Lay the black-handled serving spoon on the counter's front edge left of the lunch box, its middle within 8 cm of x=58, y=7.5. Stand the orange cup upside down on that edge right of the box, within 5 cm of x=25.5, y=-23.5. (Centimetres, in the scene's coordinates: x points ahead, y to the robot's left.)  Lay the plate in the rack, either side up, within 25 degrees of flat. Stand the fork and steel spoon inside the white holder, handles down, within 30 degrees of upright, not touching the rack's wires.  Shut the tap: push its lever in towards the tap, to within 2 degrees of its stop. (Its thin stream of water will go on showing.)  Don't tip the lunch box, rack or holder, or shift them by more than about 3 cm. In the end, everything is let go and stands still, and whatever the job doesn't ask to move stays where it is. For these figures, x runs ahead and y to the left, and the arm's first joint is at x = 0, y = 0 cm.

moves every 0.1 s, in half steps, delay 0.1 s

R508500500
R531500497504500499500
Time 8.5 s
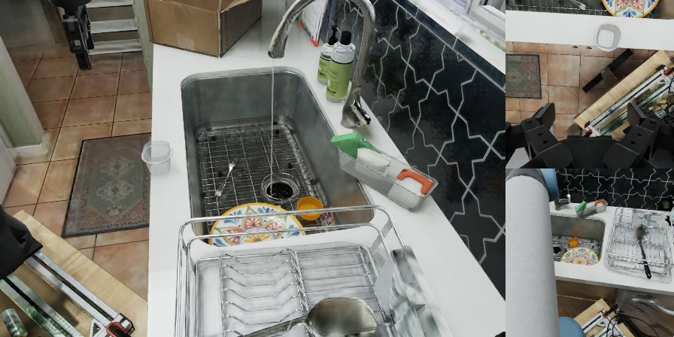C544 R414595432498600499524500403085

R566502490506502499500
R603502479511502498500
R635504464513502497500
R662504443516502491500
R680506414515504489500
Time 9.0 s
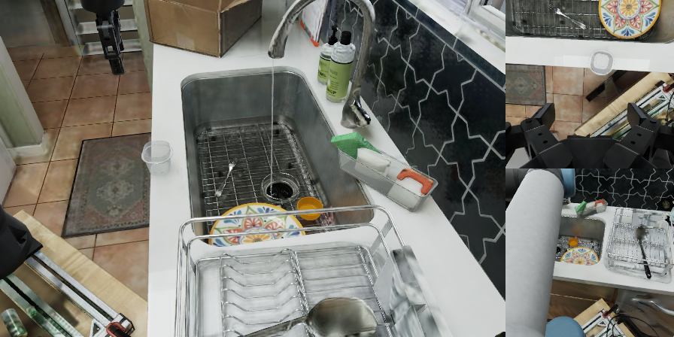C544 R435595428500600506524506403085

R691506384516504485500
R694508350514504483500
R685508317511504478500
R669510287506504475500
R645510265502502474500
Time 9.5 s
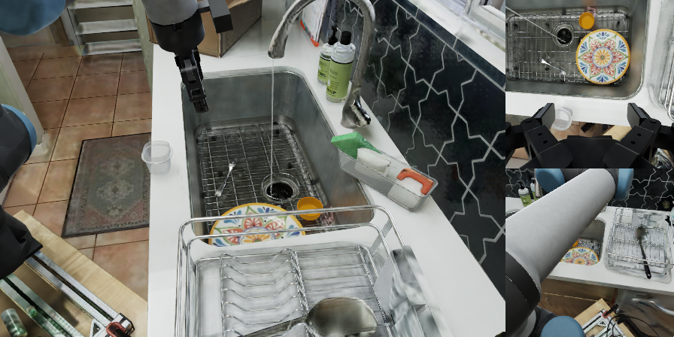C544 R478597396515597517522513403085

R619510252499502475500
R589510251497502477500
R560510261493504476500
R533510282490504479500
R516510315491504484500
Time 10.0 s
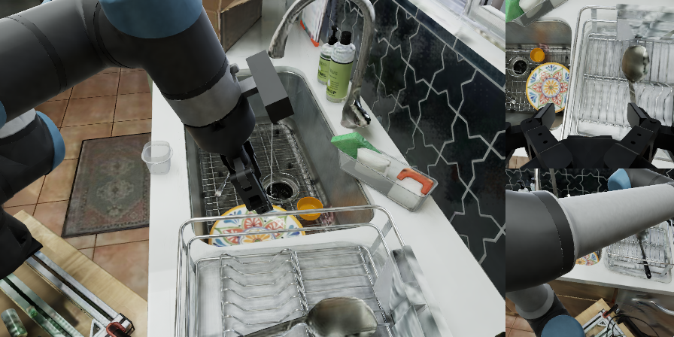C544 R501598341535593513522506403085

R504510360494502490500
R498508416495500493500
R498504463
R498504491
hold
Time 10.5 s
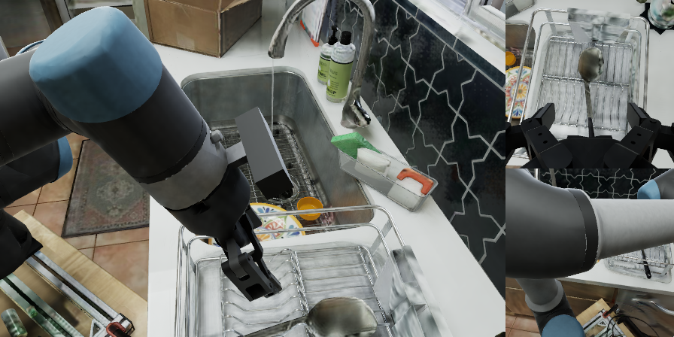C544 R502599317542591509522499402085

R498504500
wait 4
R502528500500500508500
R508594500496496526500
R509668504492492547500
R506712510485486560500
R499700516481484557500
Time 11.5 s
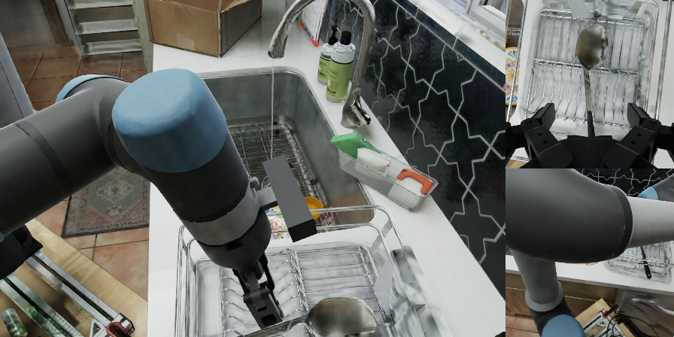C544 R503619317523597507525501403085

R497642514485486542500
R498564510492492519500
R502514502
R503498503
R503498503
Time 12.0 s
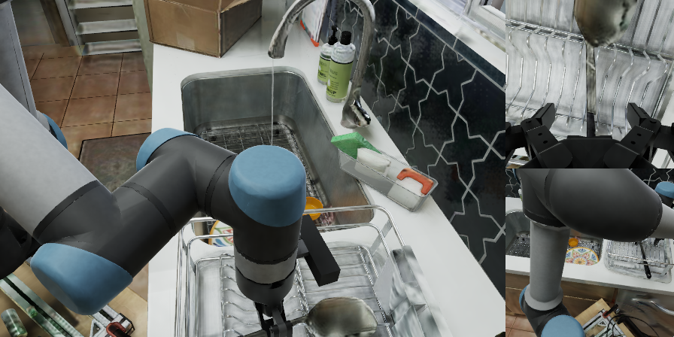C544 R502642319500600500532500405085

R504498501
hold
hold
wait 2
R502510502500500500460
R503522503500500500460
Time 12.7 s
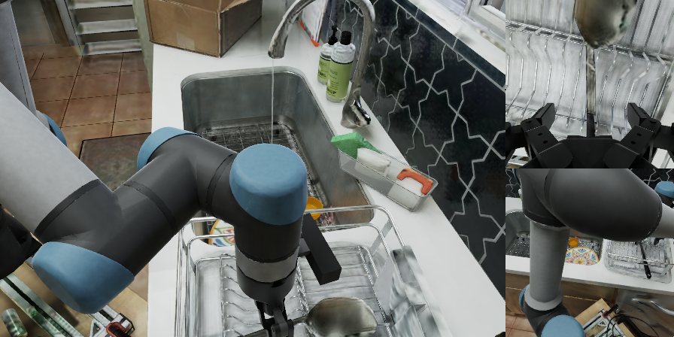C544 R503642319500600500532500405085

R503532503500500500460
R503534503502500500470
R502534502502500500485
R501534504502500500495
R499532504
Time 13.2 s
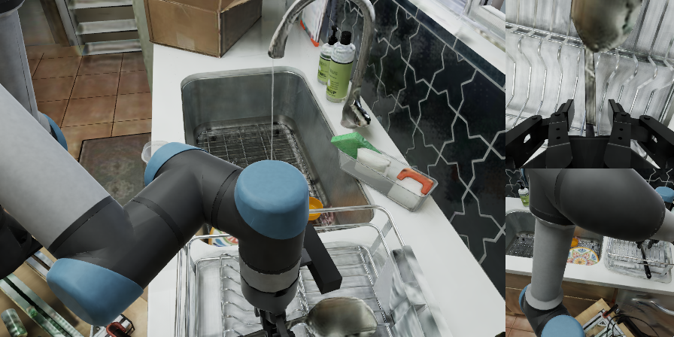C544 R504648319500600500532500405041

R499530504
R499528504
R499528504
R497520503
R497510503
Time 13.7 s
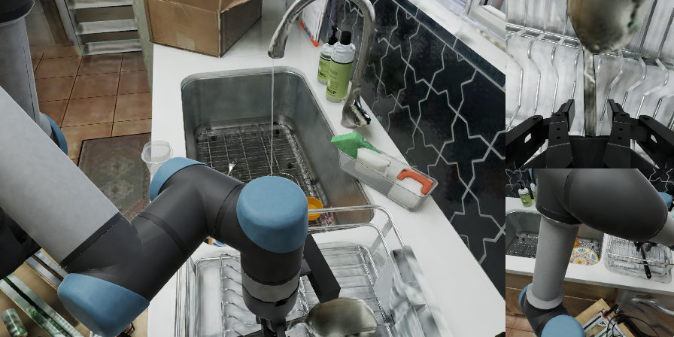C544 R504654319500600500532500405040

R497504503500500502460
R498504502500500502460
R498504502500500500461
R498502502500500500475
R498500500500500500487
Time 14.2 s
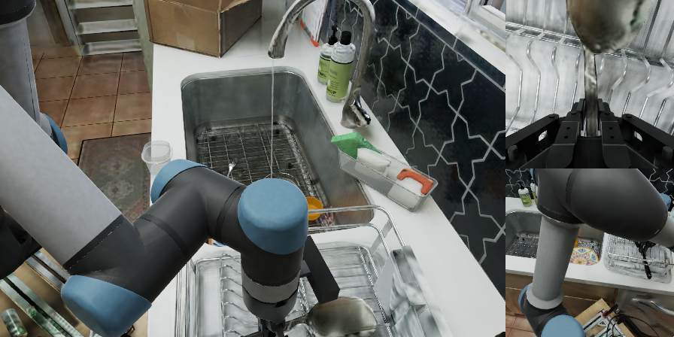C544 R504655320500600500532500405014

R498498500500500500486
R500498500500500500486
hold
hold
hold
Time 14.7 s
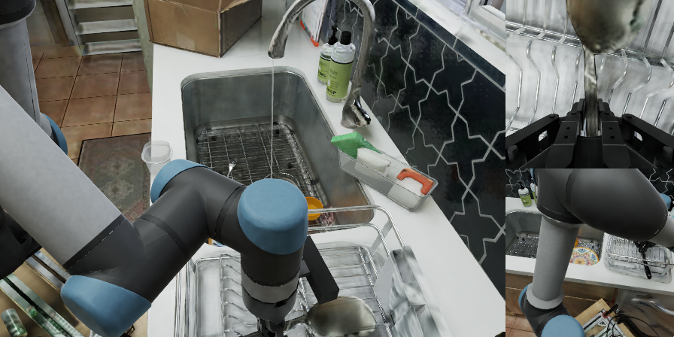C544 R504655320500600500532500405014

hold
R500488500502500492490
R500478500506500483490
R500470500507500477490
R500468498509500477490
R502468498507500479490
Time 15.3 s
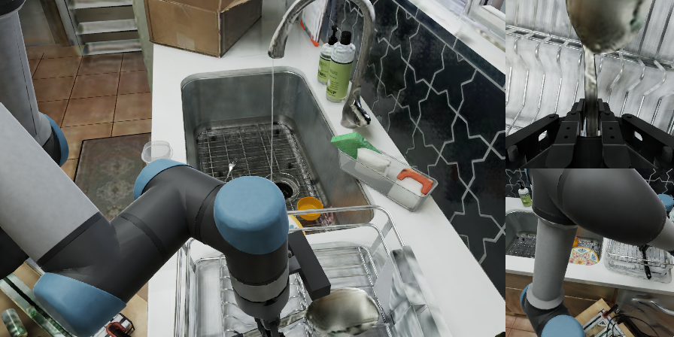C544 R504651320510599503532500405014

R502468498507500479490
R504470501507500479490
R506470501509500479490
R510470502506500481490
R510470502506500481490
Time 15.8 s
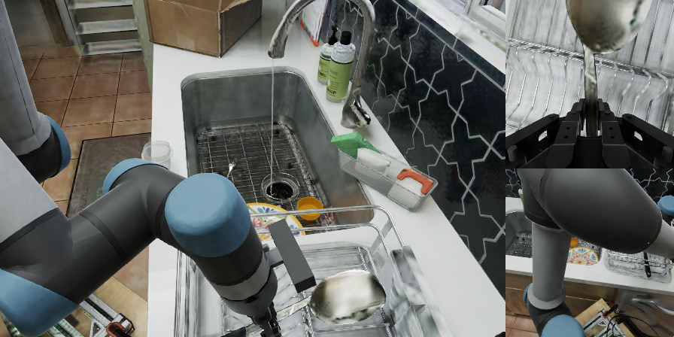C544 R505644320526596509532500405014

R514472503505500485490
R515474505505500489490
R521478507502502492490
R523480507
R525480507
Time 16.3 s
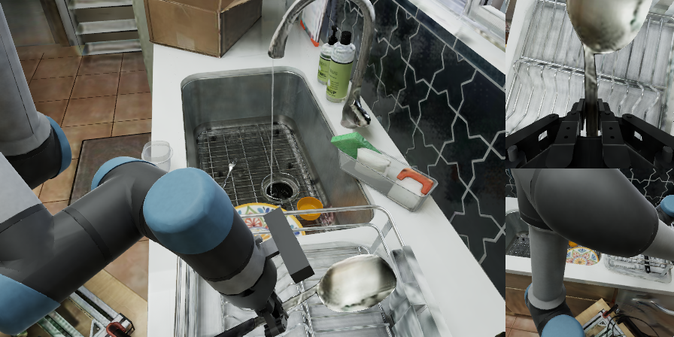C544 R508639321535593512532500405014

R525482507
R527484508500498498490
R527486510
R525486509
R523484509502500502490
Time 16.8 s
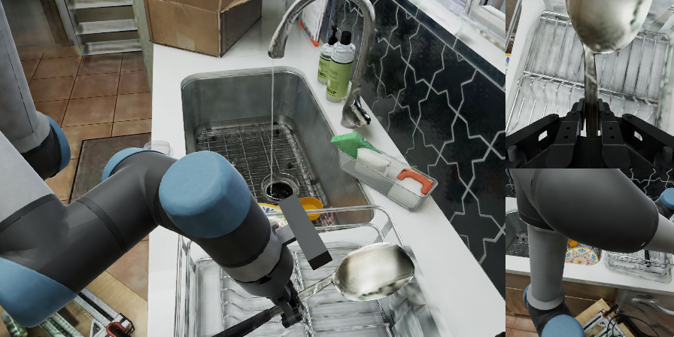C544 R514635323537592512532499405014

R519480506499500506490
R513478505498500510490
R507488504498500508490
R503496503
hold
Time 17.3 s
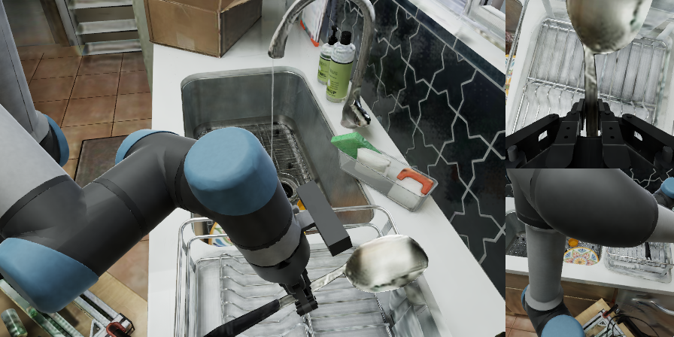C544 R517630324533594511532500405014

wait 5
R502498521498496502490
R498490573493482505490
R491478645484464509490
R472468703477446511490
R452462731473438512490
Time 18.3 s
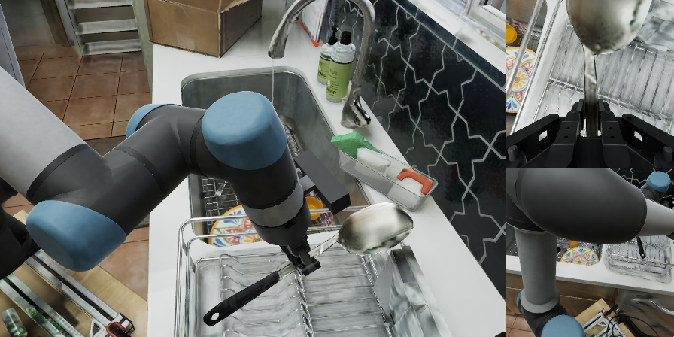C544 R516629341527596510545496411014

R432460727473434511490
R423462702474440509490
R427468658478450506490
R446478599485468503490
R473488541494484501490
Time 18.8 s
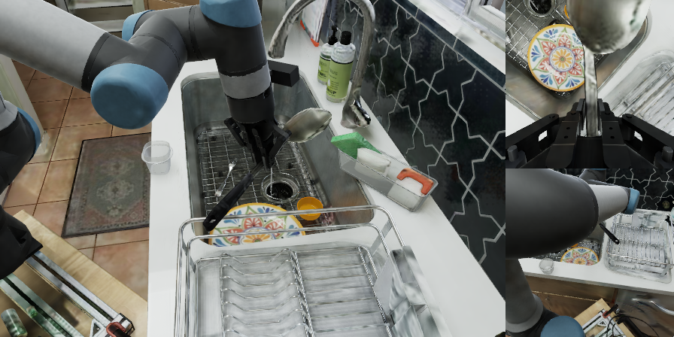C544 R502621386517598501580486442014

R490496510
hold
hold
hold
hold
hold
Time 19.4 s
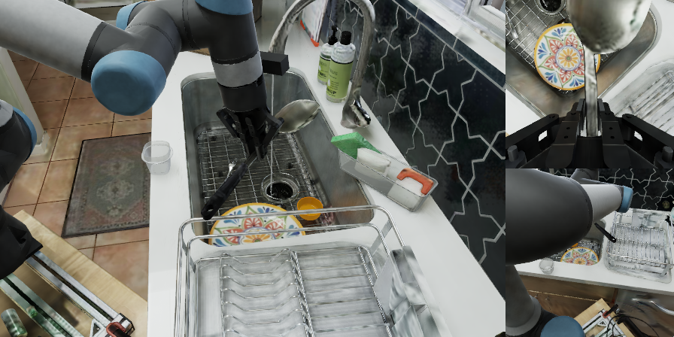C544 R500620389517599500583485446014

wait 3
R500502510500498500490
R497512544500490502490
R489526596499480504490
R478542649499468506490
R461552690498460508490
R438562718498452510490
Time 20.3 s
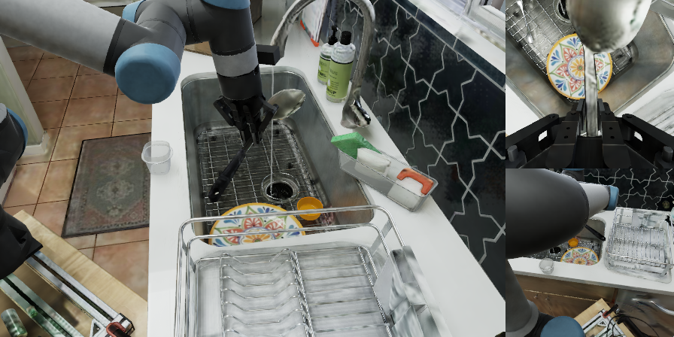C544 R497625409515599501590487459014

R410570734498448510490
R383576739498444510490
R357578733495444511490
R341578715494446511490
R330574690494448509490
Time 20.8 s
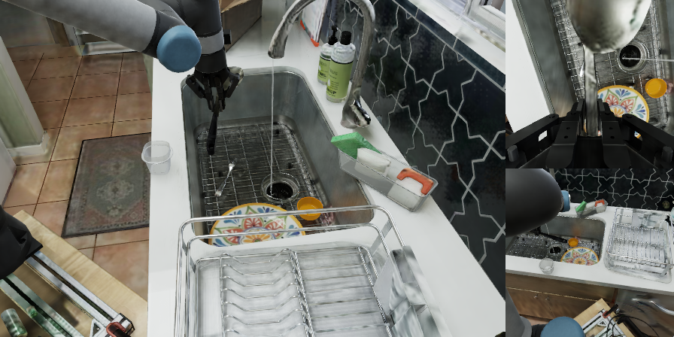C544 R472641461506600503600494500014

R333568656494454507490
R348558623495460505490
R380546589495472503490
R423530553497482503490
R468516524498492502490
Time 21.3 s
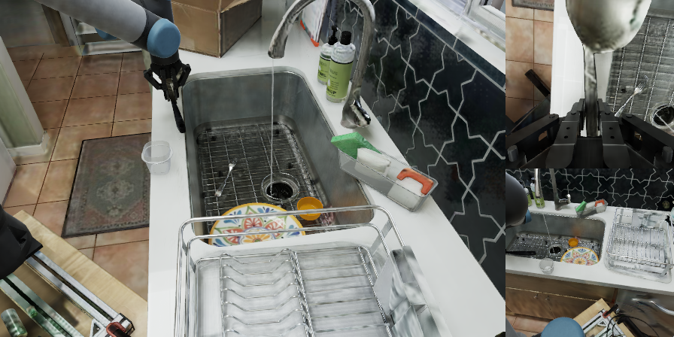C544 R438654491501600500595499531014

R492506508
R499504504
R499504504
R500504502
R500504502
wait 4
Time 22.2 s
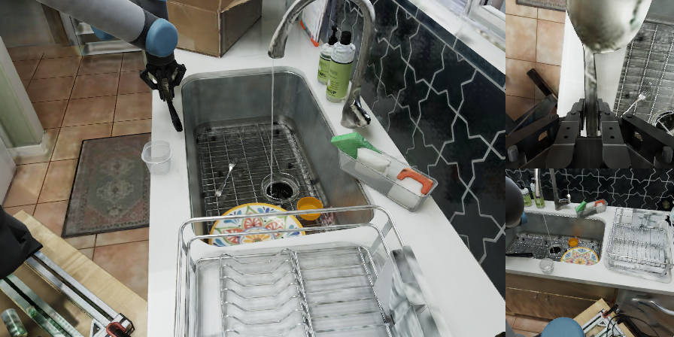C544 R436655493500600499594500533014

R500510500
R498520500
R498528500
R496528499
R498524500
R498518498
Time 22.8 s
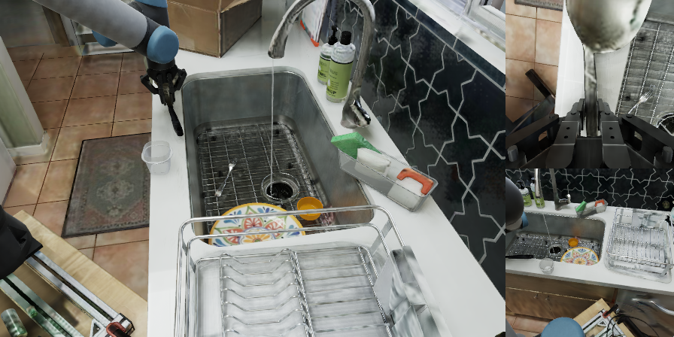C544 R435659493500600500594500533014

R498514498
R498514498
R498510498
R498506498
R498502498500500500518
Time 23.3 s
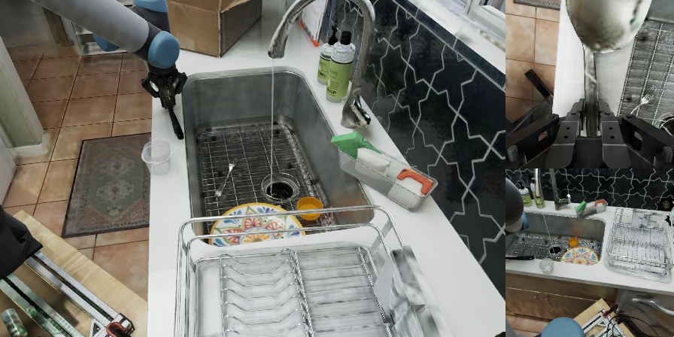C544 R435662493500600500594500533014

R498502498500500500518
R498502498500500500518
R498500498500500500511
hold
hold
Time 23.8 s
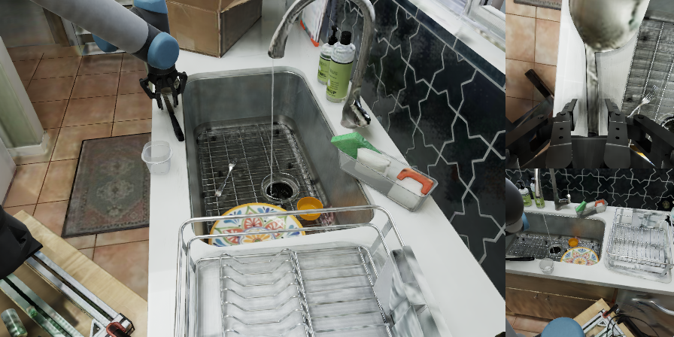C544 R435662493500600499594500533032

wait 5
R502488500
R502478500
R504470501
R506470499
R513472499500500500492
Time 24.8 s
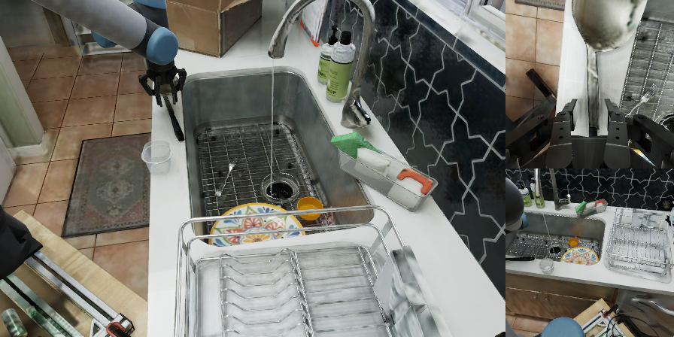C544 R435659493500600499594500533032

R519474498502500500492
R523474497502502500492
R523474497
R523474497
R523476497
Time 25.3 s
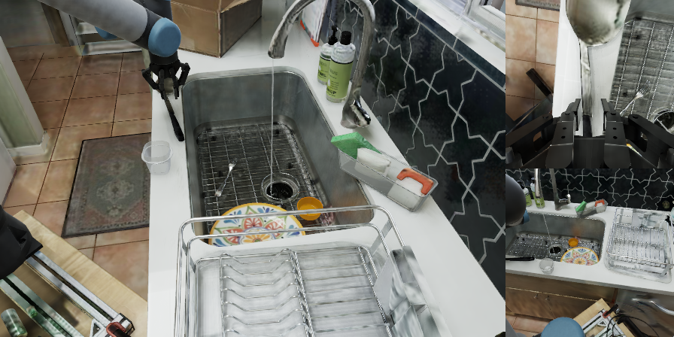C544 R438653492500600500594500533024

R523476497
R523474497
R523474497
R523474497
R516482499
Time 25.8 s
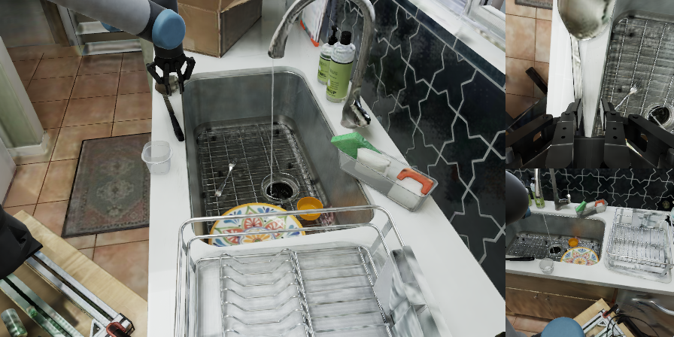C544 R443649491500600500594500533024

R510490500
R506496501
R504496501
R504498501
R504498501
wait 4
R502502498
R507506497496506499500
R516514493492512498500
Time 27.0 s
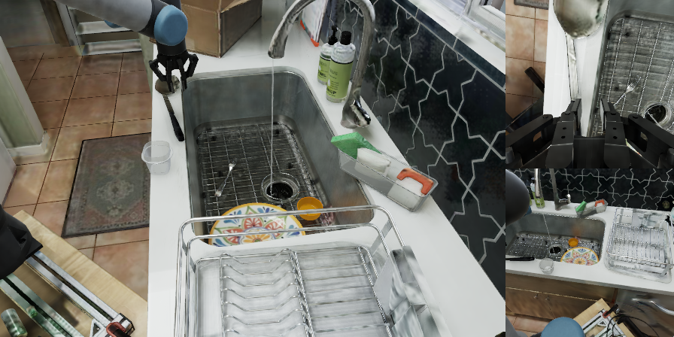C544 R445647491500600500595500532024

R523524491490520500500
R530532486488526499500
R536538483484532499500
R544544479480538496500
R548548476477542495500
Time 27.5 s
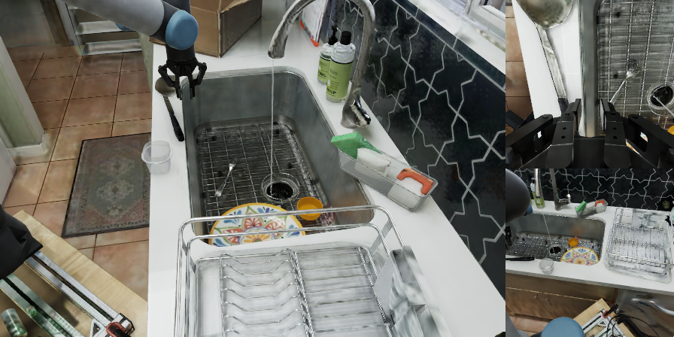C544 R451652488500600491599501514024

R551554470475546493500
R556558467473548490500
R557562463474550488500
R559564462472552486500
R560566458471554483500
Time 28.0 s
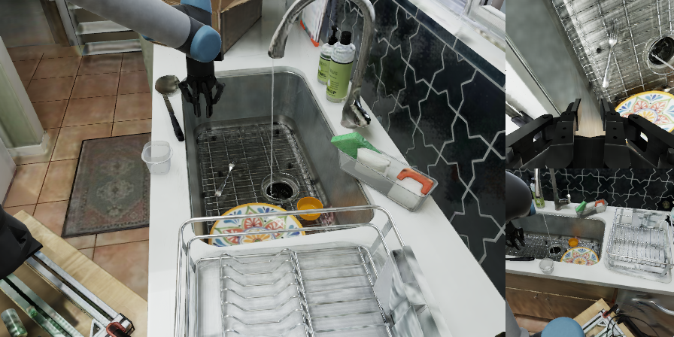C544 R464664481501596471597493477024

R561566456470554479500
R559568454470552477500
R558568451469550475500
R558570451469548473500
R556568451469546471500
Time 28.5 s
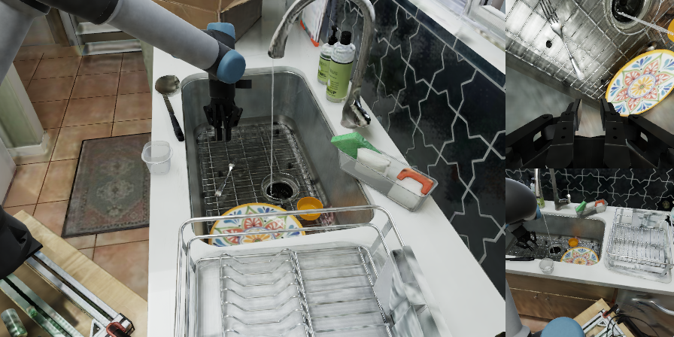C544 R478678471500586450576467444024

R552568450470544469500
R549564451470540469500
R547564453472536467500
R543560454474532468500
R538558455476530468500
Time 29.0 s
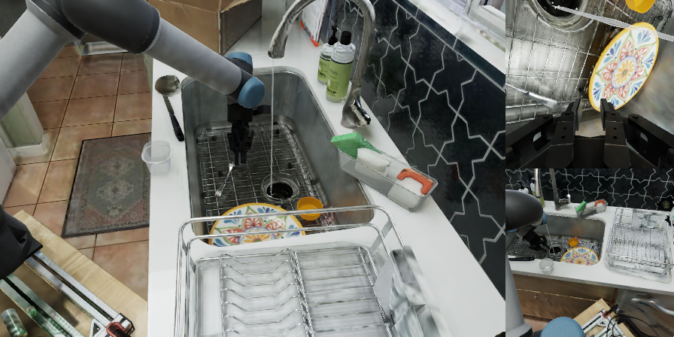C544 R490692461501573431544438435024

R536554459478526469500
R531552462480522471500
R526548465481518473500
R523542468484516478500
R520536474486512481500
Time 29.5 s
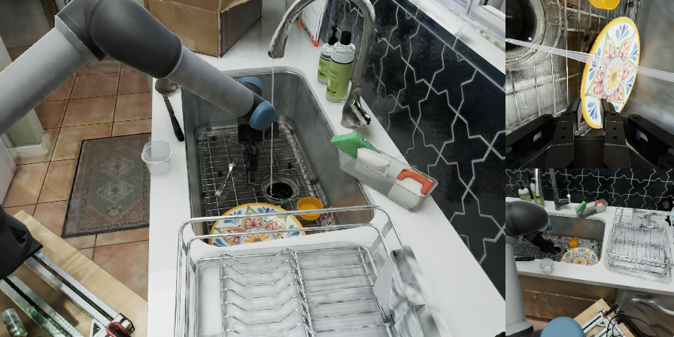C544 R497703452502560420515421441024

R515530479489510483500
R510524484492506488500
R505516489495504493500
R501510494
R498506498
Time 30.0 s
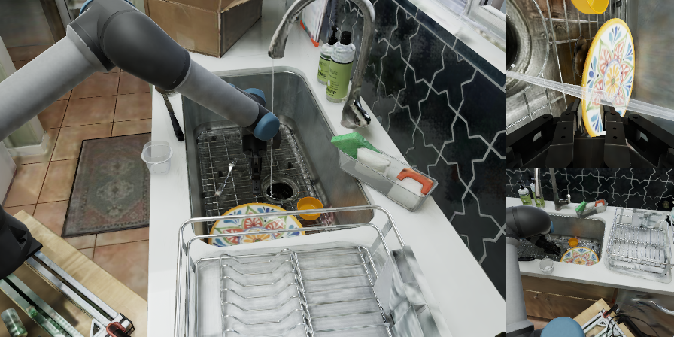C544 R500707448503555416502416445024

R498506498
R498506498
R498506498
R498504500
hold
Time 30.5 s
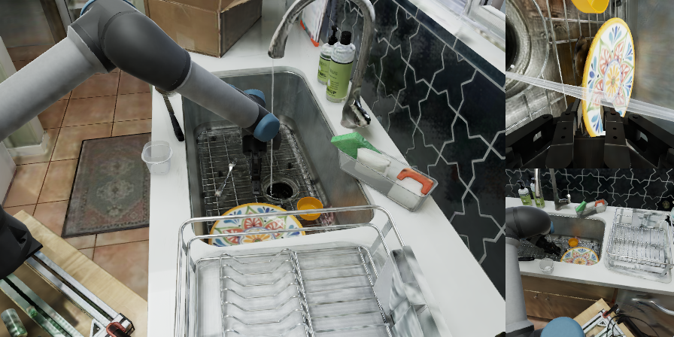C544 R500708448503554416502416446024

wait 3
R499508494
R501516488
R500520482
R500520480
R498516479
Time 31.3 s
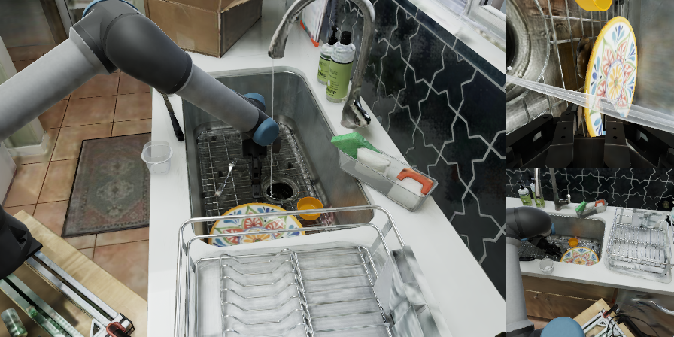C544 R501711446504554416502416446024

R500512480
R498510479
R500508480
R500506480
R500504480
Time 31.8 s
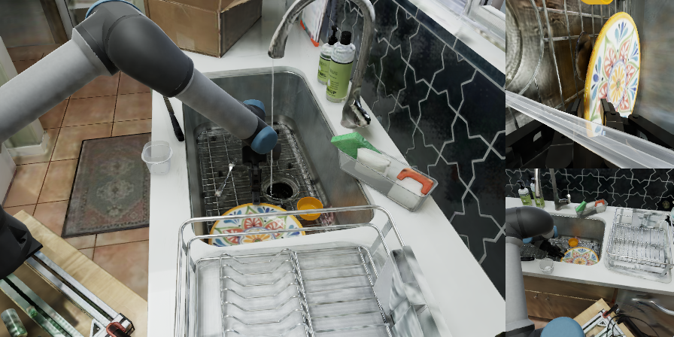C544 R500714442504554416502416446024

R501502486
R501498494
R502494500500500500476
R502494500500500500476
R502494500500500500476
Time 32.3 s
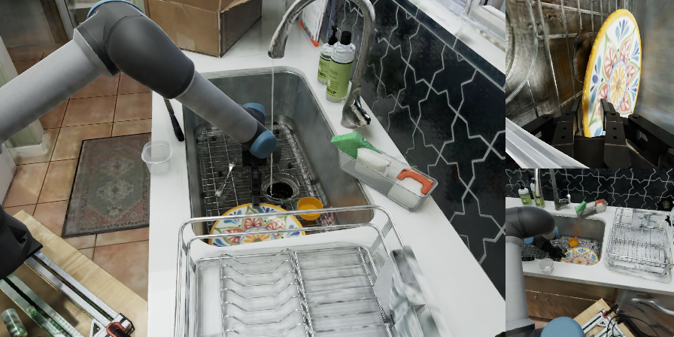C544 R500715440503554416503416446017

R502496500500500500490
R502496502500500500490
R500498502500500500490
R499498504
R500498502
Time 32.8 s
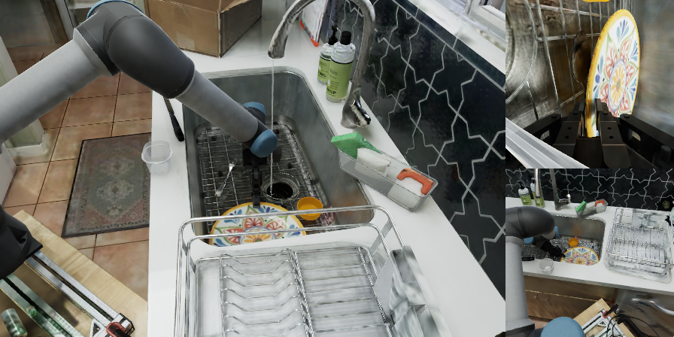C544 R501714440503554416503416446011

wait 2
R499490504
R499482504
R499476506
R499474506
R498472508
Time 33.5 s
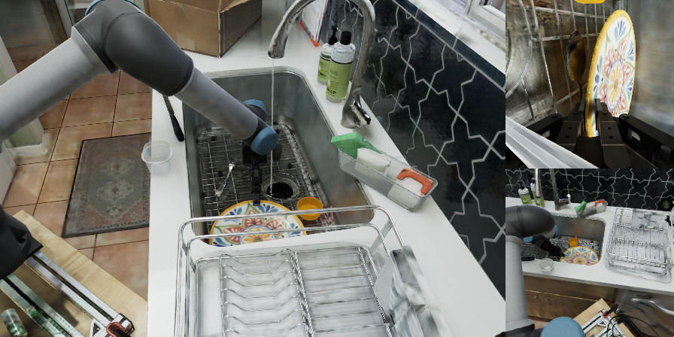C544 R501711440503554416503416446010

R498468508
R498468510
R500466510
R498468510
R500466510
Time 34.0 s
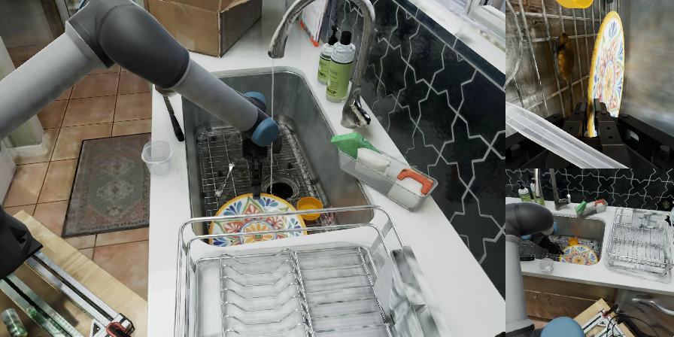C544 R501705442503554416503416446007

R500466510
R499466512
R497466512
R497466512
R500466510
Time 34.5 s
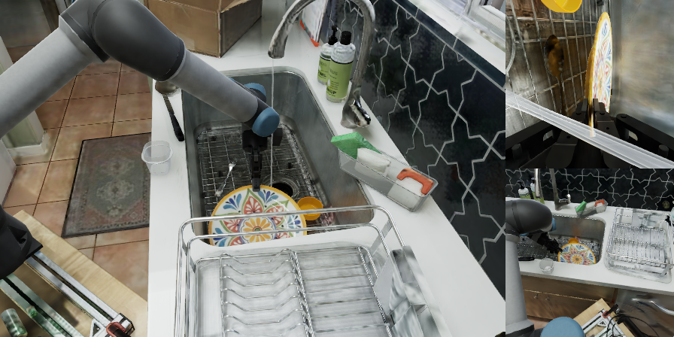C544 R500698443503554416503416446005

R500466510
R500466510
R500464510
R502474509
R503484507
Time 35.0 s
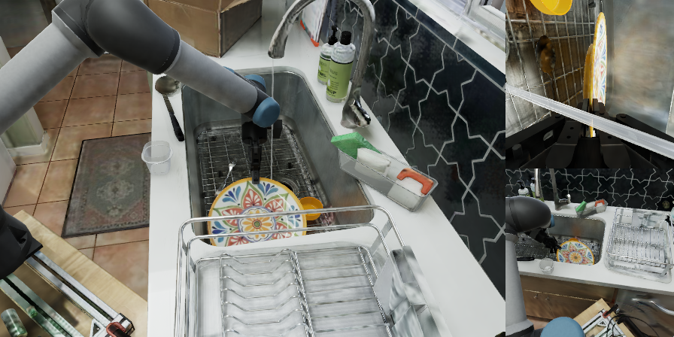C544 R500692444503554416503416446004

R501494506
R501494504
R501494504
R502496502
hold
hold
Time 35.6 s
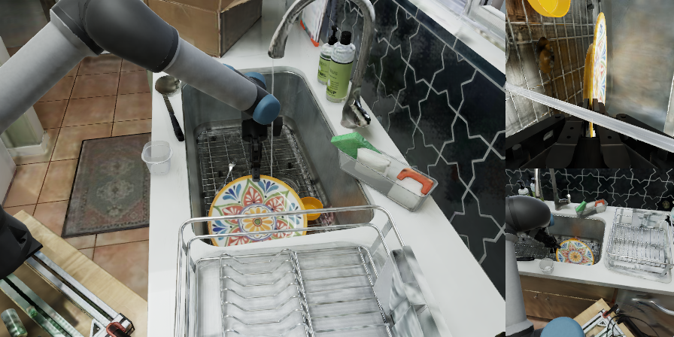C544 R500691445503554416503416446004

R500484502
R500442500503496497496
R496384499501492494496
R488328491502488492496
R475290484500484492496
R457266470502482492496
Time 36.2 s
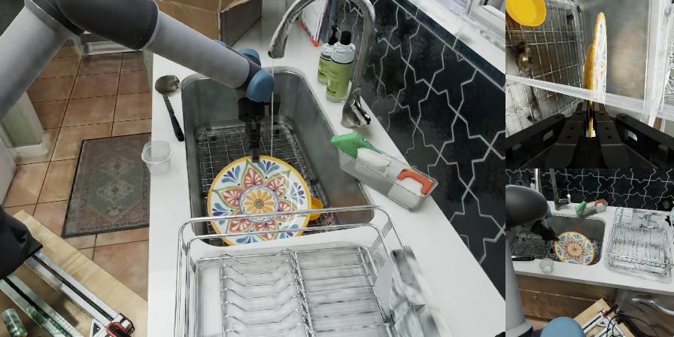C544 R499668444510555417502416445004

R441262459500482490496
R428270445500482490496
R417292437498482489496
R414320434498484489496
R421358440498488491496
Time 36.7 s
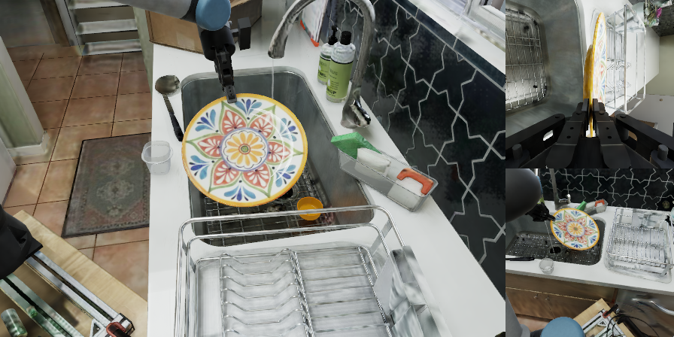C544 R484616433526554420503416445004

R437398450499490494496
R458440466498494498496
R481476484
R495498497
R500504500
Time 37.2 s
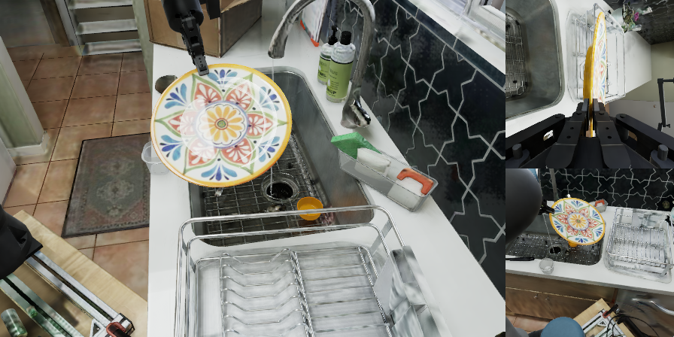C544 R473598425532552421503416446004

R500504500
R500504498
R500504498
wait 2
R507502497
R527502489502508500496
R554502477502518502496
R582502461503530505496
R602506444503538507496
R619508424505544507496
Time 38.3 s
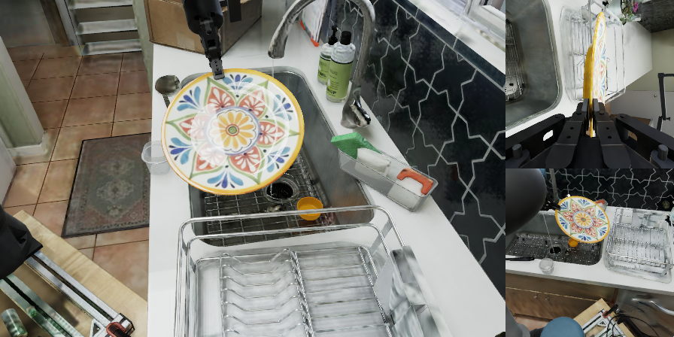C544 R484598420521553418498416445004

R630514403503550507496
R633518379505554507496
R627526360505558507496
R616530343504560509496
R600534331502560509496
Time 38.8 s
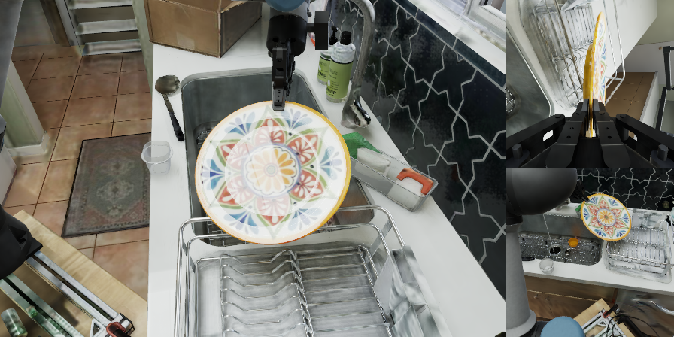C544 R512601395484556419480418447004

R583538324502558509496
R563540325503556507496
R544540336503552507496
R528536353501546504496
R515532374501538504496
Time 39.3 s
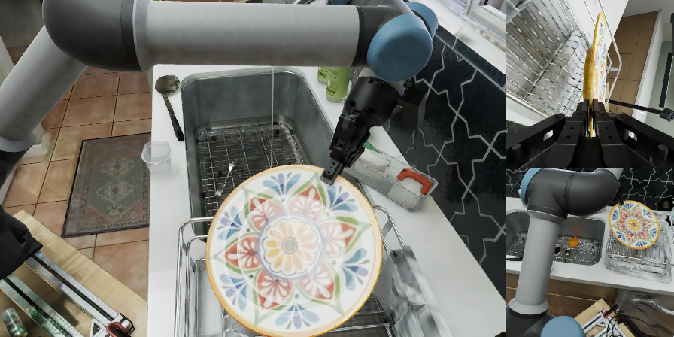C544 R528609357448555435464417458004

R506526405501528504496
R501518441502518502496
R500510473500508502496
R500506492
R500504498
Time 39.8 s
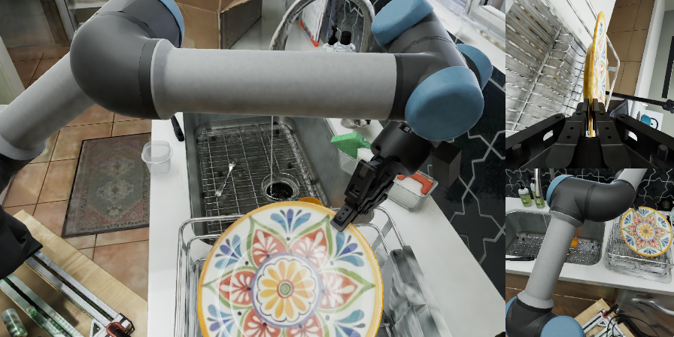C544 R530612341437554445459416464004

hold
hold
hold
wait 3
R500512500
R500522500
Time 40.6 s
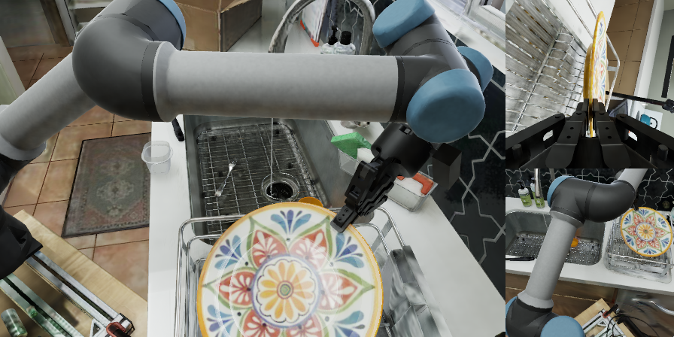C544 R530613341436554445459416465004

R500530500
R500530500
R498530500
R498530500
R498530500
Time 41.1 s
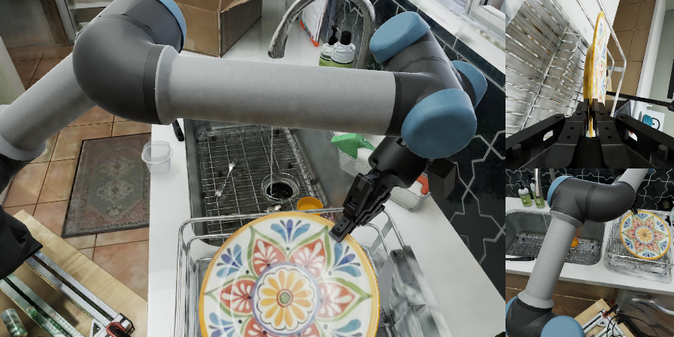C544 R530619341436554445459416465004

R500530500502500498496
R502532502
R503530505505500495496
R505526505506500493496
R507526508506500493496
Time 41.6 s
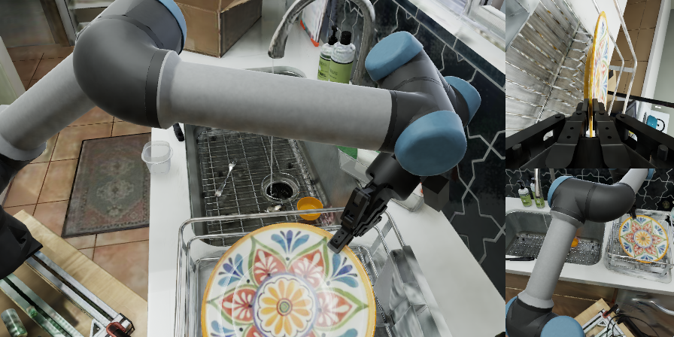C544 R530627341437556446458417463005

R507524508506500493495
R507524508506500493495
R507526508508500492494
R507524508508500492493
R505524507508500492493
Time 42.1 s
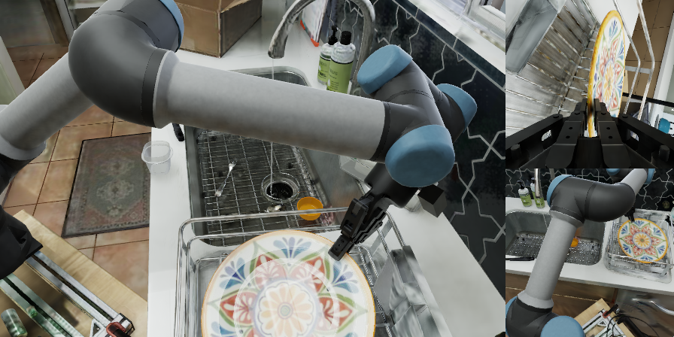C544 R532634342441562449453422459008

R505524507506500491492
R505520505506500493491
R503514505506500493491
R502510502505500495490
R502512502503500495490
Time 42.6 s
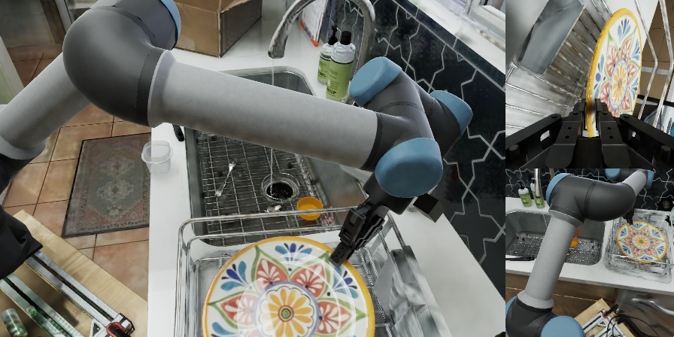C544 R533639343444567452449426456010

R502506502
hold
R500496502502500498517
R500496502502500498517
R500496502502500498517
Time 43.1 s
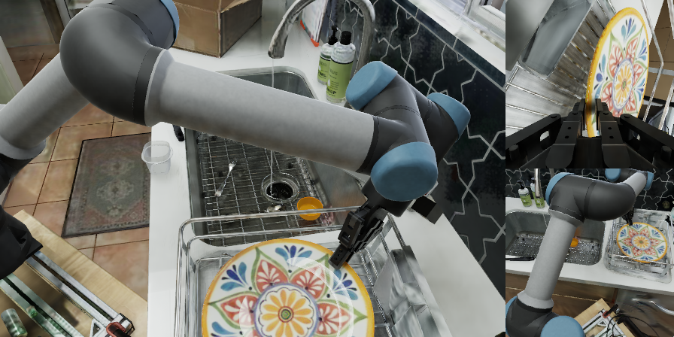C544 R534641344445569453448428455012

R498496502500500500514
R500498500
hold
hold
hold
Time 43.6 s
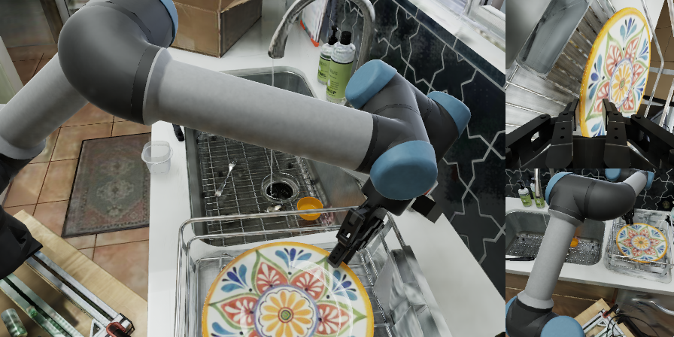C544 R534641344445569453448428454028

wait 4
R505498505511500488500
R510498510522500476500
R514488513525500471500
R514480511522500474500
R509470506512500484500
R504468501506500493500
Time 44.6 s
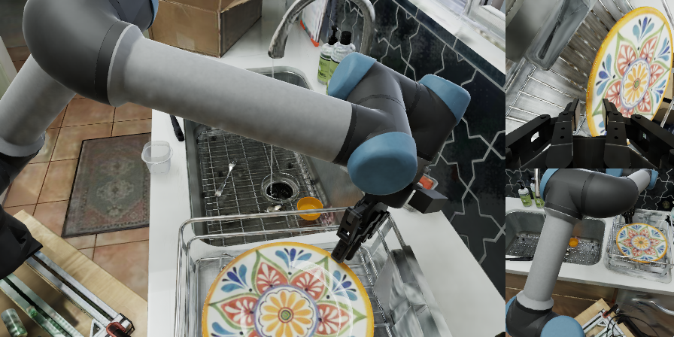C544 R536639346458583464437445445028

R500466498
R500464500
R500474500
R500486500
R500496498
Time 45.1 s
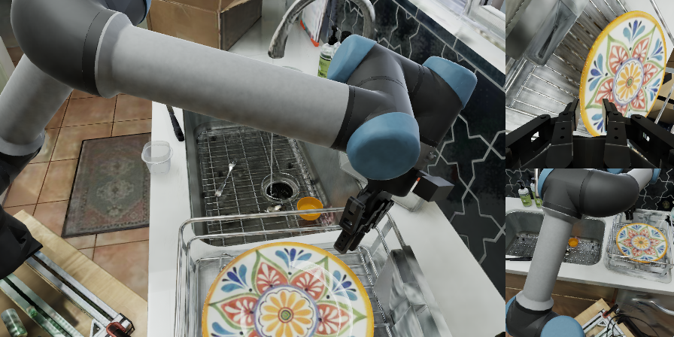C544 R536633346459584465437446444028

R500496500
hold
hold
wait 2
R484494509499496504500
R439476536490486516500
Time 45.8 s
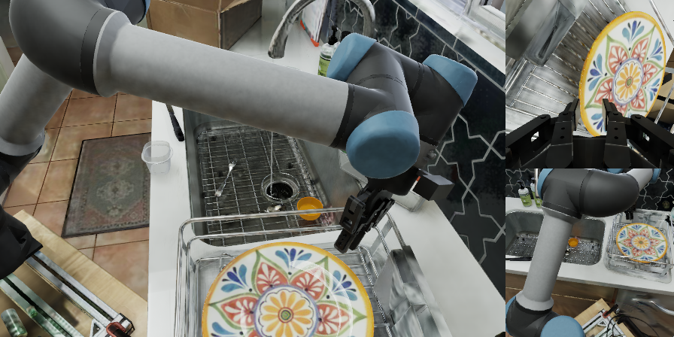C544 R536632346459584465437446444028

R379450566481472533500
R328424587471458547500
R303408586466448552500
R304404574464442554500
R326410556465442548500
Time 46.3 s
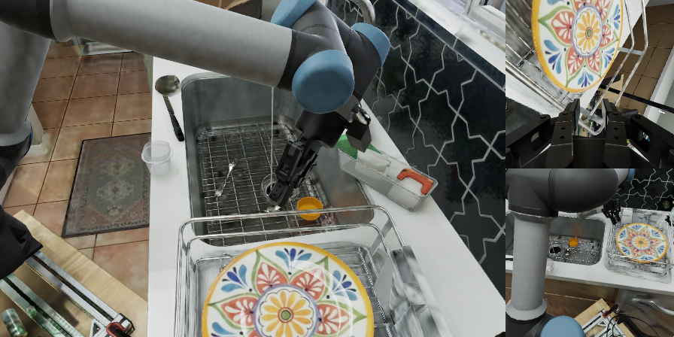C544 R503618361450561438473422444028

R364428540471452539500
R415454523481468522500
R463480510492484510500
R491496504
hold
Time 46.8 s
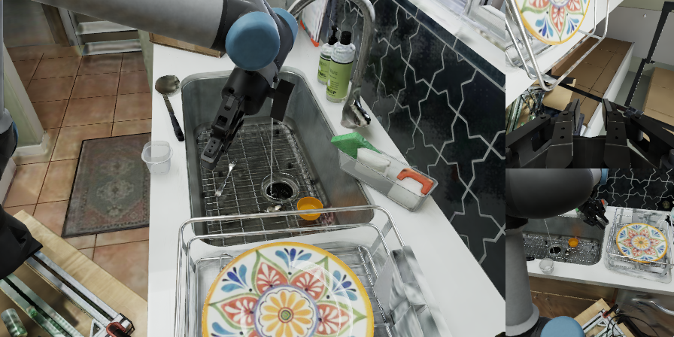C544 R480606368460539417506411455028

hold
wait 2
R505514507504502501500
R516548528512504503500
R532600560525508507500
R547652594541510511500
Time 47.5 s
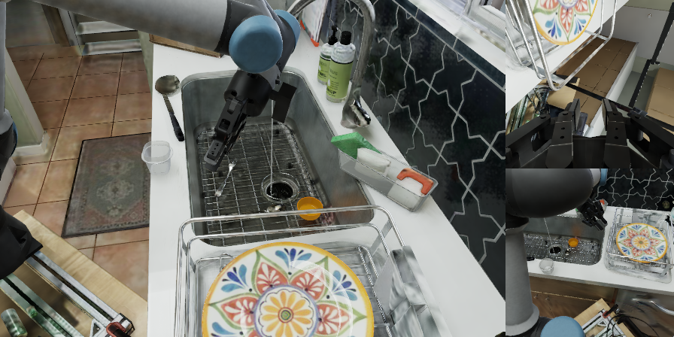C544 R482611371458542419507413451028

R559696625554510514500
R568726650563506512500
R570744669569502511500
R568750678574498508500
R559742681574494506500
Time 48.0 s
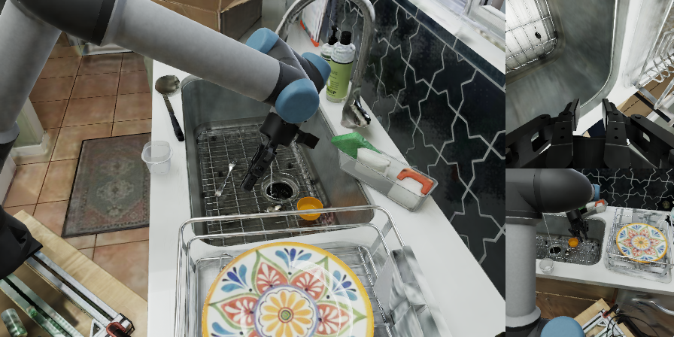C544 R496658403450569448510445417028

R551720671569490503500
R540684648559488501500
R526642614547490500500
R513590572531494501500
R505542534514496501500
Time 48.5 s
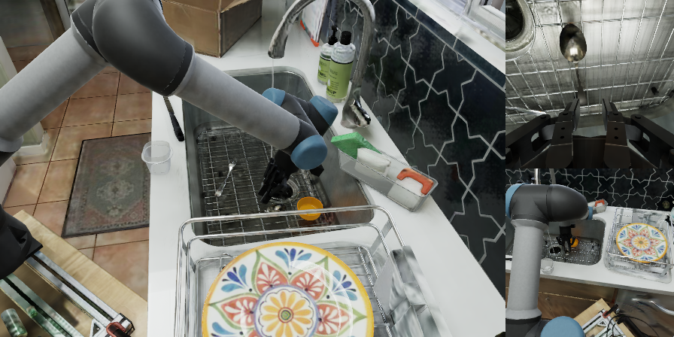C544 R505700436451586482517489402028

R502512509
R500506500
R500506500
R500506500
hold
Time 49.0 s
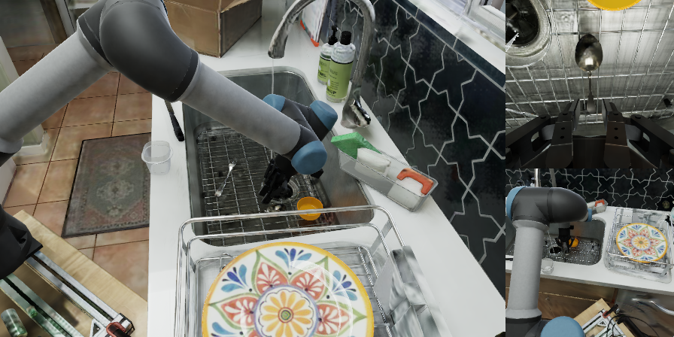C544 R506703439452586485518493402028

hold
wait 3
R498510500
R496522499
R493530496
R493530496500498500500
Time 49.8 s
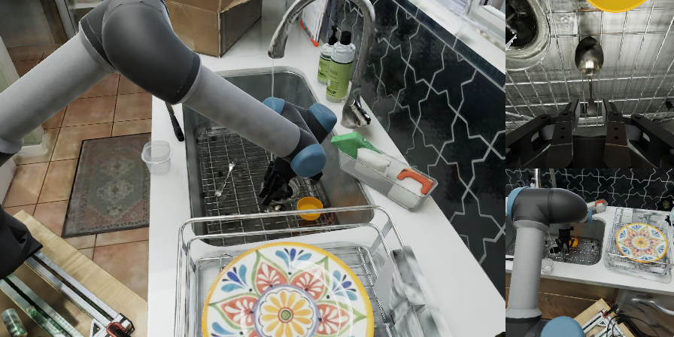C544 R506706439452586485518493402028

R495520497
R495520497
R493520496
R493520496
R495518497
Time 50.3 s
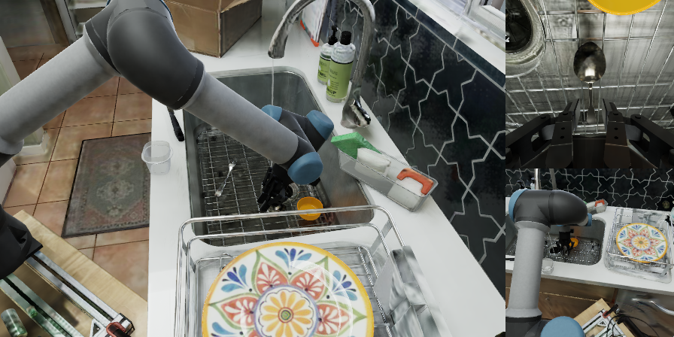C544 R505711438452586485519493402028

R494520499498498500500
R495516497
R497514497
R497514497
R496516499
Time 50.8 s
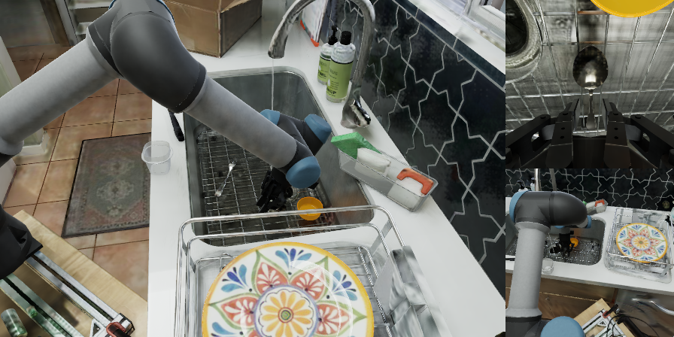C544 R504714438452586484520493402028

R498508498
R498504498
R498500500500500500472
R498500500500500500472
R498500498500500500473
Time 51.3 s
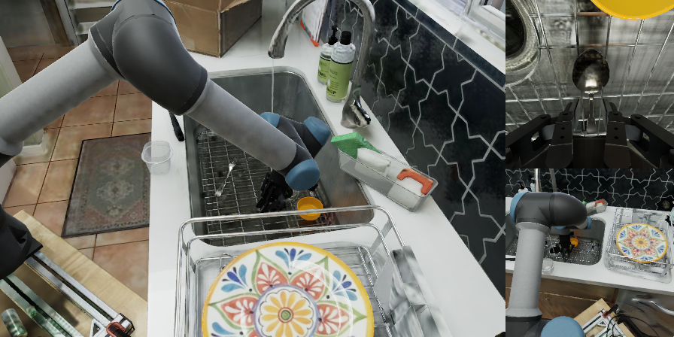C544 R504716438452586484520493402020

R500500498500500500487
R500500498500500500494
R500500498500500500494
R498500498500500500494
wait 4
R500488500
R500476498
R500466498
R500464500
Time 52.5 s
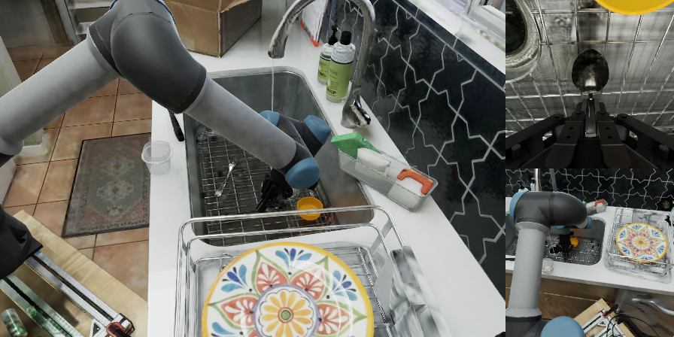C544 R503714438452586484520493402006

R502474500
R504484501
R504492501
R504492501
R504492501
R504492501
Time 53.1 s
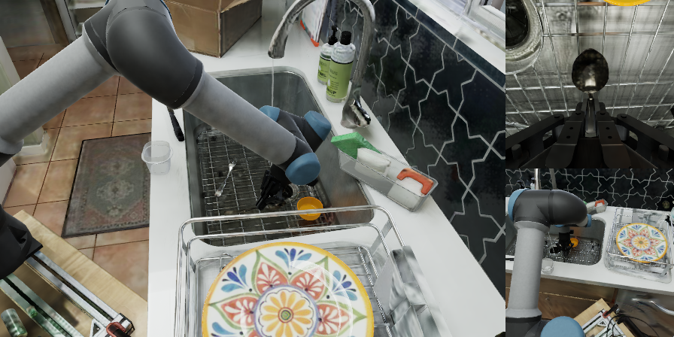C544 R503711438452586484520493402006

R502494500
hold
hold
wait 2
R506490499500498498494
R523460499505494489494
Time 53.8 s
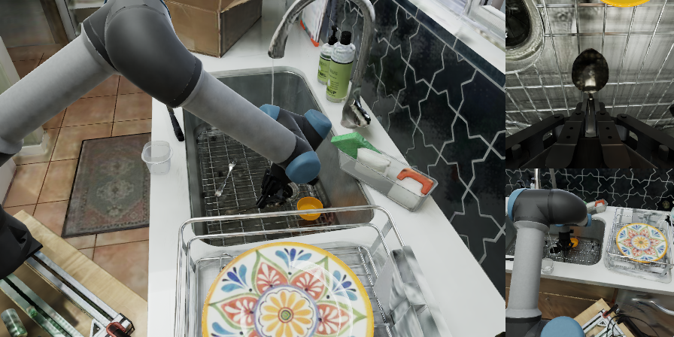C544 R504710438452586484520493402006

R544414497509486477494
R562364495512480466494
R571322493512474455494
R572288487511470447494
R562260479511466441494
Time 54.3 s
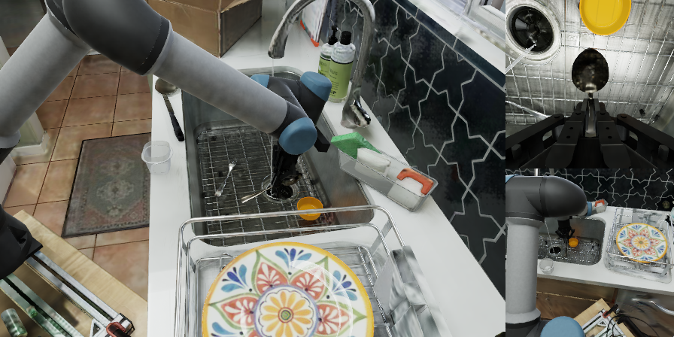C544 R515683437476596486532494405006

R547240471507464438494
R526230465502464435494
R507230460498466436494
R485242456495470438494
R467262454492476443494
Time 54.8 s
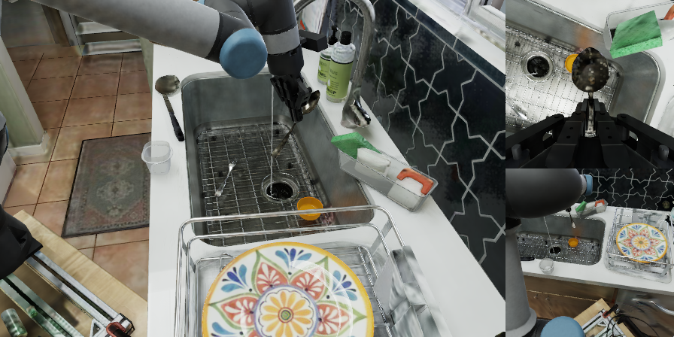C544 R522623431529595489550475417006

R454294455491480449494
R452330459491484457494
R458376468493488468494
R472426480496494481494
R488470489498498491494
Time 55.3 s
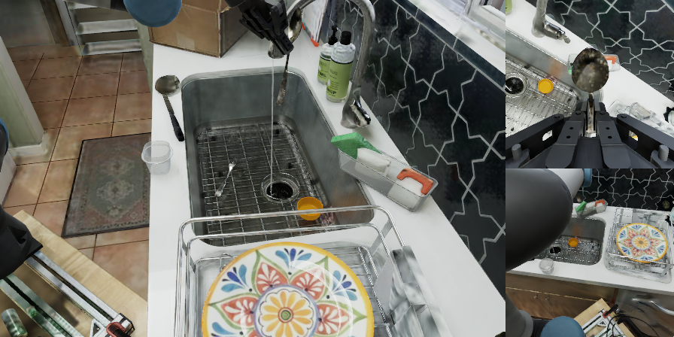C544 R513582422562578491548453426006

R499496496
R502504498
R502504498
R502504498
R502504498
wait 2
R512506490502502500495
R547516461508508500495
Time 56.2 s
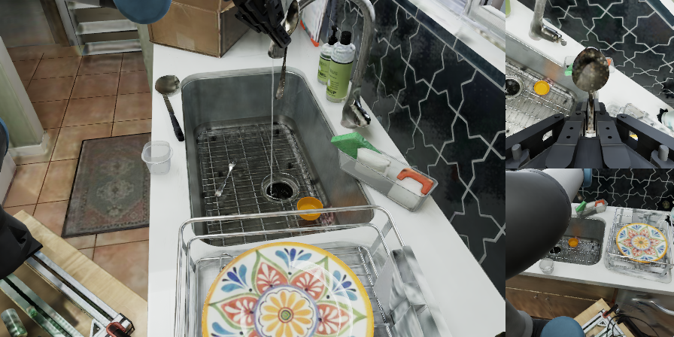C544 R512580421564576491547451426005

R594530414519516498495
R636542362528524496495
R660550312533530491495
R664556265536534487495
R649560229536534485495
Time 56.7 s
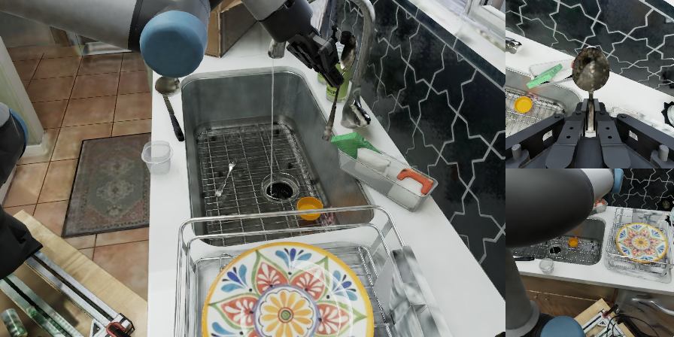C544 R538588393565575494533464412005

R588538321524520491495
R567536316521520488495
R555536295522522484495
R555546236525526481495
R529534291519518486495
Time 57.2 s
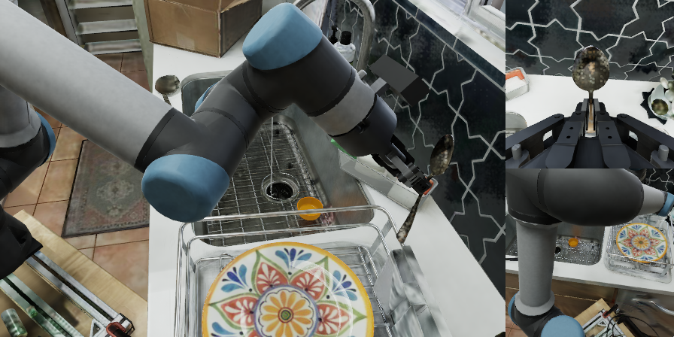C544 R558599341572569495510482402005

R513522366510512490495
R505510442505506495495
R503502486
hold
hold
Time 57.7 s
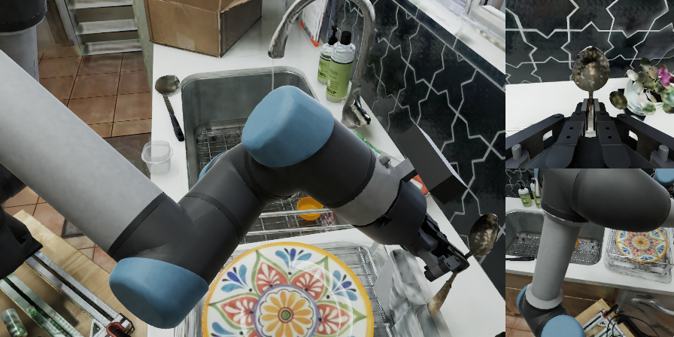C544 R561603319576565494502488401005

hold
R502512500
R500522500
R498530500
R498532500
R498534502
R498534502
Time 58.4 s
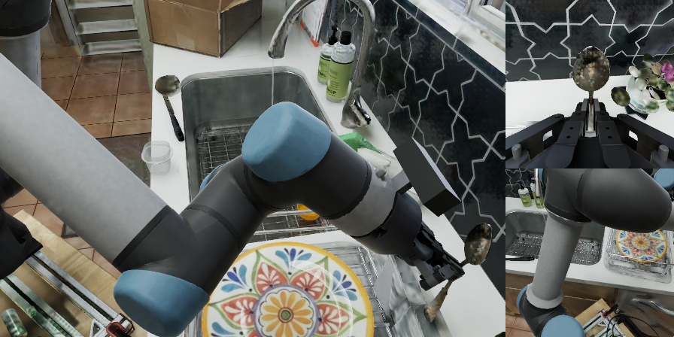C544 R561608319576565494502488401005

R496534501
R496534501
R495534503
R497534503
R495534503
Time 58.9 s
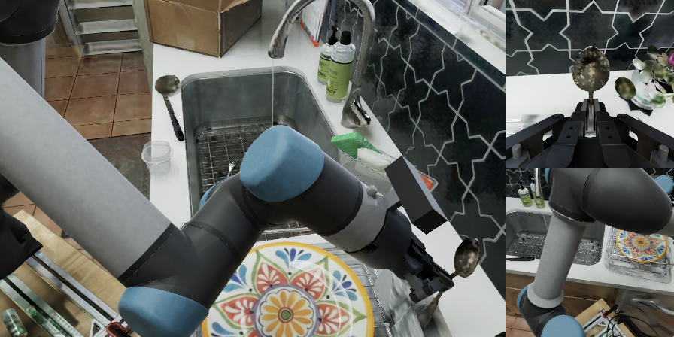C544 R560615319576565494502488401005

R495534503
R495528503
R497524503
R497520503
R497522503
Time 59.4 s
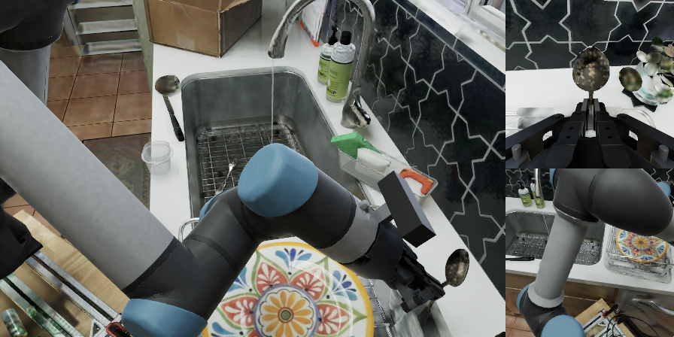C544 R559620319576565494502488401005

R498514502
R500508502
R500504502500500502531
R500502502500500502531
R500502502500500500531
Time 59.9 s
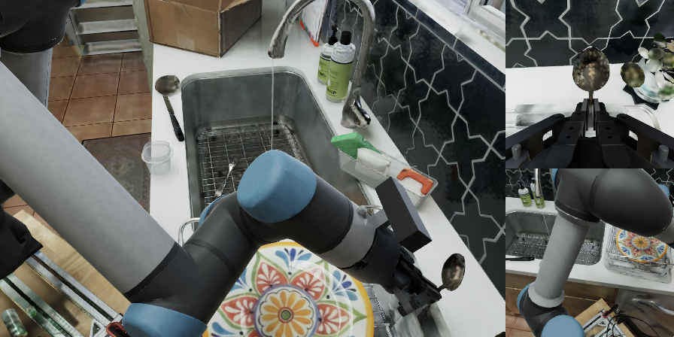C544 R559623319575565494502488401011

R501498504500498500520
R502498502500500500508
hold
hold
hold
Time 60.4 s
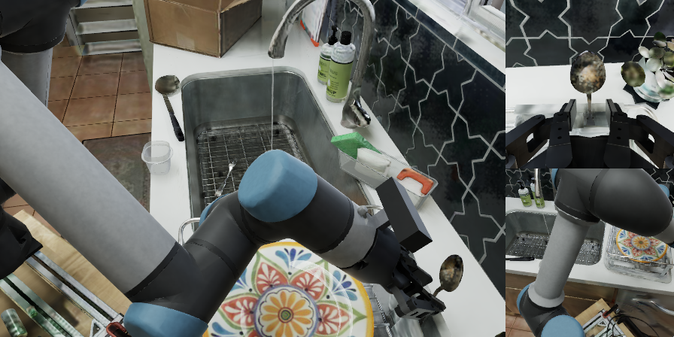C544 R559623319575566494502488401036

hold
hold
hold
hold
R491492502
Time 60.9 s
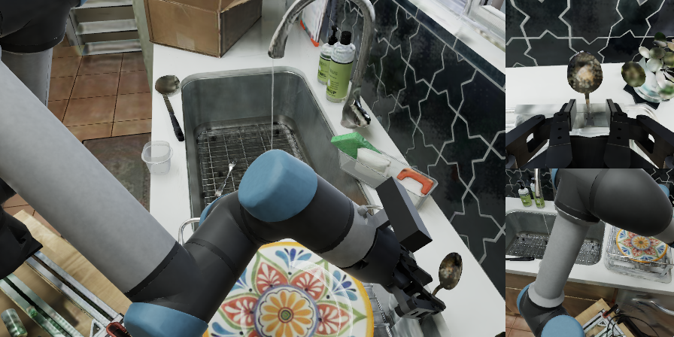C544 R559623319575566494502488401036

R483486502
R479482502
R478482499
R478480497
R476480497
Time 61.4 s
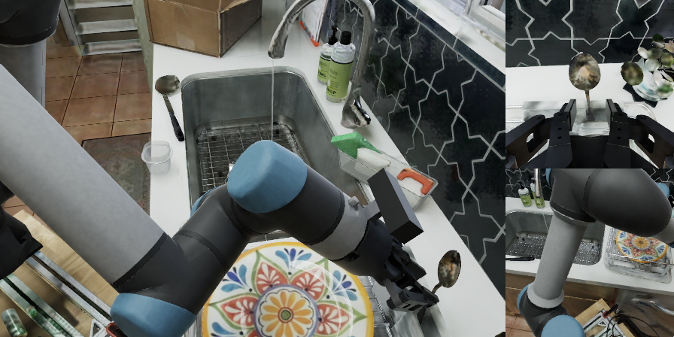C544 R556620320575565494503488401036

R480478498
R484476499
R488474497500500500507
R491474496500500500507
R493484494500500500507
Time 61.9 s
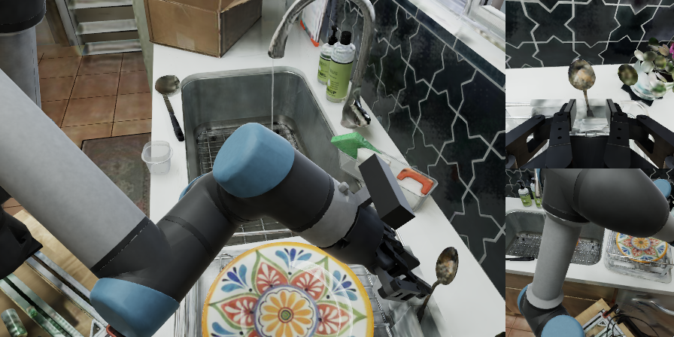C544 R552614321575565494503488401039

R495492495
R497498495
R497498495
R497500495
R497500495
hold
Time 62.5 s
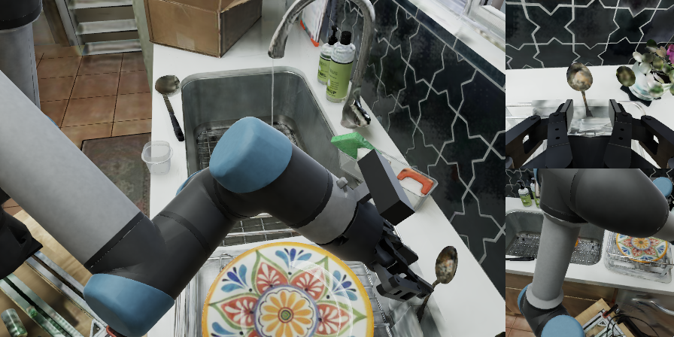C544 R552613320575565494503488401043

hold
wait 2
R506502518500498500500
R522504568503492503500
R541510642505486505500
R553518716508478510500
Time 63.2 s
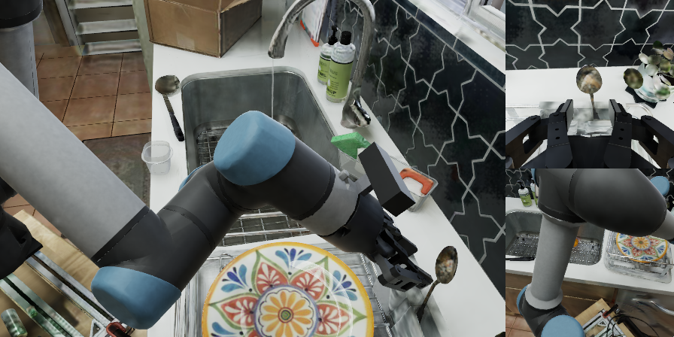C544 R554613327575566497506489401043

R551524773508474512500
R534528812507470514500
R516520710504482509500
R498522715504480509500
R482522744504478511500
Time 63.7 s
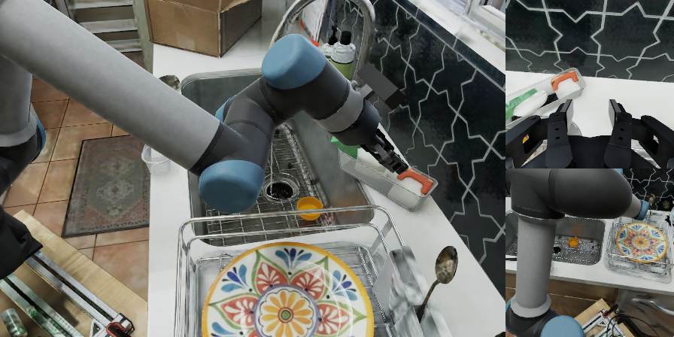C544 R561616382569571514524495403043

R482522713502480509500
R471520690500482508500
R460520686500484508500
R447522716502480511500
R460516635501488506500
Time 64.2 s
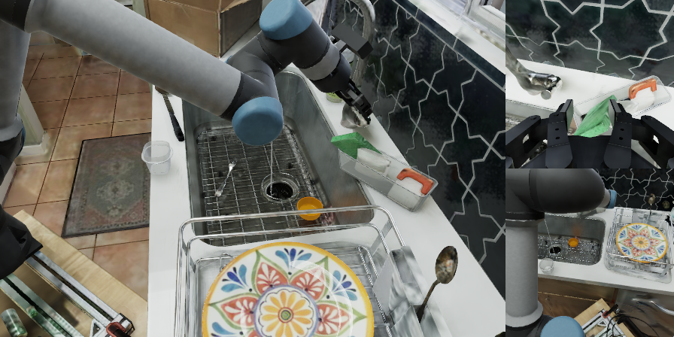C544 R554619431561575525539499408043

R482512562499494504500
R496508518
R501508504
R501508504
R501508504
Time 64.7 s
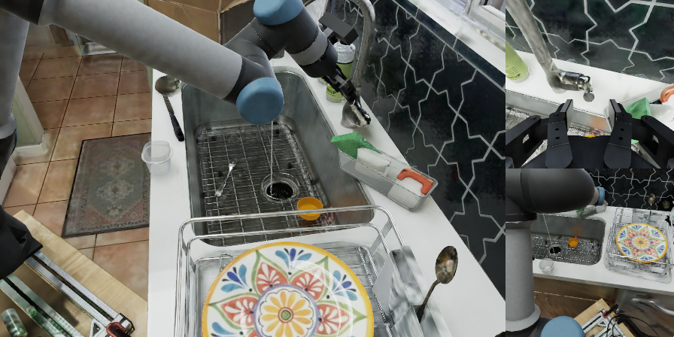C544 R551620442558577527543500410043

R501506504
hold
hold
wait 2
R505508507
R510514512
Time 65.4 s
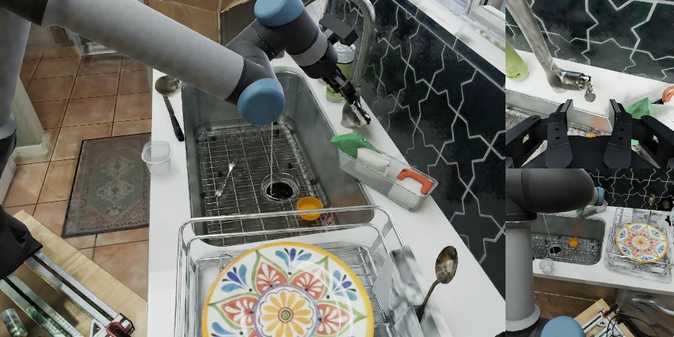C544 R551621443558577527543500410043

R512520519
R512520519
R515522518
R515522514
R516522512
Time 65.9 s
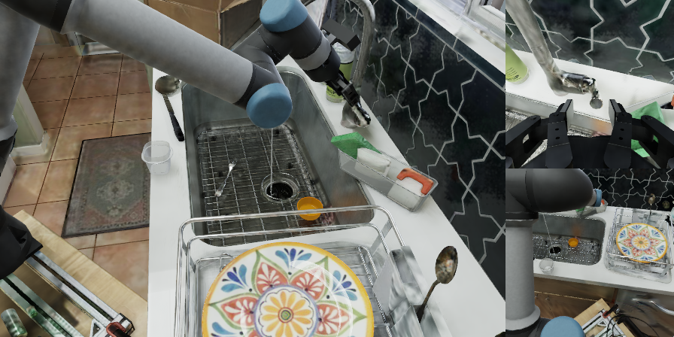C544 R554626447558577527543500410043

R514520511
R507512516
R498504518
R492498517
R493498515
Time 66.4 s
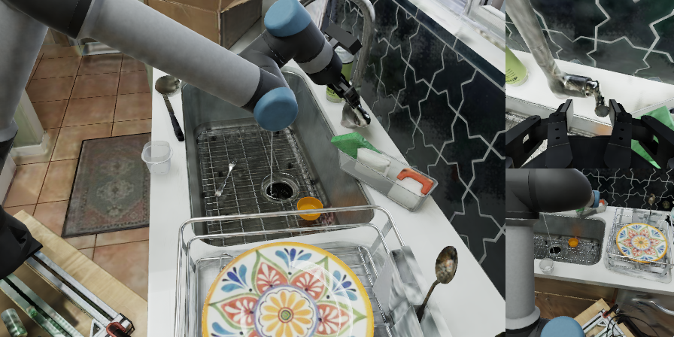C544 R555629450558577527543500410043

R494498511
R494498511
R497498503
hold
R497492495
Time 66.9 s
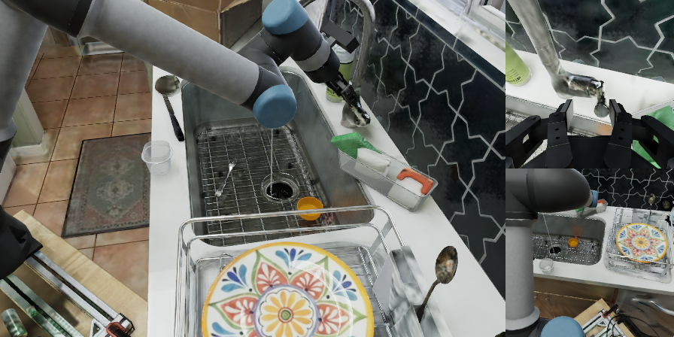C544 R555629452558577527542500409043

R496486489
R490476488
R486470489
R484468488
R485468486
R485468486
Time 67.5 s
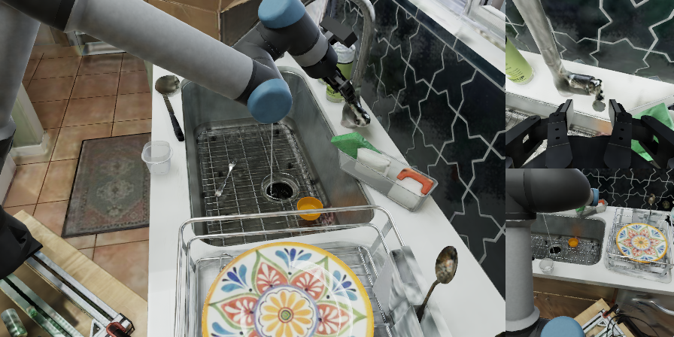C544 R552625450558577527543500410043

R485466486
R492476490
R495486493
R499494496
R499494496
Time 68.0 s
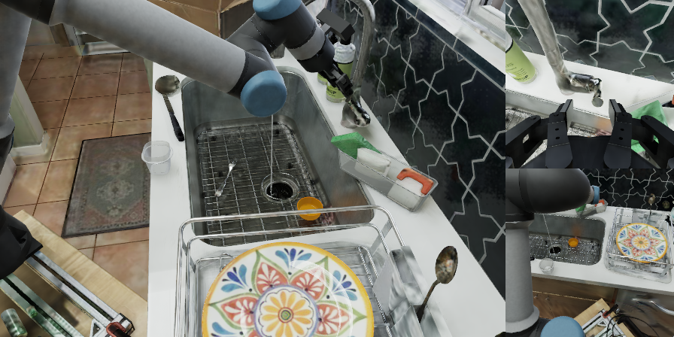C544 R550621449558577527543500410043

R501492496
R501492496
R501494496
R500496498
hold
hold
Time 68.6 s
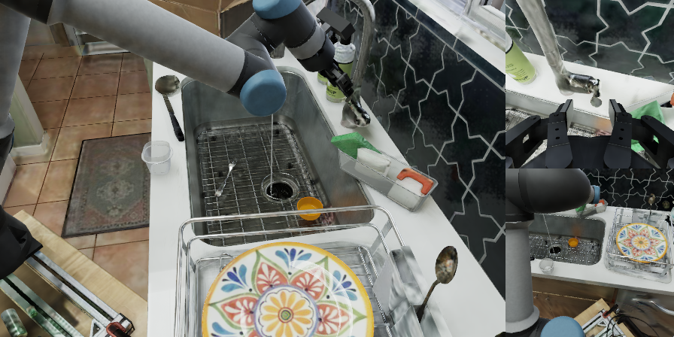C544 R550620448558577527543500410043

hold
R497520503499498506500
R488574516492490519500
R474644533484480535500
R453704547477470550500
R429732552475464560500
R407734549474460564500
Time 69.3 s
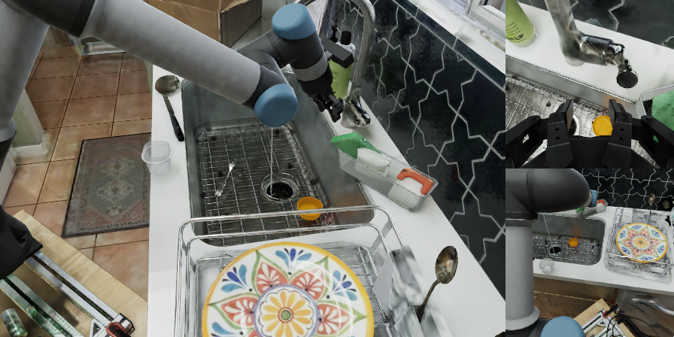C544 R544646454534591524554502416043

R399710541479462559500
R408668529485468550500
R435610519491480533500
R467552509495490515500
R489518506
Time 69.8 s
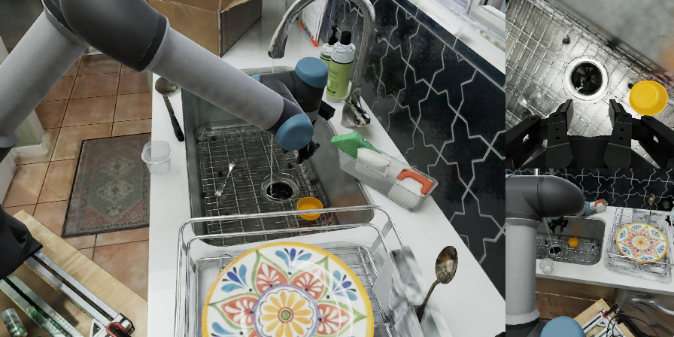C544 R526683460493599515569516430043

R497508503
R497508503
R497508503
R497506503
R500504502
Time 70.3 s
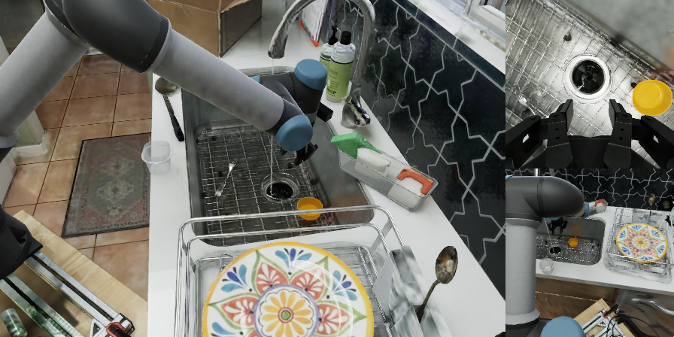C544 R525685460492599514570516430043

hold
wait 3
R482512517493494503500
R434544559475478511500
R372576609453456518500
R323590636434438522500
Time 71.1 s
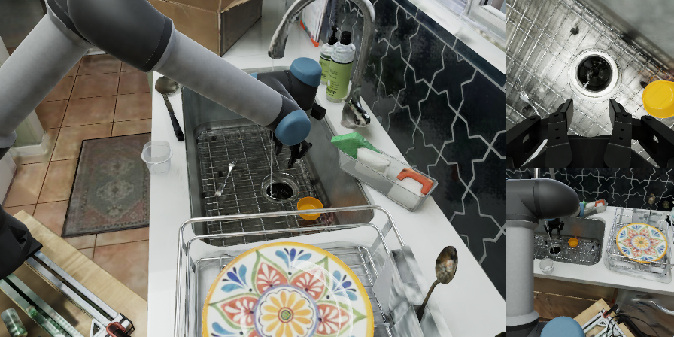C544 R518690467487599504575513435043

R306580632428430519500
R326560605436434513500
R381534568458452507500
R445514529481478502500
R486504507496494501500
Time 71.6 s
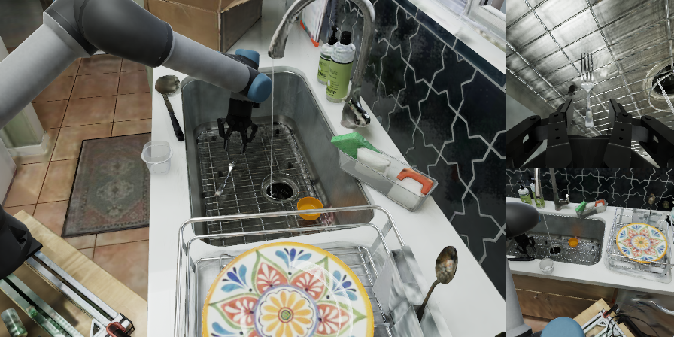C544 R482704491486587453596500473043

hold
hold
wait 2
R501510496
R499520494500502500500
R500530492
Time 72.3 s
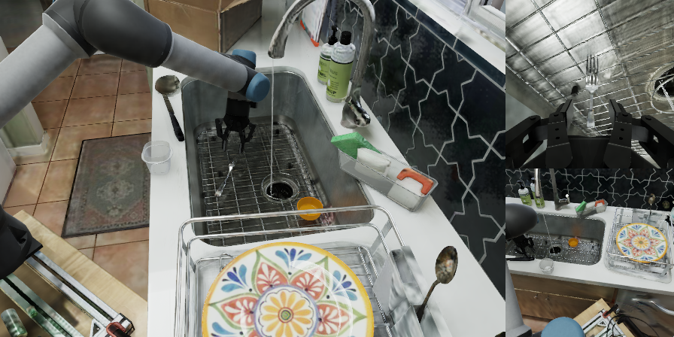C544 R481705491487587452597500474043

R498532491
R499522494
R499520494500502500500
R500522492
R500524492
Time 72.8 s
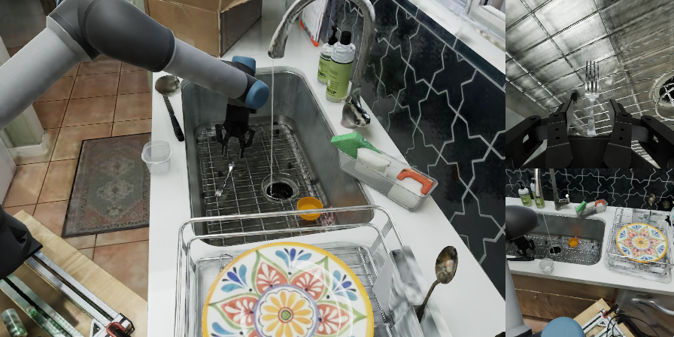C544 R481710490487587452596500473043

R500522492500502502500
R501522494
R501518494
R501516496
R501514496
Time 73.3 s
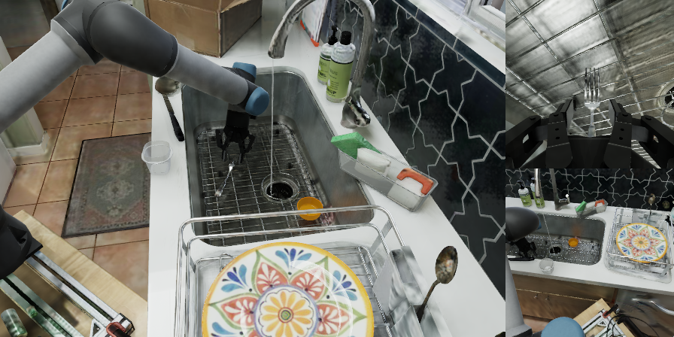C544 R481714489486587452596500473043

R501516496
R503510497
R503506497
R503502497500502500460
R502502498500502500460
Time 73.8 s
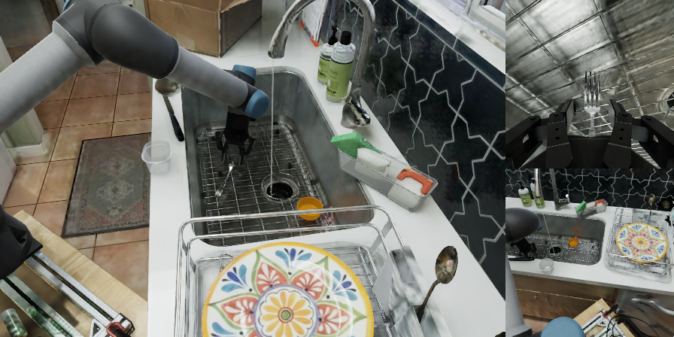C544 R481716489486587452596501473043

R502502498500502500460
R502502498500500500472
R500502498500500500481
R500502498500500500481
R500502498500500500481
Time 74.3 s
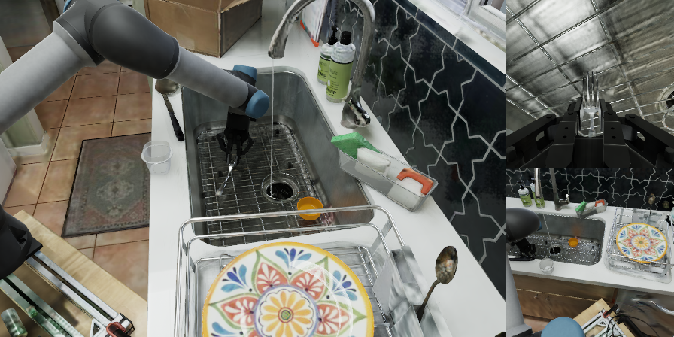C544 R481716489486587452596500472019

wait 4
R498490498
R498478498
R500468498
R502464500
R502474500
R502482500
R503490503
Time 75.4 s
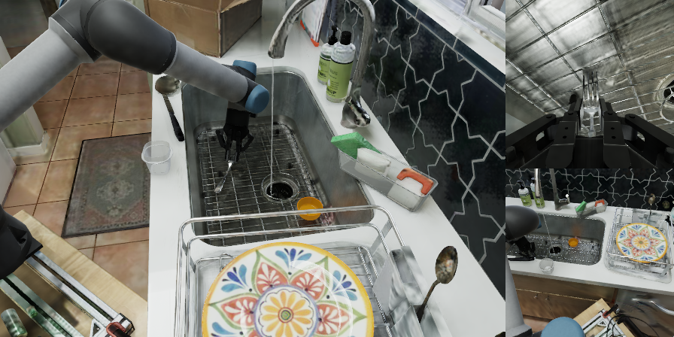C544 R481712489486586452596501472019

R503490503
R503490503
R502492500
R502494500
R502496500
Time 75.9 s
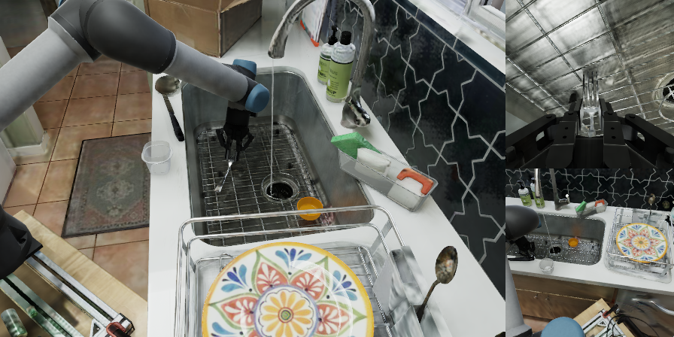C544 R481711489486587452596501472019

R502496502
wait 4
R510486492501502496490
R533452468503508488490
R564404432507516477490
R583362393510524465490
R585336363511528457490
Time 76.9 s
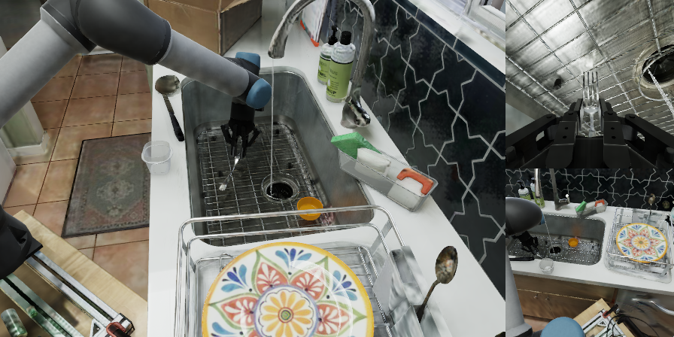C544 R488700481491589455594492466019

R571326342510532455490
R551334333510532455490
R529354340509530459490
R510388369505524466490
R502430415502514480490
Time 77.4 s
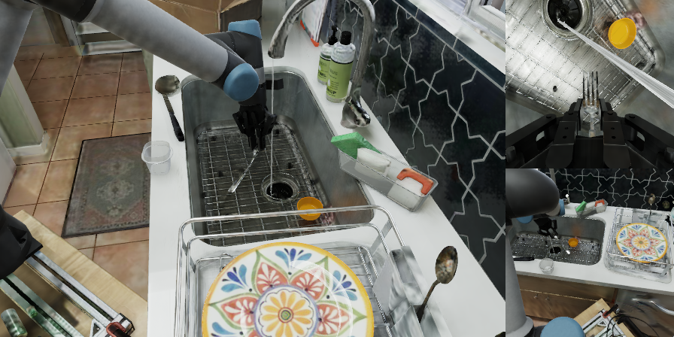C544 R501663446513592462576466444019

R498472461500506492490
R498496489
R498504500
R498504500
R498504500
R498504500
R498504500
R498504500
R498504500
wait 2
R510496494504504499490
R534482475518514494490
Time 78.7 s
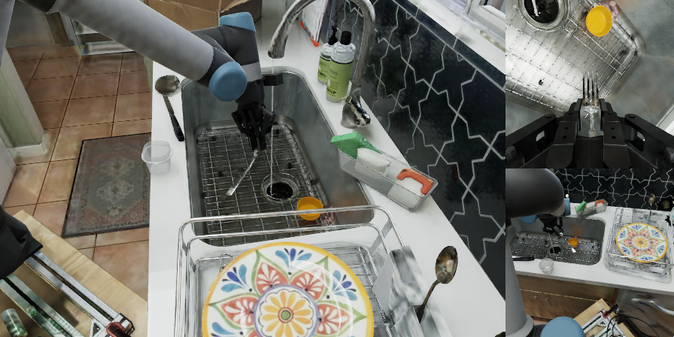C544 R501657438517591462571462440019

R569456445534528487490
R603424414550540478490
R626390382560546470490
R639360352566548461490
R636332327566548453490
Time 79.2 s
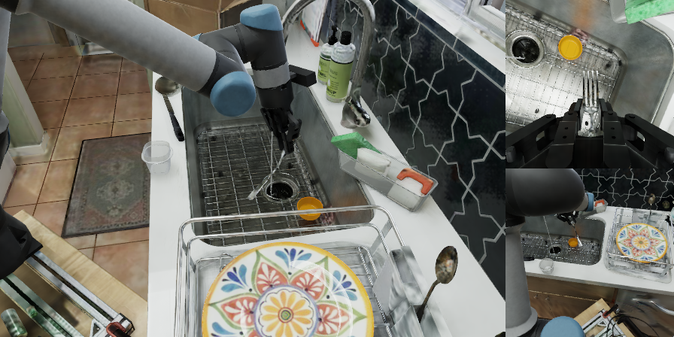C544 R521643421524596488547478415019

R621312309562544448490
R594300302555538446490
R566304310544532448490
R537322332533524452490
R516358368523518462490
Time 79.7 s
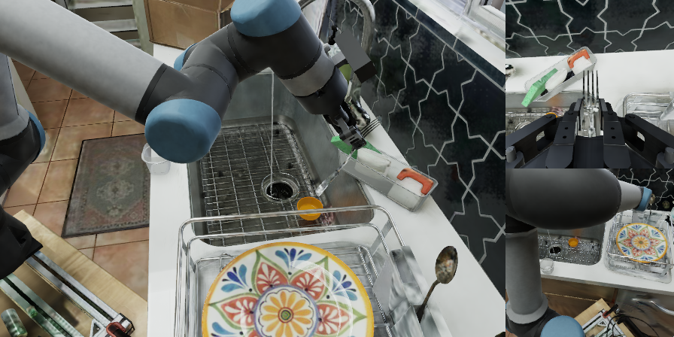C544 R544602379560578516515508401019

R502408416514510474490
R498456463505504489490
R498482489
R500490498
R500490500
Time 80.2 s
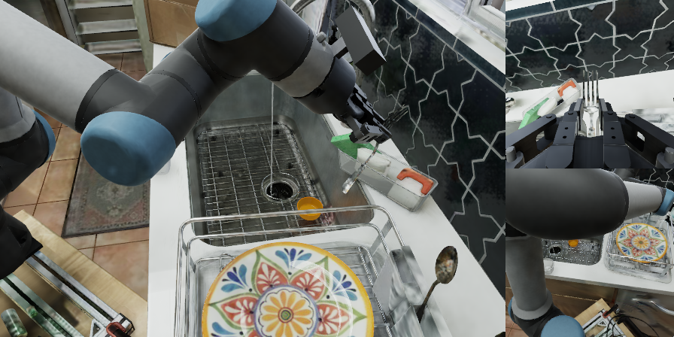C544 R545588365571568517511514402019

R500490500
R500490500
R500492500
R500496500
hold
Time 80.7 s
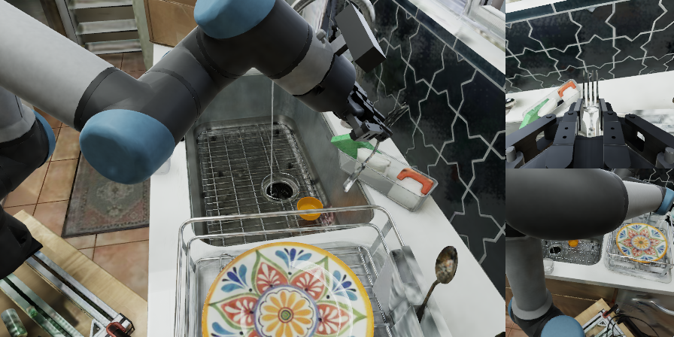C544 R545587365572567517511514402019

hold
R525504460501502496490
R572518366503504488490
R606538277500506482490
R588542284499504484490
R542530382500502492490
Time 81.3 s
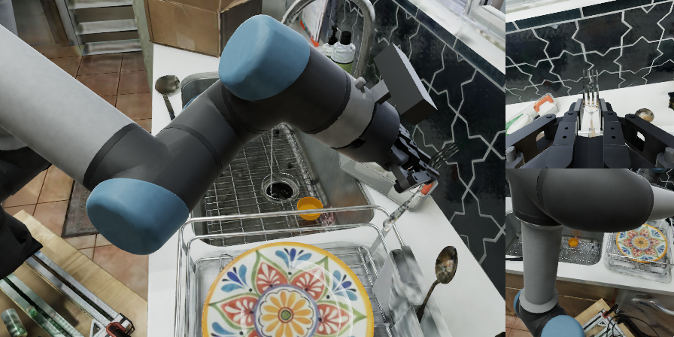C544 R558590340578561516510513401019

R510514465
R500508498
R500508498
R500508498
R500506498
R500504498
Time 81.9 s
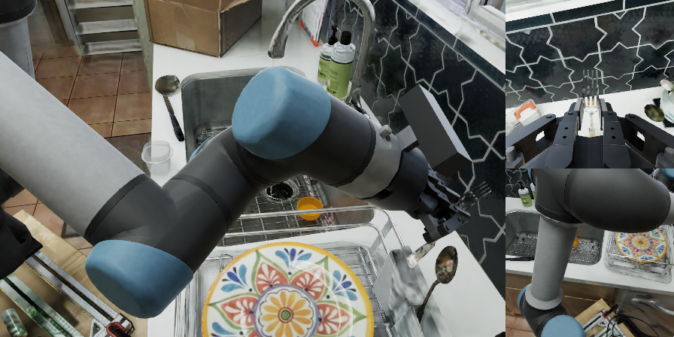C544 R561592330579559516509513401019

hold
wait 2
R500514500
R498524500
R498532500
R498532500
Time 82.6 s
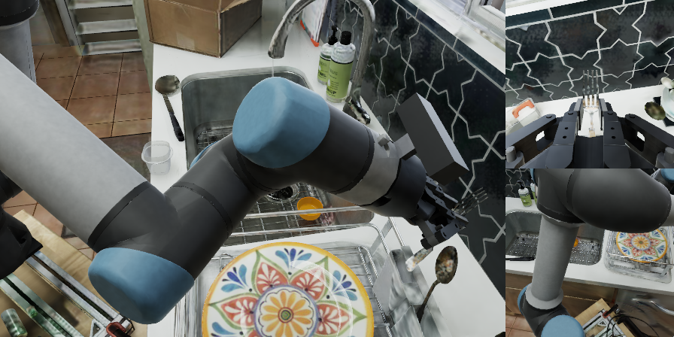C544 R561595330579559515509513401019

R498534500
R496534499
R497534497
R497534497
R495534497
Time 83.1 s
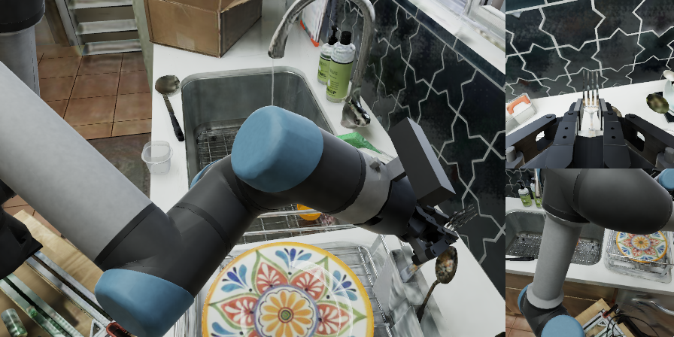C544 R560602330579559515509513401019

R495532497
R495532497
R497534497
R495534497
R495534497
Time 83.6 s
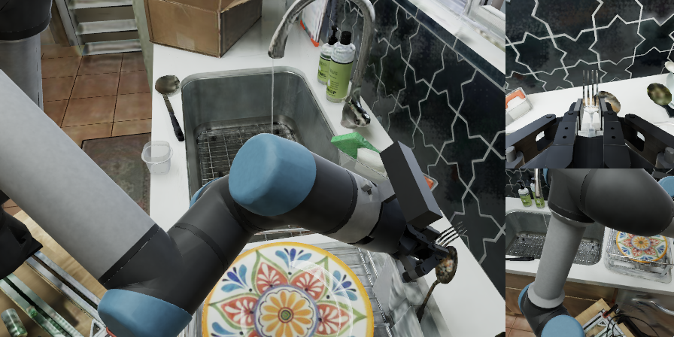C544 R559609329579559515509513401019

R495532497
R495534497
R497528497
R497524497
R498520500
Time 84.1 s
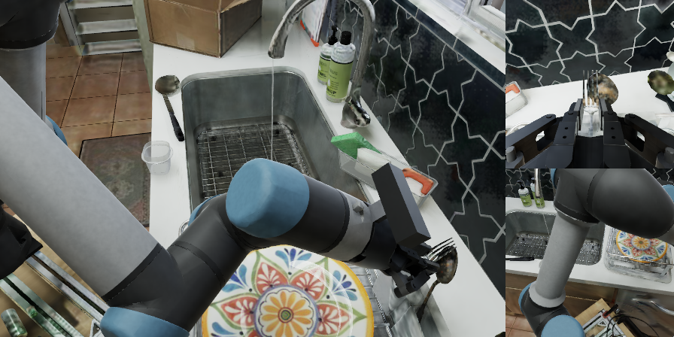C544 R559616328579559515509513401019

R496520499
R498512500
R498506500
R500502500500500502517
R500502500500500500517
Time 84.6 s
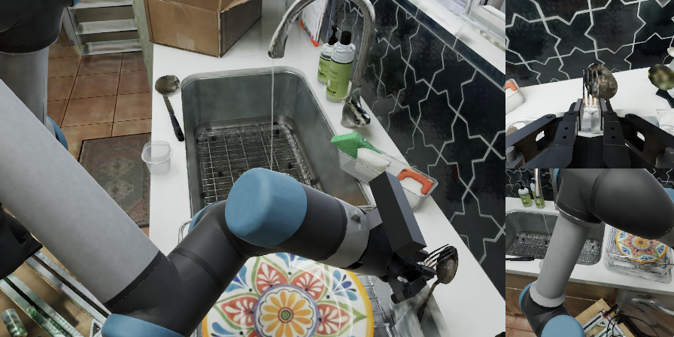C544 R558619328579559515509513401019

R500502500500500500517
R500500502500500500512
hold
hold
R502496502
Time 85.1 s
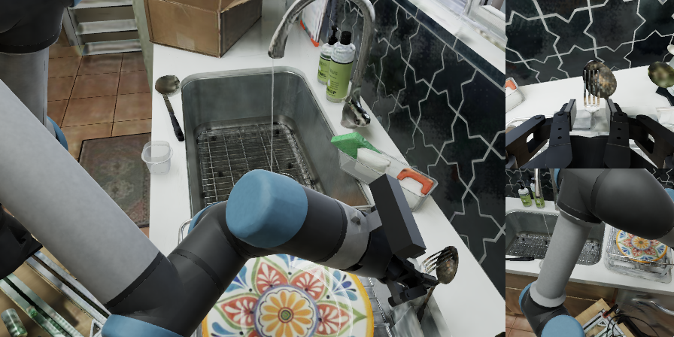C544 R558619328578560515509513401036

R500496502
R500496502
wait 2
R492492498
R484486497
R479482495
R477482495
R477482495
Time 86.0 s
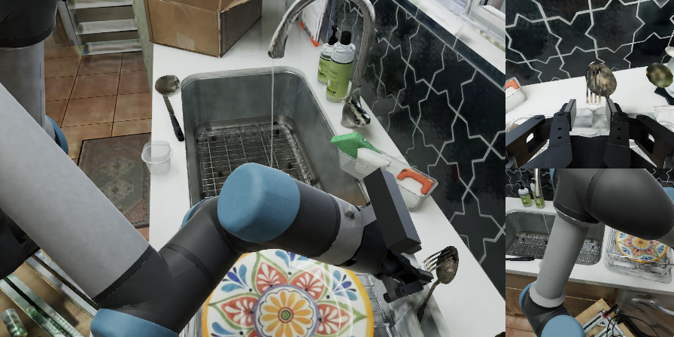C544 R556617328579560515509513401036

R477482493
R481480494
R483478494
R489476495500500500540
R491474496500500500540
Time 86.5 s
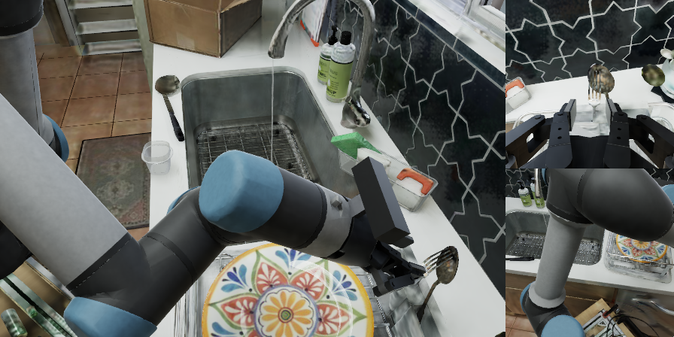C544 R552612327579560515509513401036

R495484497500500500540
R497492495500500500537
R499500496500500500525
R499500496500500500513
R499500496
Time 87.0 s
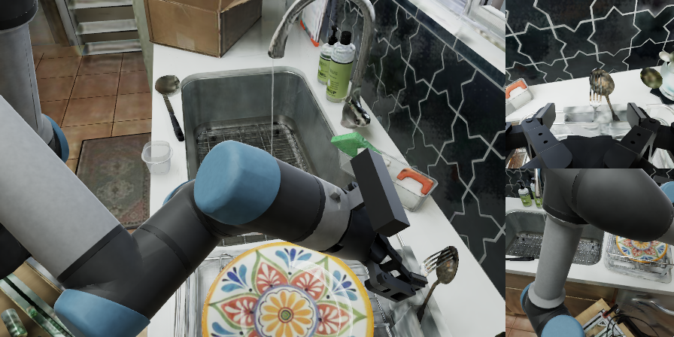C544 R551609327578560516510513401085

R499500496
hold
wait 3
R501506515
R507522553499504504500
R511542609497508505500
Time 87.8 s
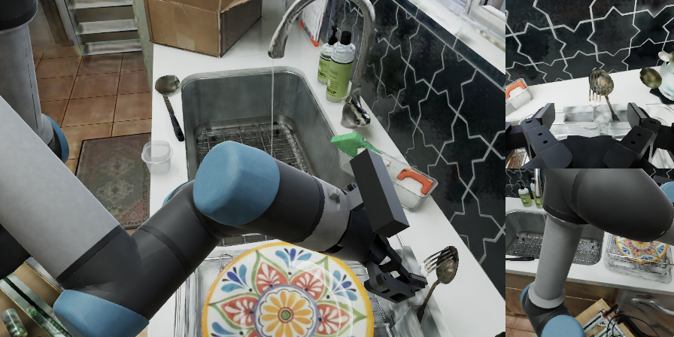C544 R551610328579560515509513401085

R511562666496512507500
R498572706494514507500
R480572733495518503500
R456566742497520497500
R432554739500520492500
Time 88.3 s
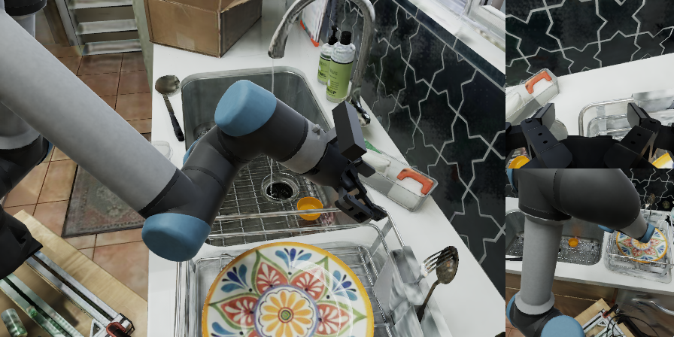C544 R550622369578563504498509400085

R413542721503520488500
R403530694505518485500
R402520657505516485500
R415514617507512487500
R442510571504508493500
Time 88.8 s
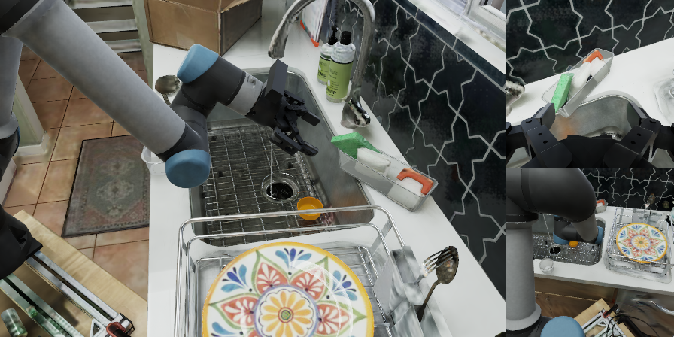C544 R531628413584554494484513402085

R472510533
R492508510
R497508503
R497508503
R497508503
R497506503
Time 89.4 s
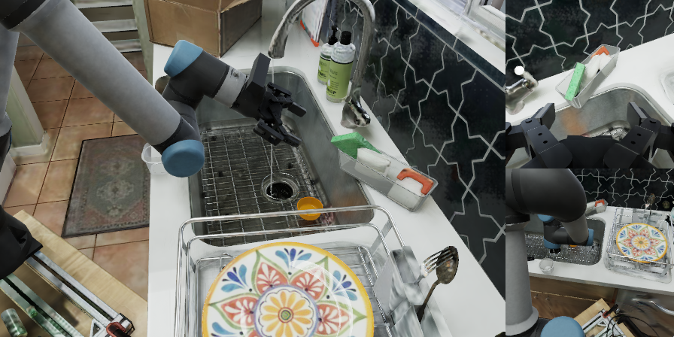C544 R526629419585552492482514403085

R498504502
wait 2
R506510501502502500500
R519534506501510504500
R538568514502520509500
R552602524501530515500
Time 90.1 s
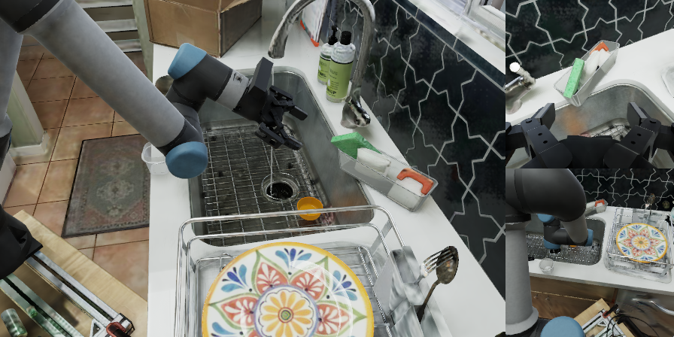C544 R528633420584553489478515403085

R557632531499538514500
R555656539493544513500
R543670546488546508500
R529676553485546503500
R512672558480542496500
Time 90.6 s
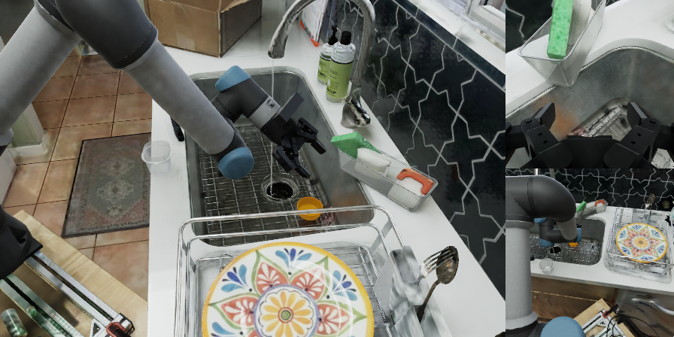C544 R539666428571559462448507415085

R497664559478538489500
R483650558477530485500
R476630552477524483500
R474606545479518483500
R476578536483512486500
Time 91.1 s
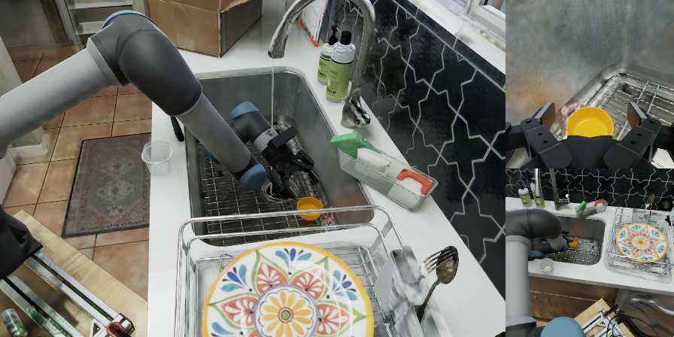C544 R537701441562544435428500431085

R483548523490506492500
R492522510495502497500
R500506502
hold
hold
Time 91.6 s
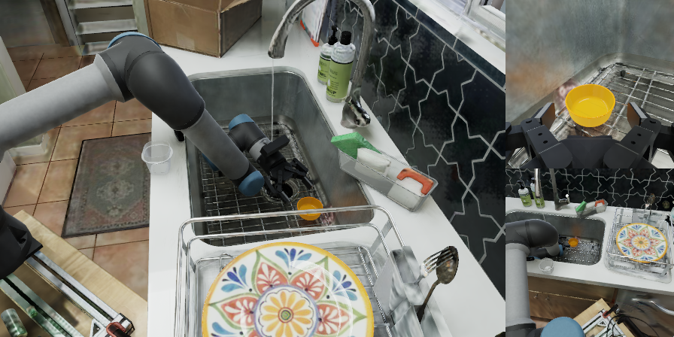C544 R534709445561536430425500434085

hold
R506506493
R511514486
R516518481
R519518480
R519518478
R517518477
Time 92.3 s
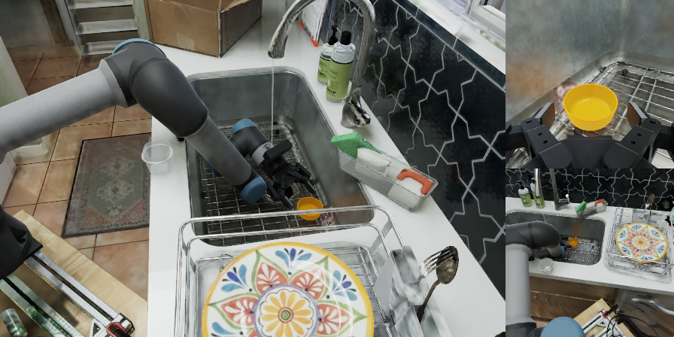C544 R536712442562536430425500434085

R512512484
R511510486
R514508485
R514510483
R514508485
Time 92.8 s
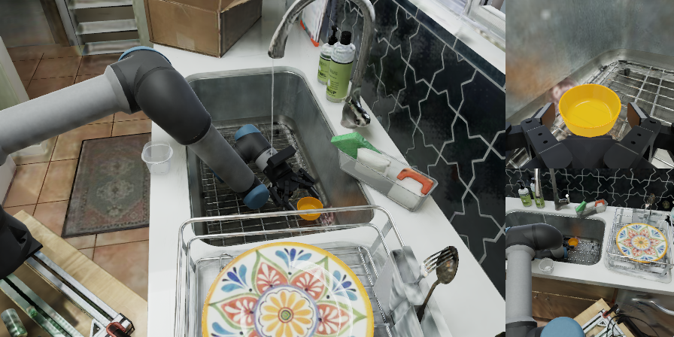C544 R539714439562536430425500434085

R511508486
R511508486
R508506490
R506502493
R503500497500500500460
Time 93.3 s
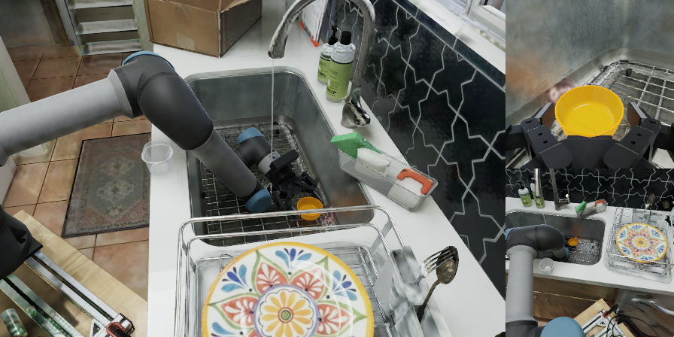C544 R541716437562536430425499434085

R503500497500500500460
R503500497500500500460
R503500497502500500460
R501500496502500500460
R500500498500500500460
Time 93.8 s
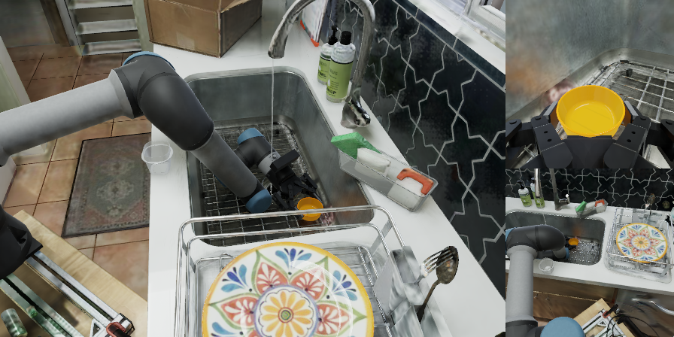C544 R541716437562536430425500434071

hold
hold
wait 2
R500492500
R500484500
R500476500
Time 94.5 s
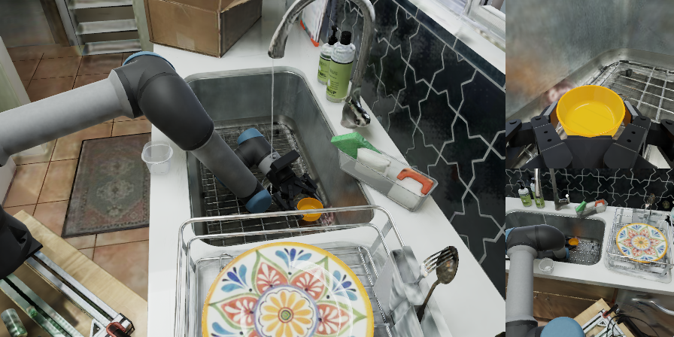C544 R541716436562536430425499434071

R502472500
R504470501
R503470503
R503478503
R503484503
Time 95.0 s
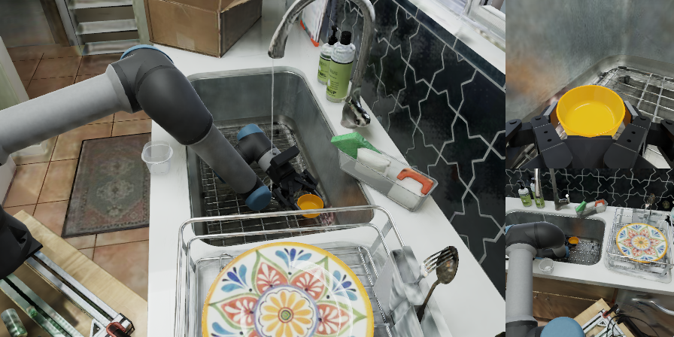C544 R541712436561536430425499434071

R503490503
R503490503
R502494500
R502494500
hold
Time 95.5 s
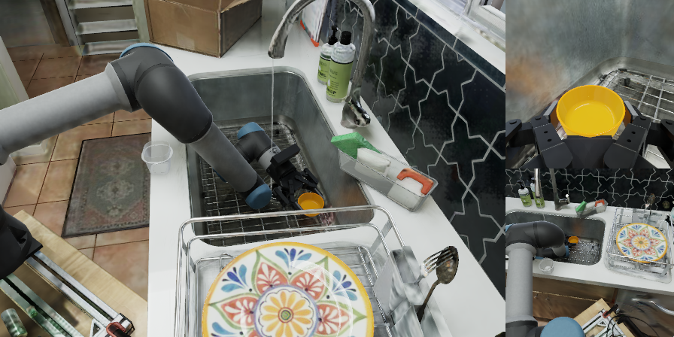C544 R541710436562536430425499434071

hold
hold
hold
R500496502503500503490
R495484503512498513490
R481468504524496524490
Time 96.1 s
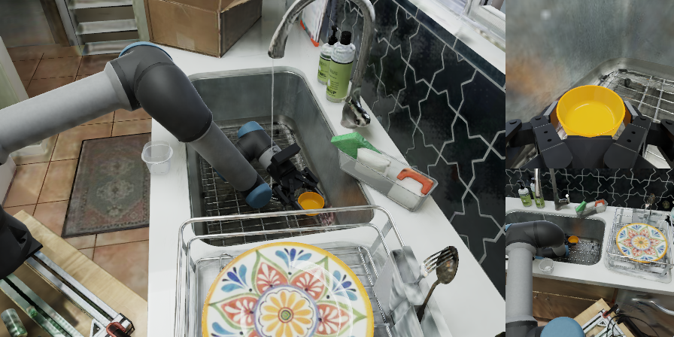C544 R541710437561538431425499434071

R457452501533496536490
R421446497540500541490
R388446490541506546490
R368450486538510541490
R374458485531510535490
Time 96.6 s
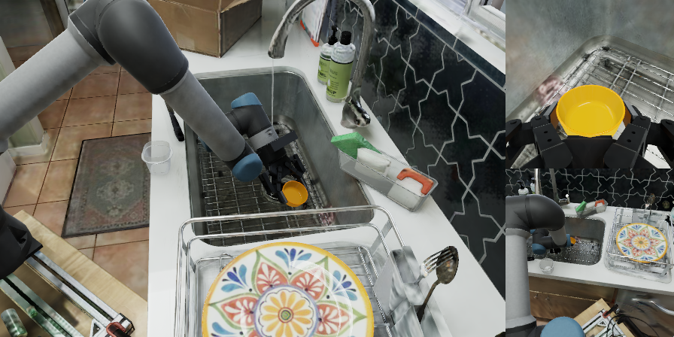C544 R525699436545571446426495433071

R410474491520508523490
R458490495510504510490
R490500498
hold
hold
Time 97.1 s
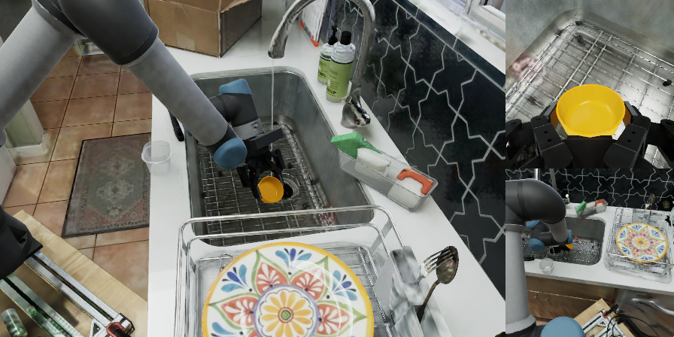C544 R510694434533582453424493435071

hold
R498496489501502504490
R497484465504504509490
R493462427512508519490
R485442392521514527490
R468424366527518535490
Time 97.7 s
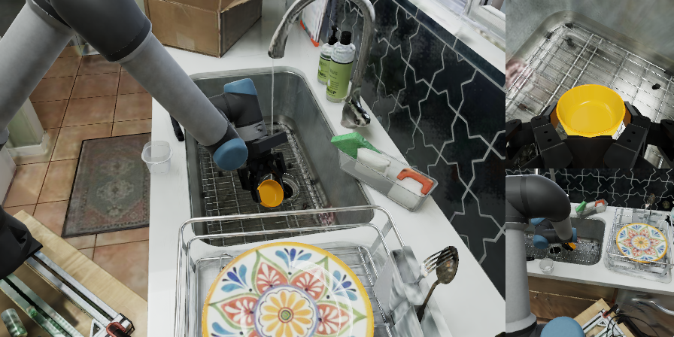C544 R509690426524587456422490438071

R442410350535520536490
R417400347545522536490
R392392358554526532490
R373390380560530527490
R362388409564532518490
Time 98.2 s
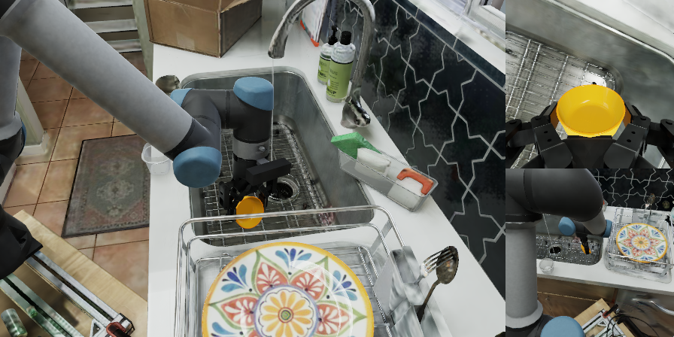C544 R492669393492599487415487448071

R364394438566534508490
R374400467566534500490
R390410488561536493490
R413422504554534487490
R436436511545532483490
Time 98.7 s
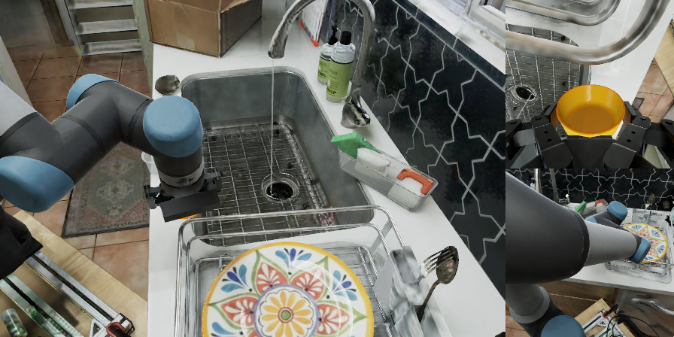C544 R463645382493592540404505471071

R456450515536528483490
R473464512526522485490
R486480507516514491490
R495492503507506495490
hold
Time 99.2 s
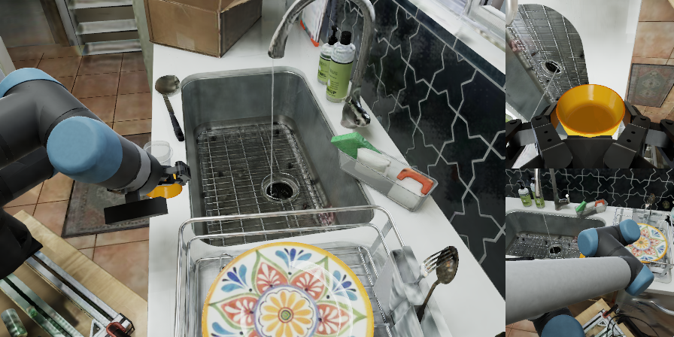C544 R455636385511580559402520491071

hold
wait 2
R496514499505500503490
R488540497523506507490
R480568498549518511490
R475580501572532509490
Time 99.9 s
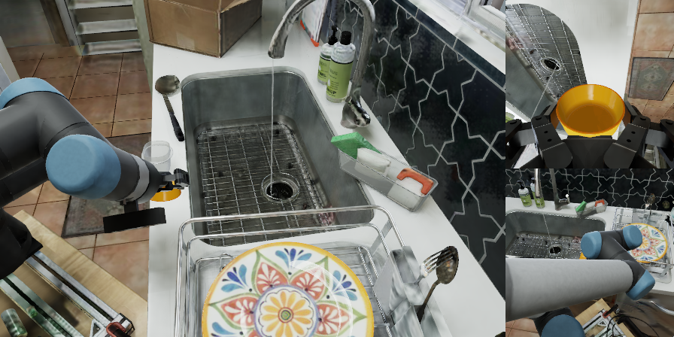C544 R453640384511574566402519496071

R480570506584546502490
R493546505587560494490
R511518498582570489490
R523496487570572489490
R525486479552562489490
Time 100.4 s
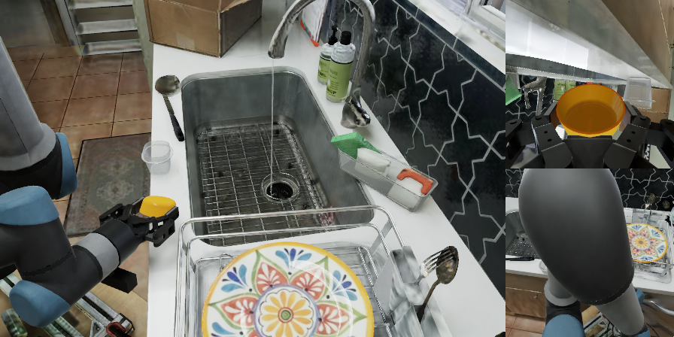C544 R452651385546521586411508546070

R518488481532542493490
R508494490513518497490
hold
hold
hold
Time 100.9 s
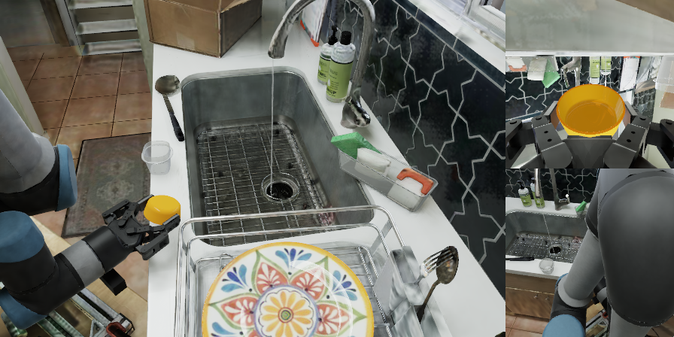C544 R455650382566504575425500566070

hold
R500512500
R500522500
R500530500
R498530500
R498526500
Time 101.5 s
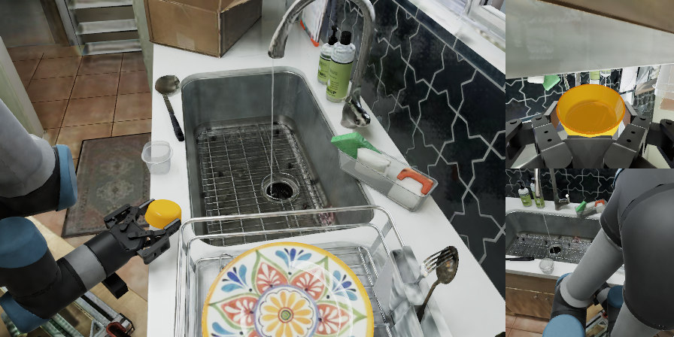C544 R455653382566504575425500566070

R498520500
R500514500
R500514500
R500508498
R500504498
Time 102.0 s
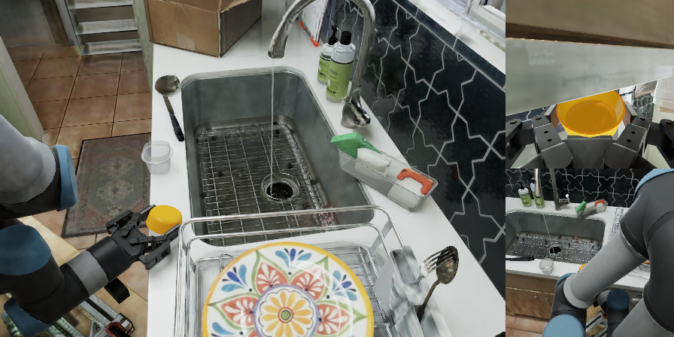C544 R454657382566503575425500566070

R500500498500500500515
R500502500500500500515
R500500500500500500515
R500500500500500500512
hold
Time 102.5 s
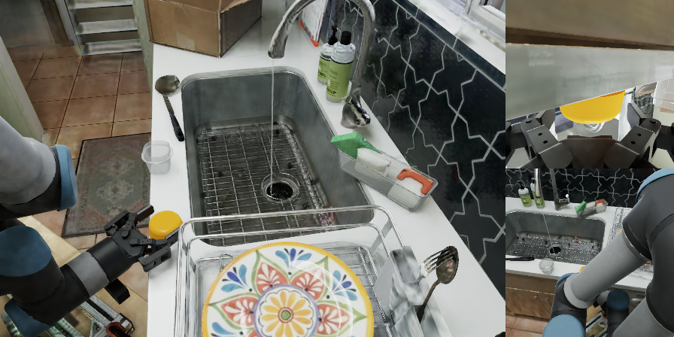C544 R454658382566503575425500566085

hold
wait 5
R498490498
R499480496
R497474495
R497474497
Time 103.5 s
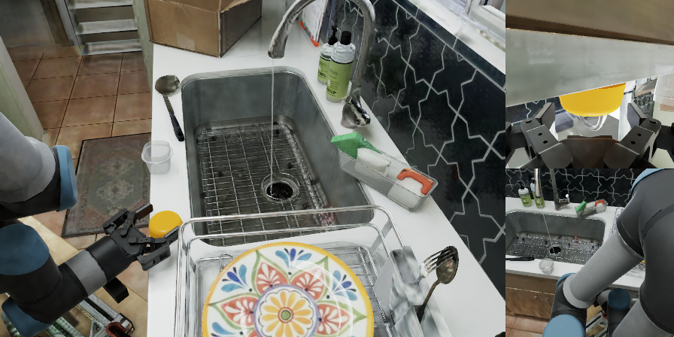C544 R454656381566503575425500566085

R495474497
R497472495
R497472495
R497472495
R495474497
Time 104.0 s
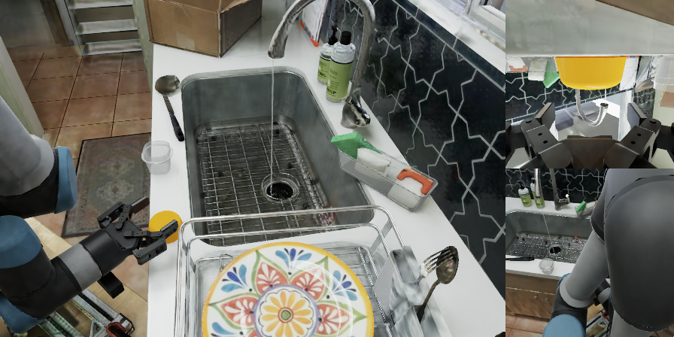C544 R453649380566503575425500566085

R497474495
R497474495
R497474495
R497484497
R498492498
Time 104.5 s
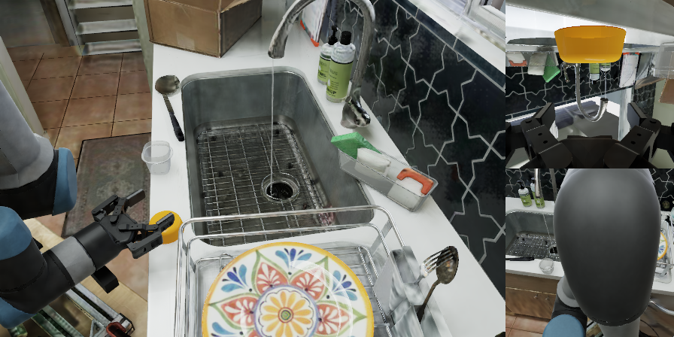C544 R453644380566503575425500566085

hold
hold
hold
hold
hold
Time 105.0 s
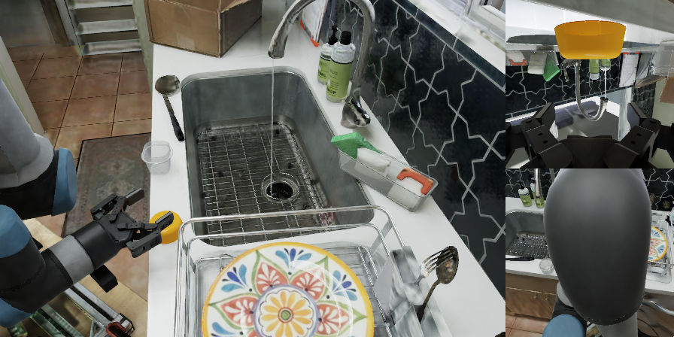C544 R452643380566503575425500566085

hold
hold
hold
hold
hold
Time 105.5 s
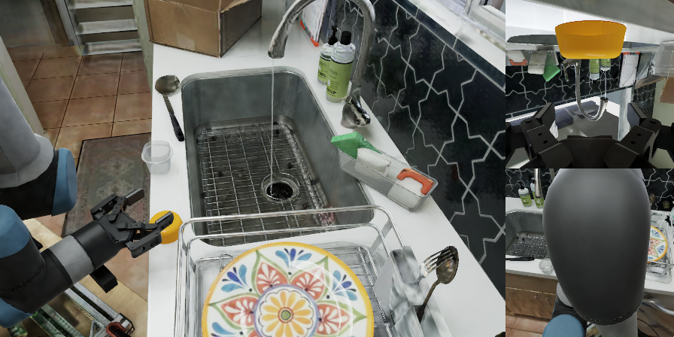C544 R452643380566503575425500566085

hold
hold
hold
hold
hold
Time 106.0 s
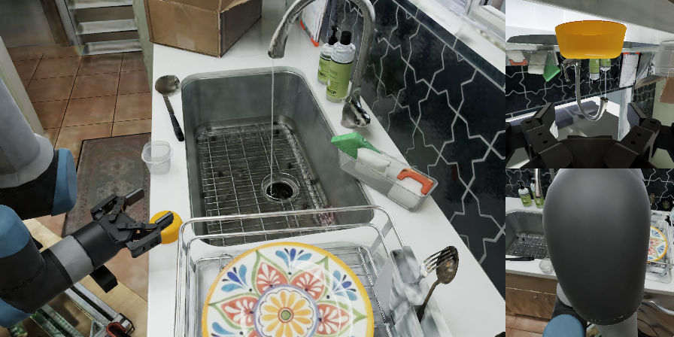C544 R452643380566503575425500566085

done
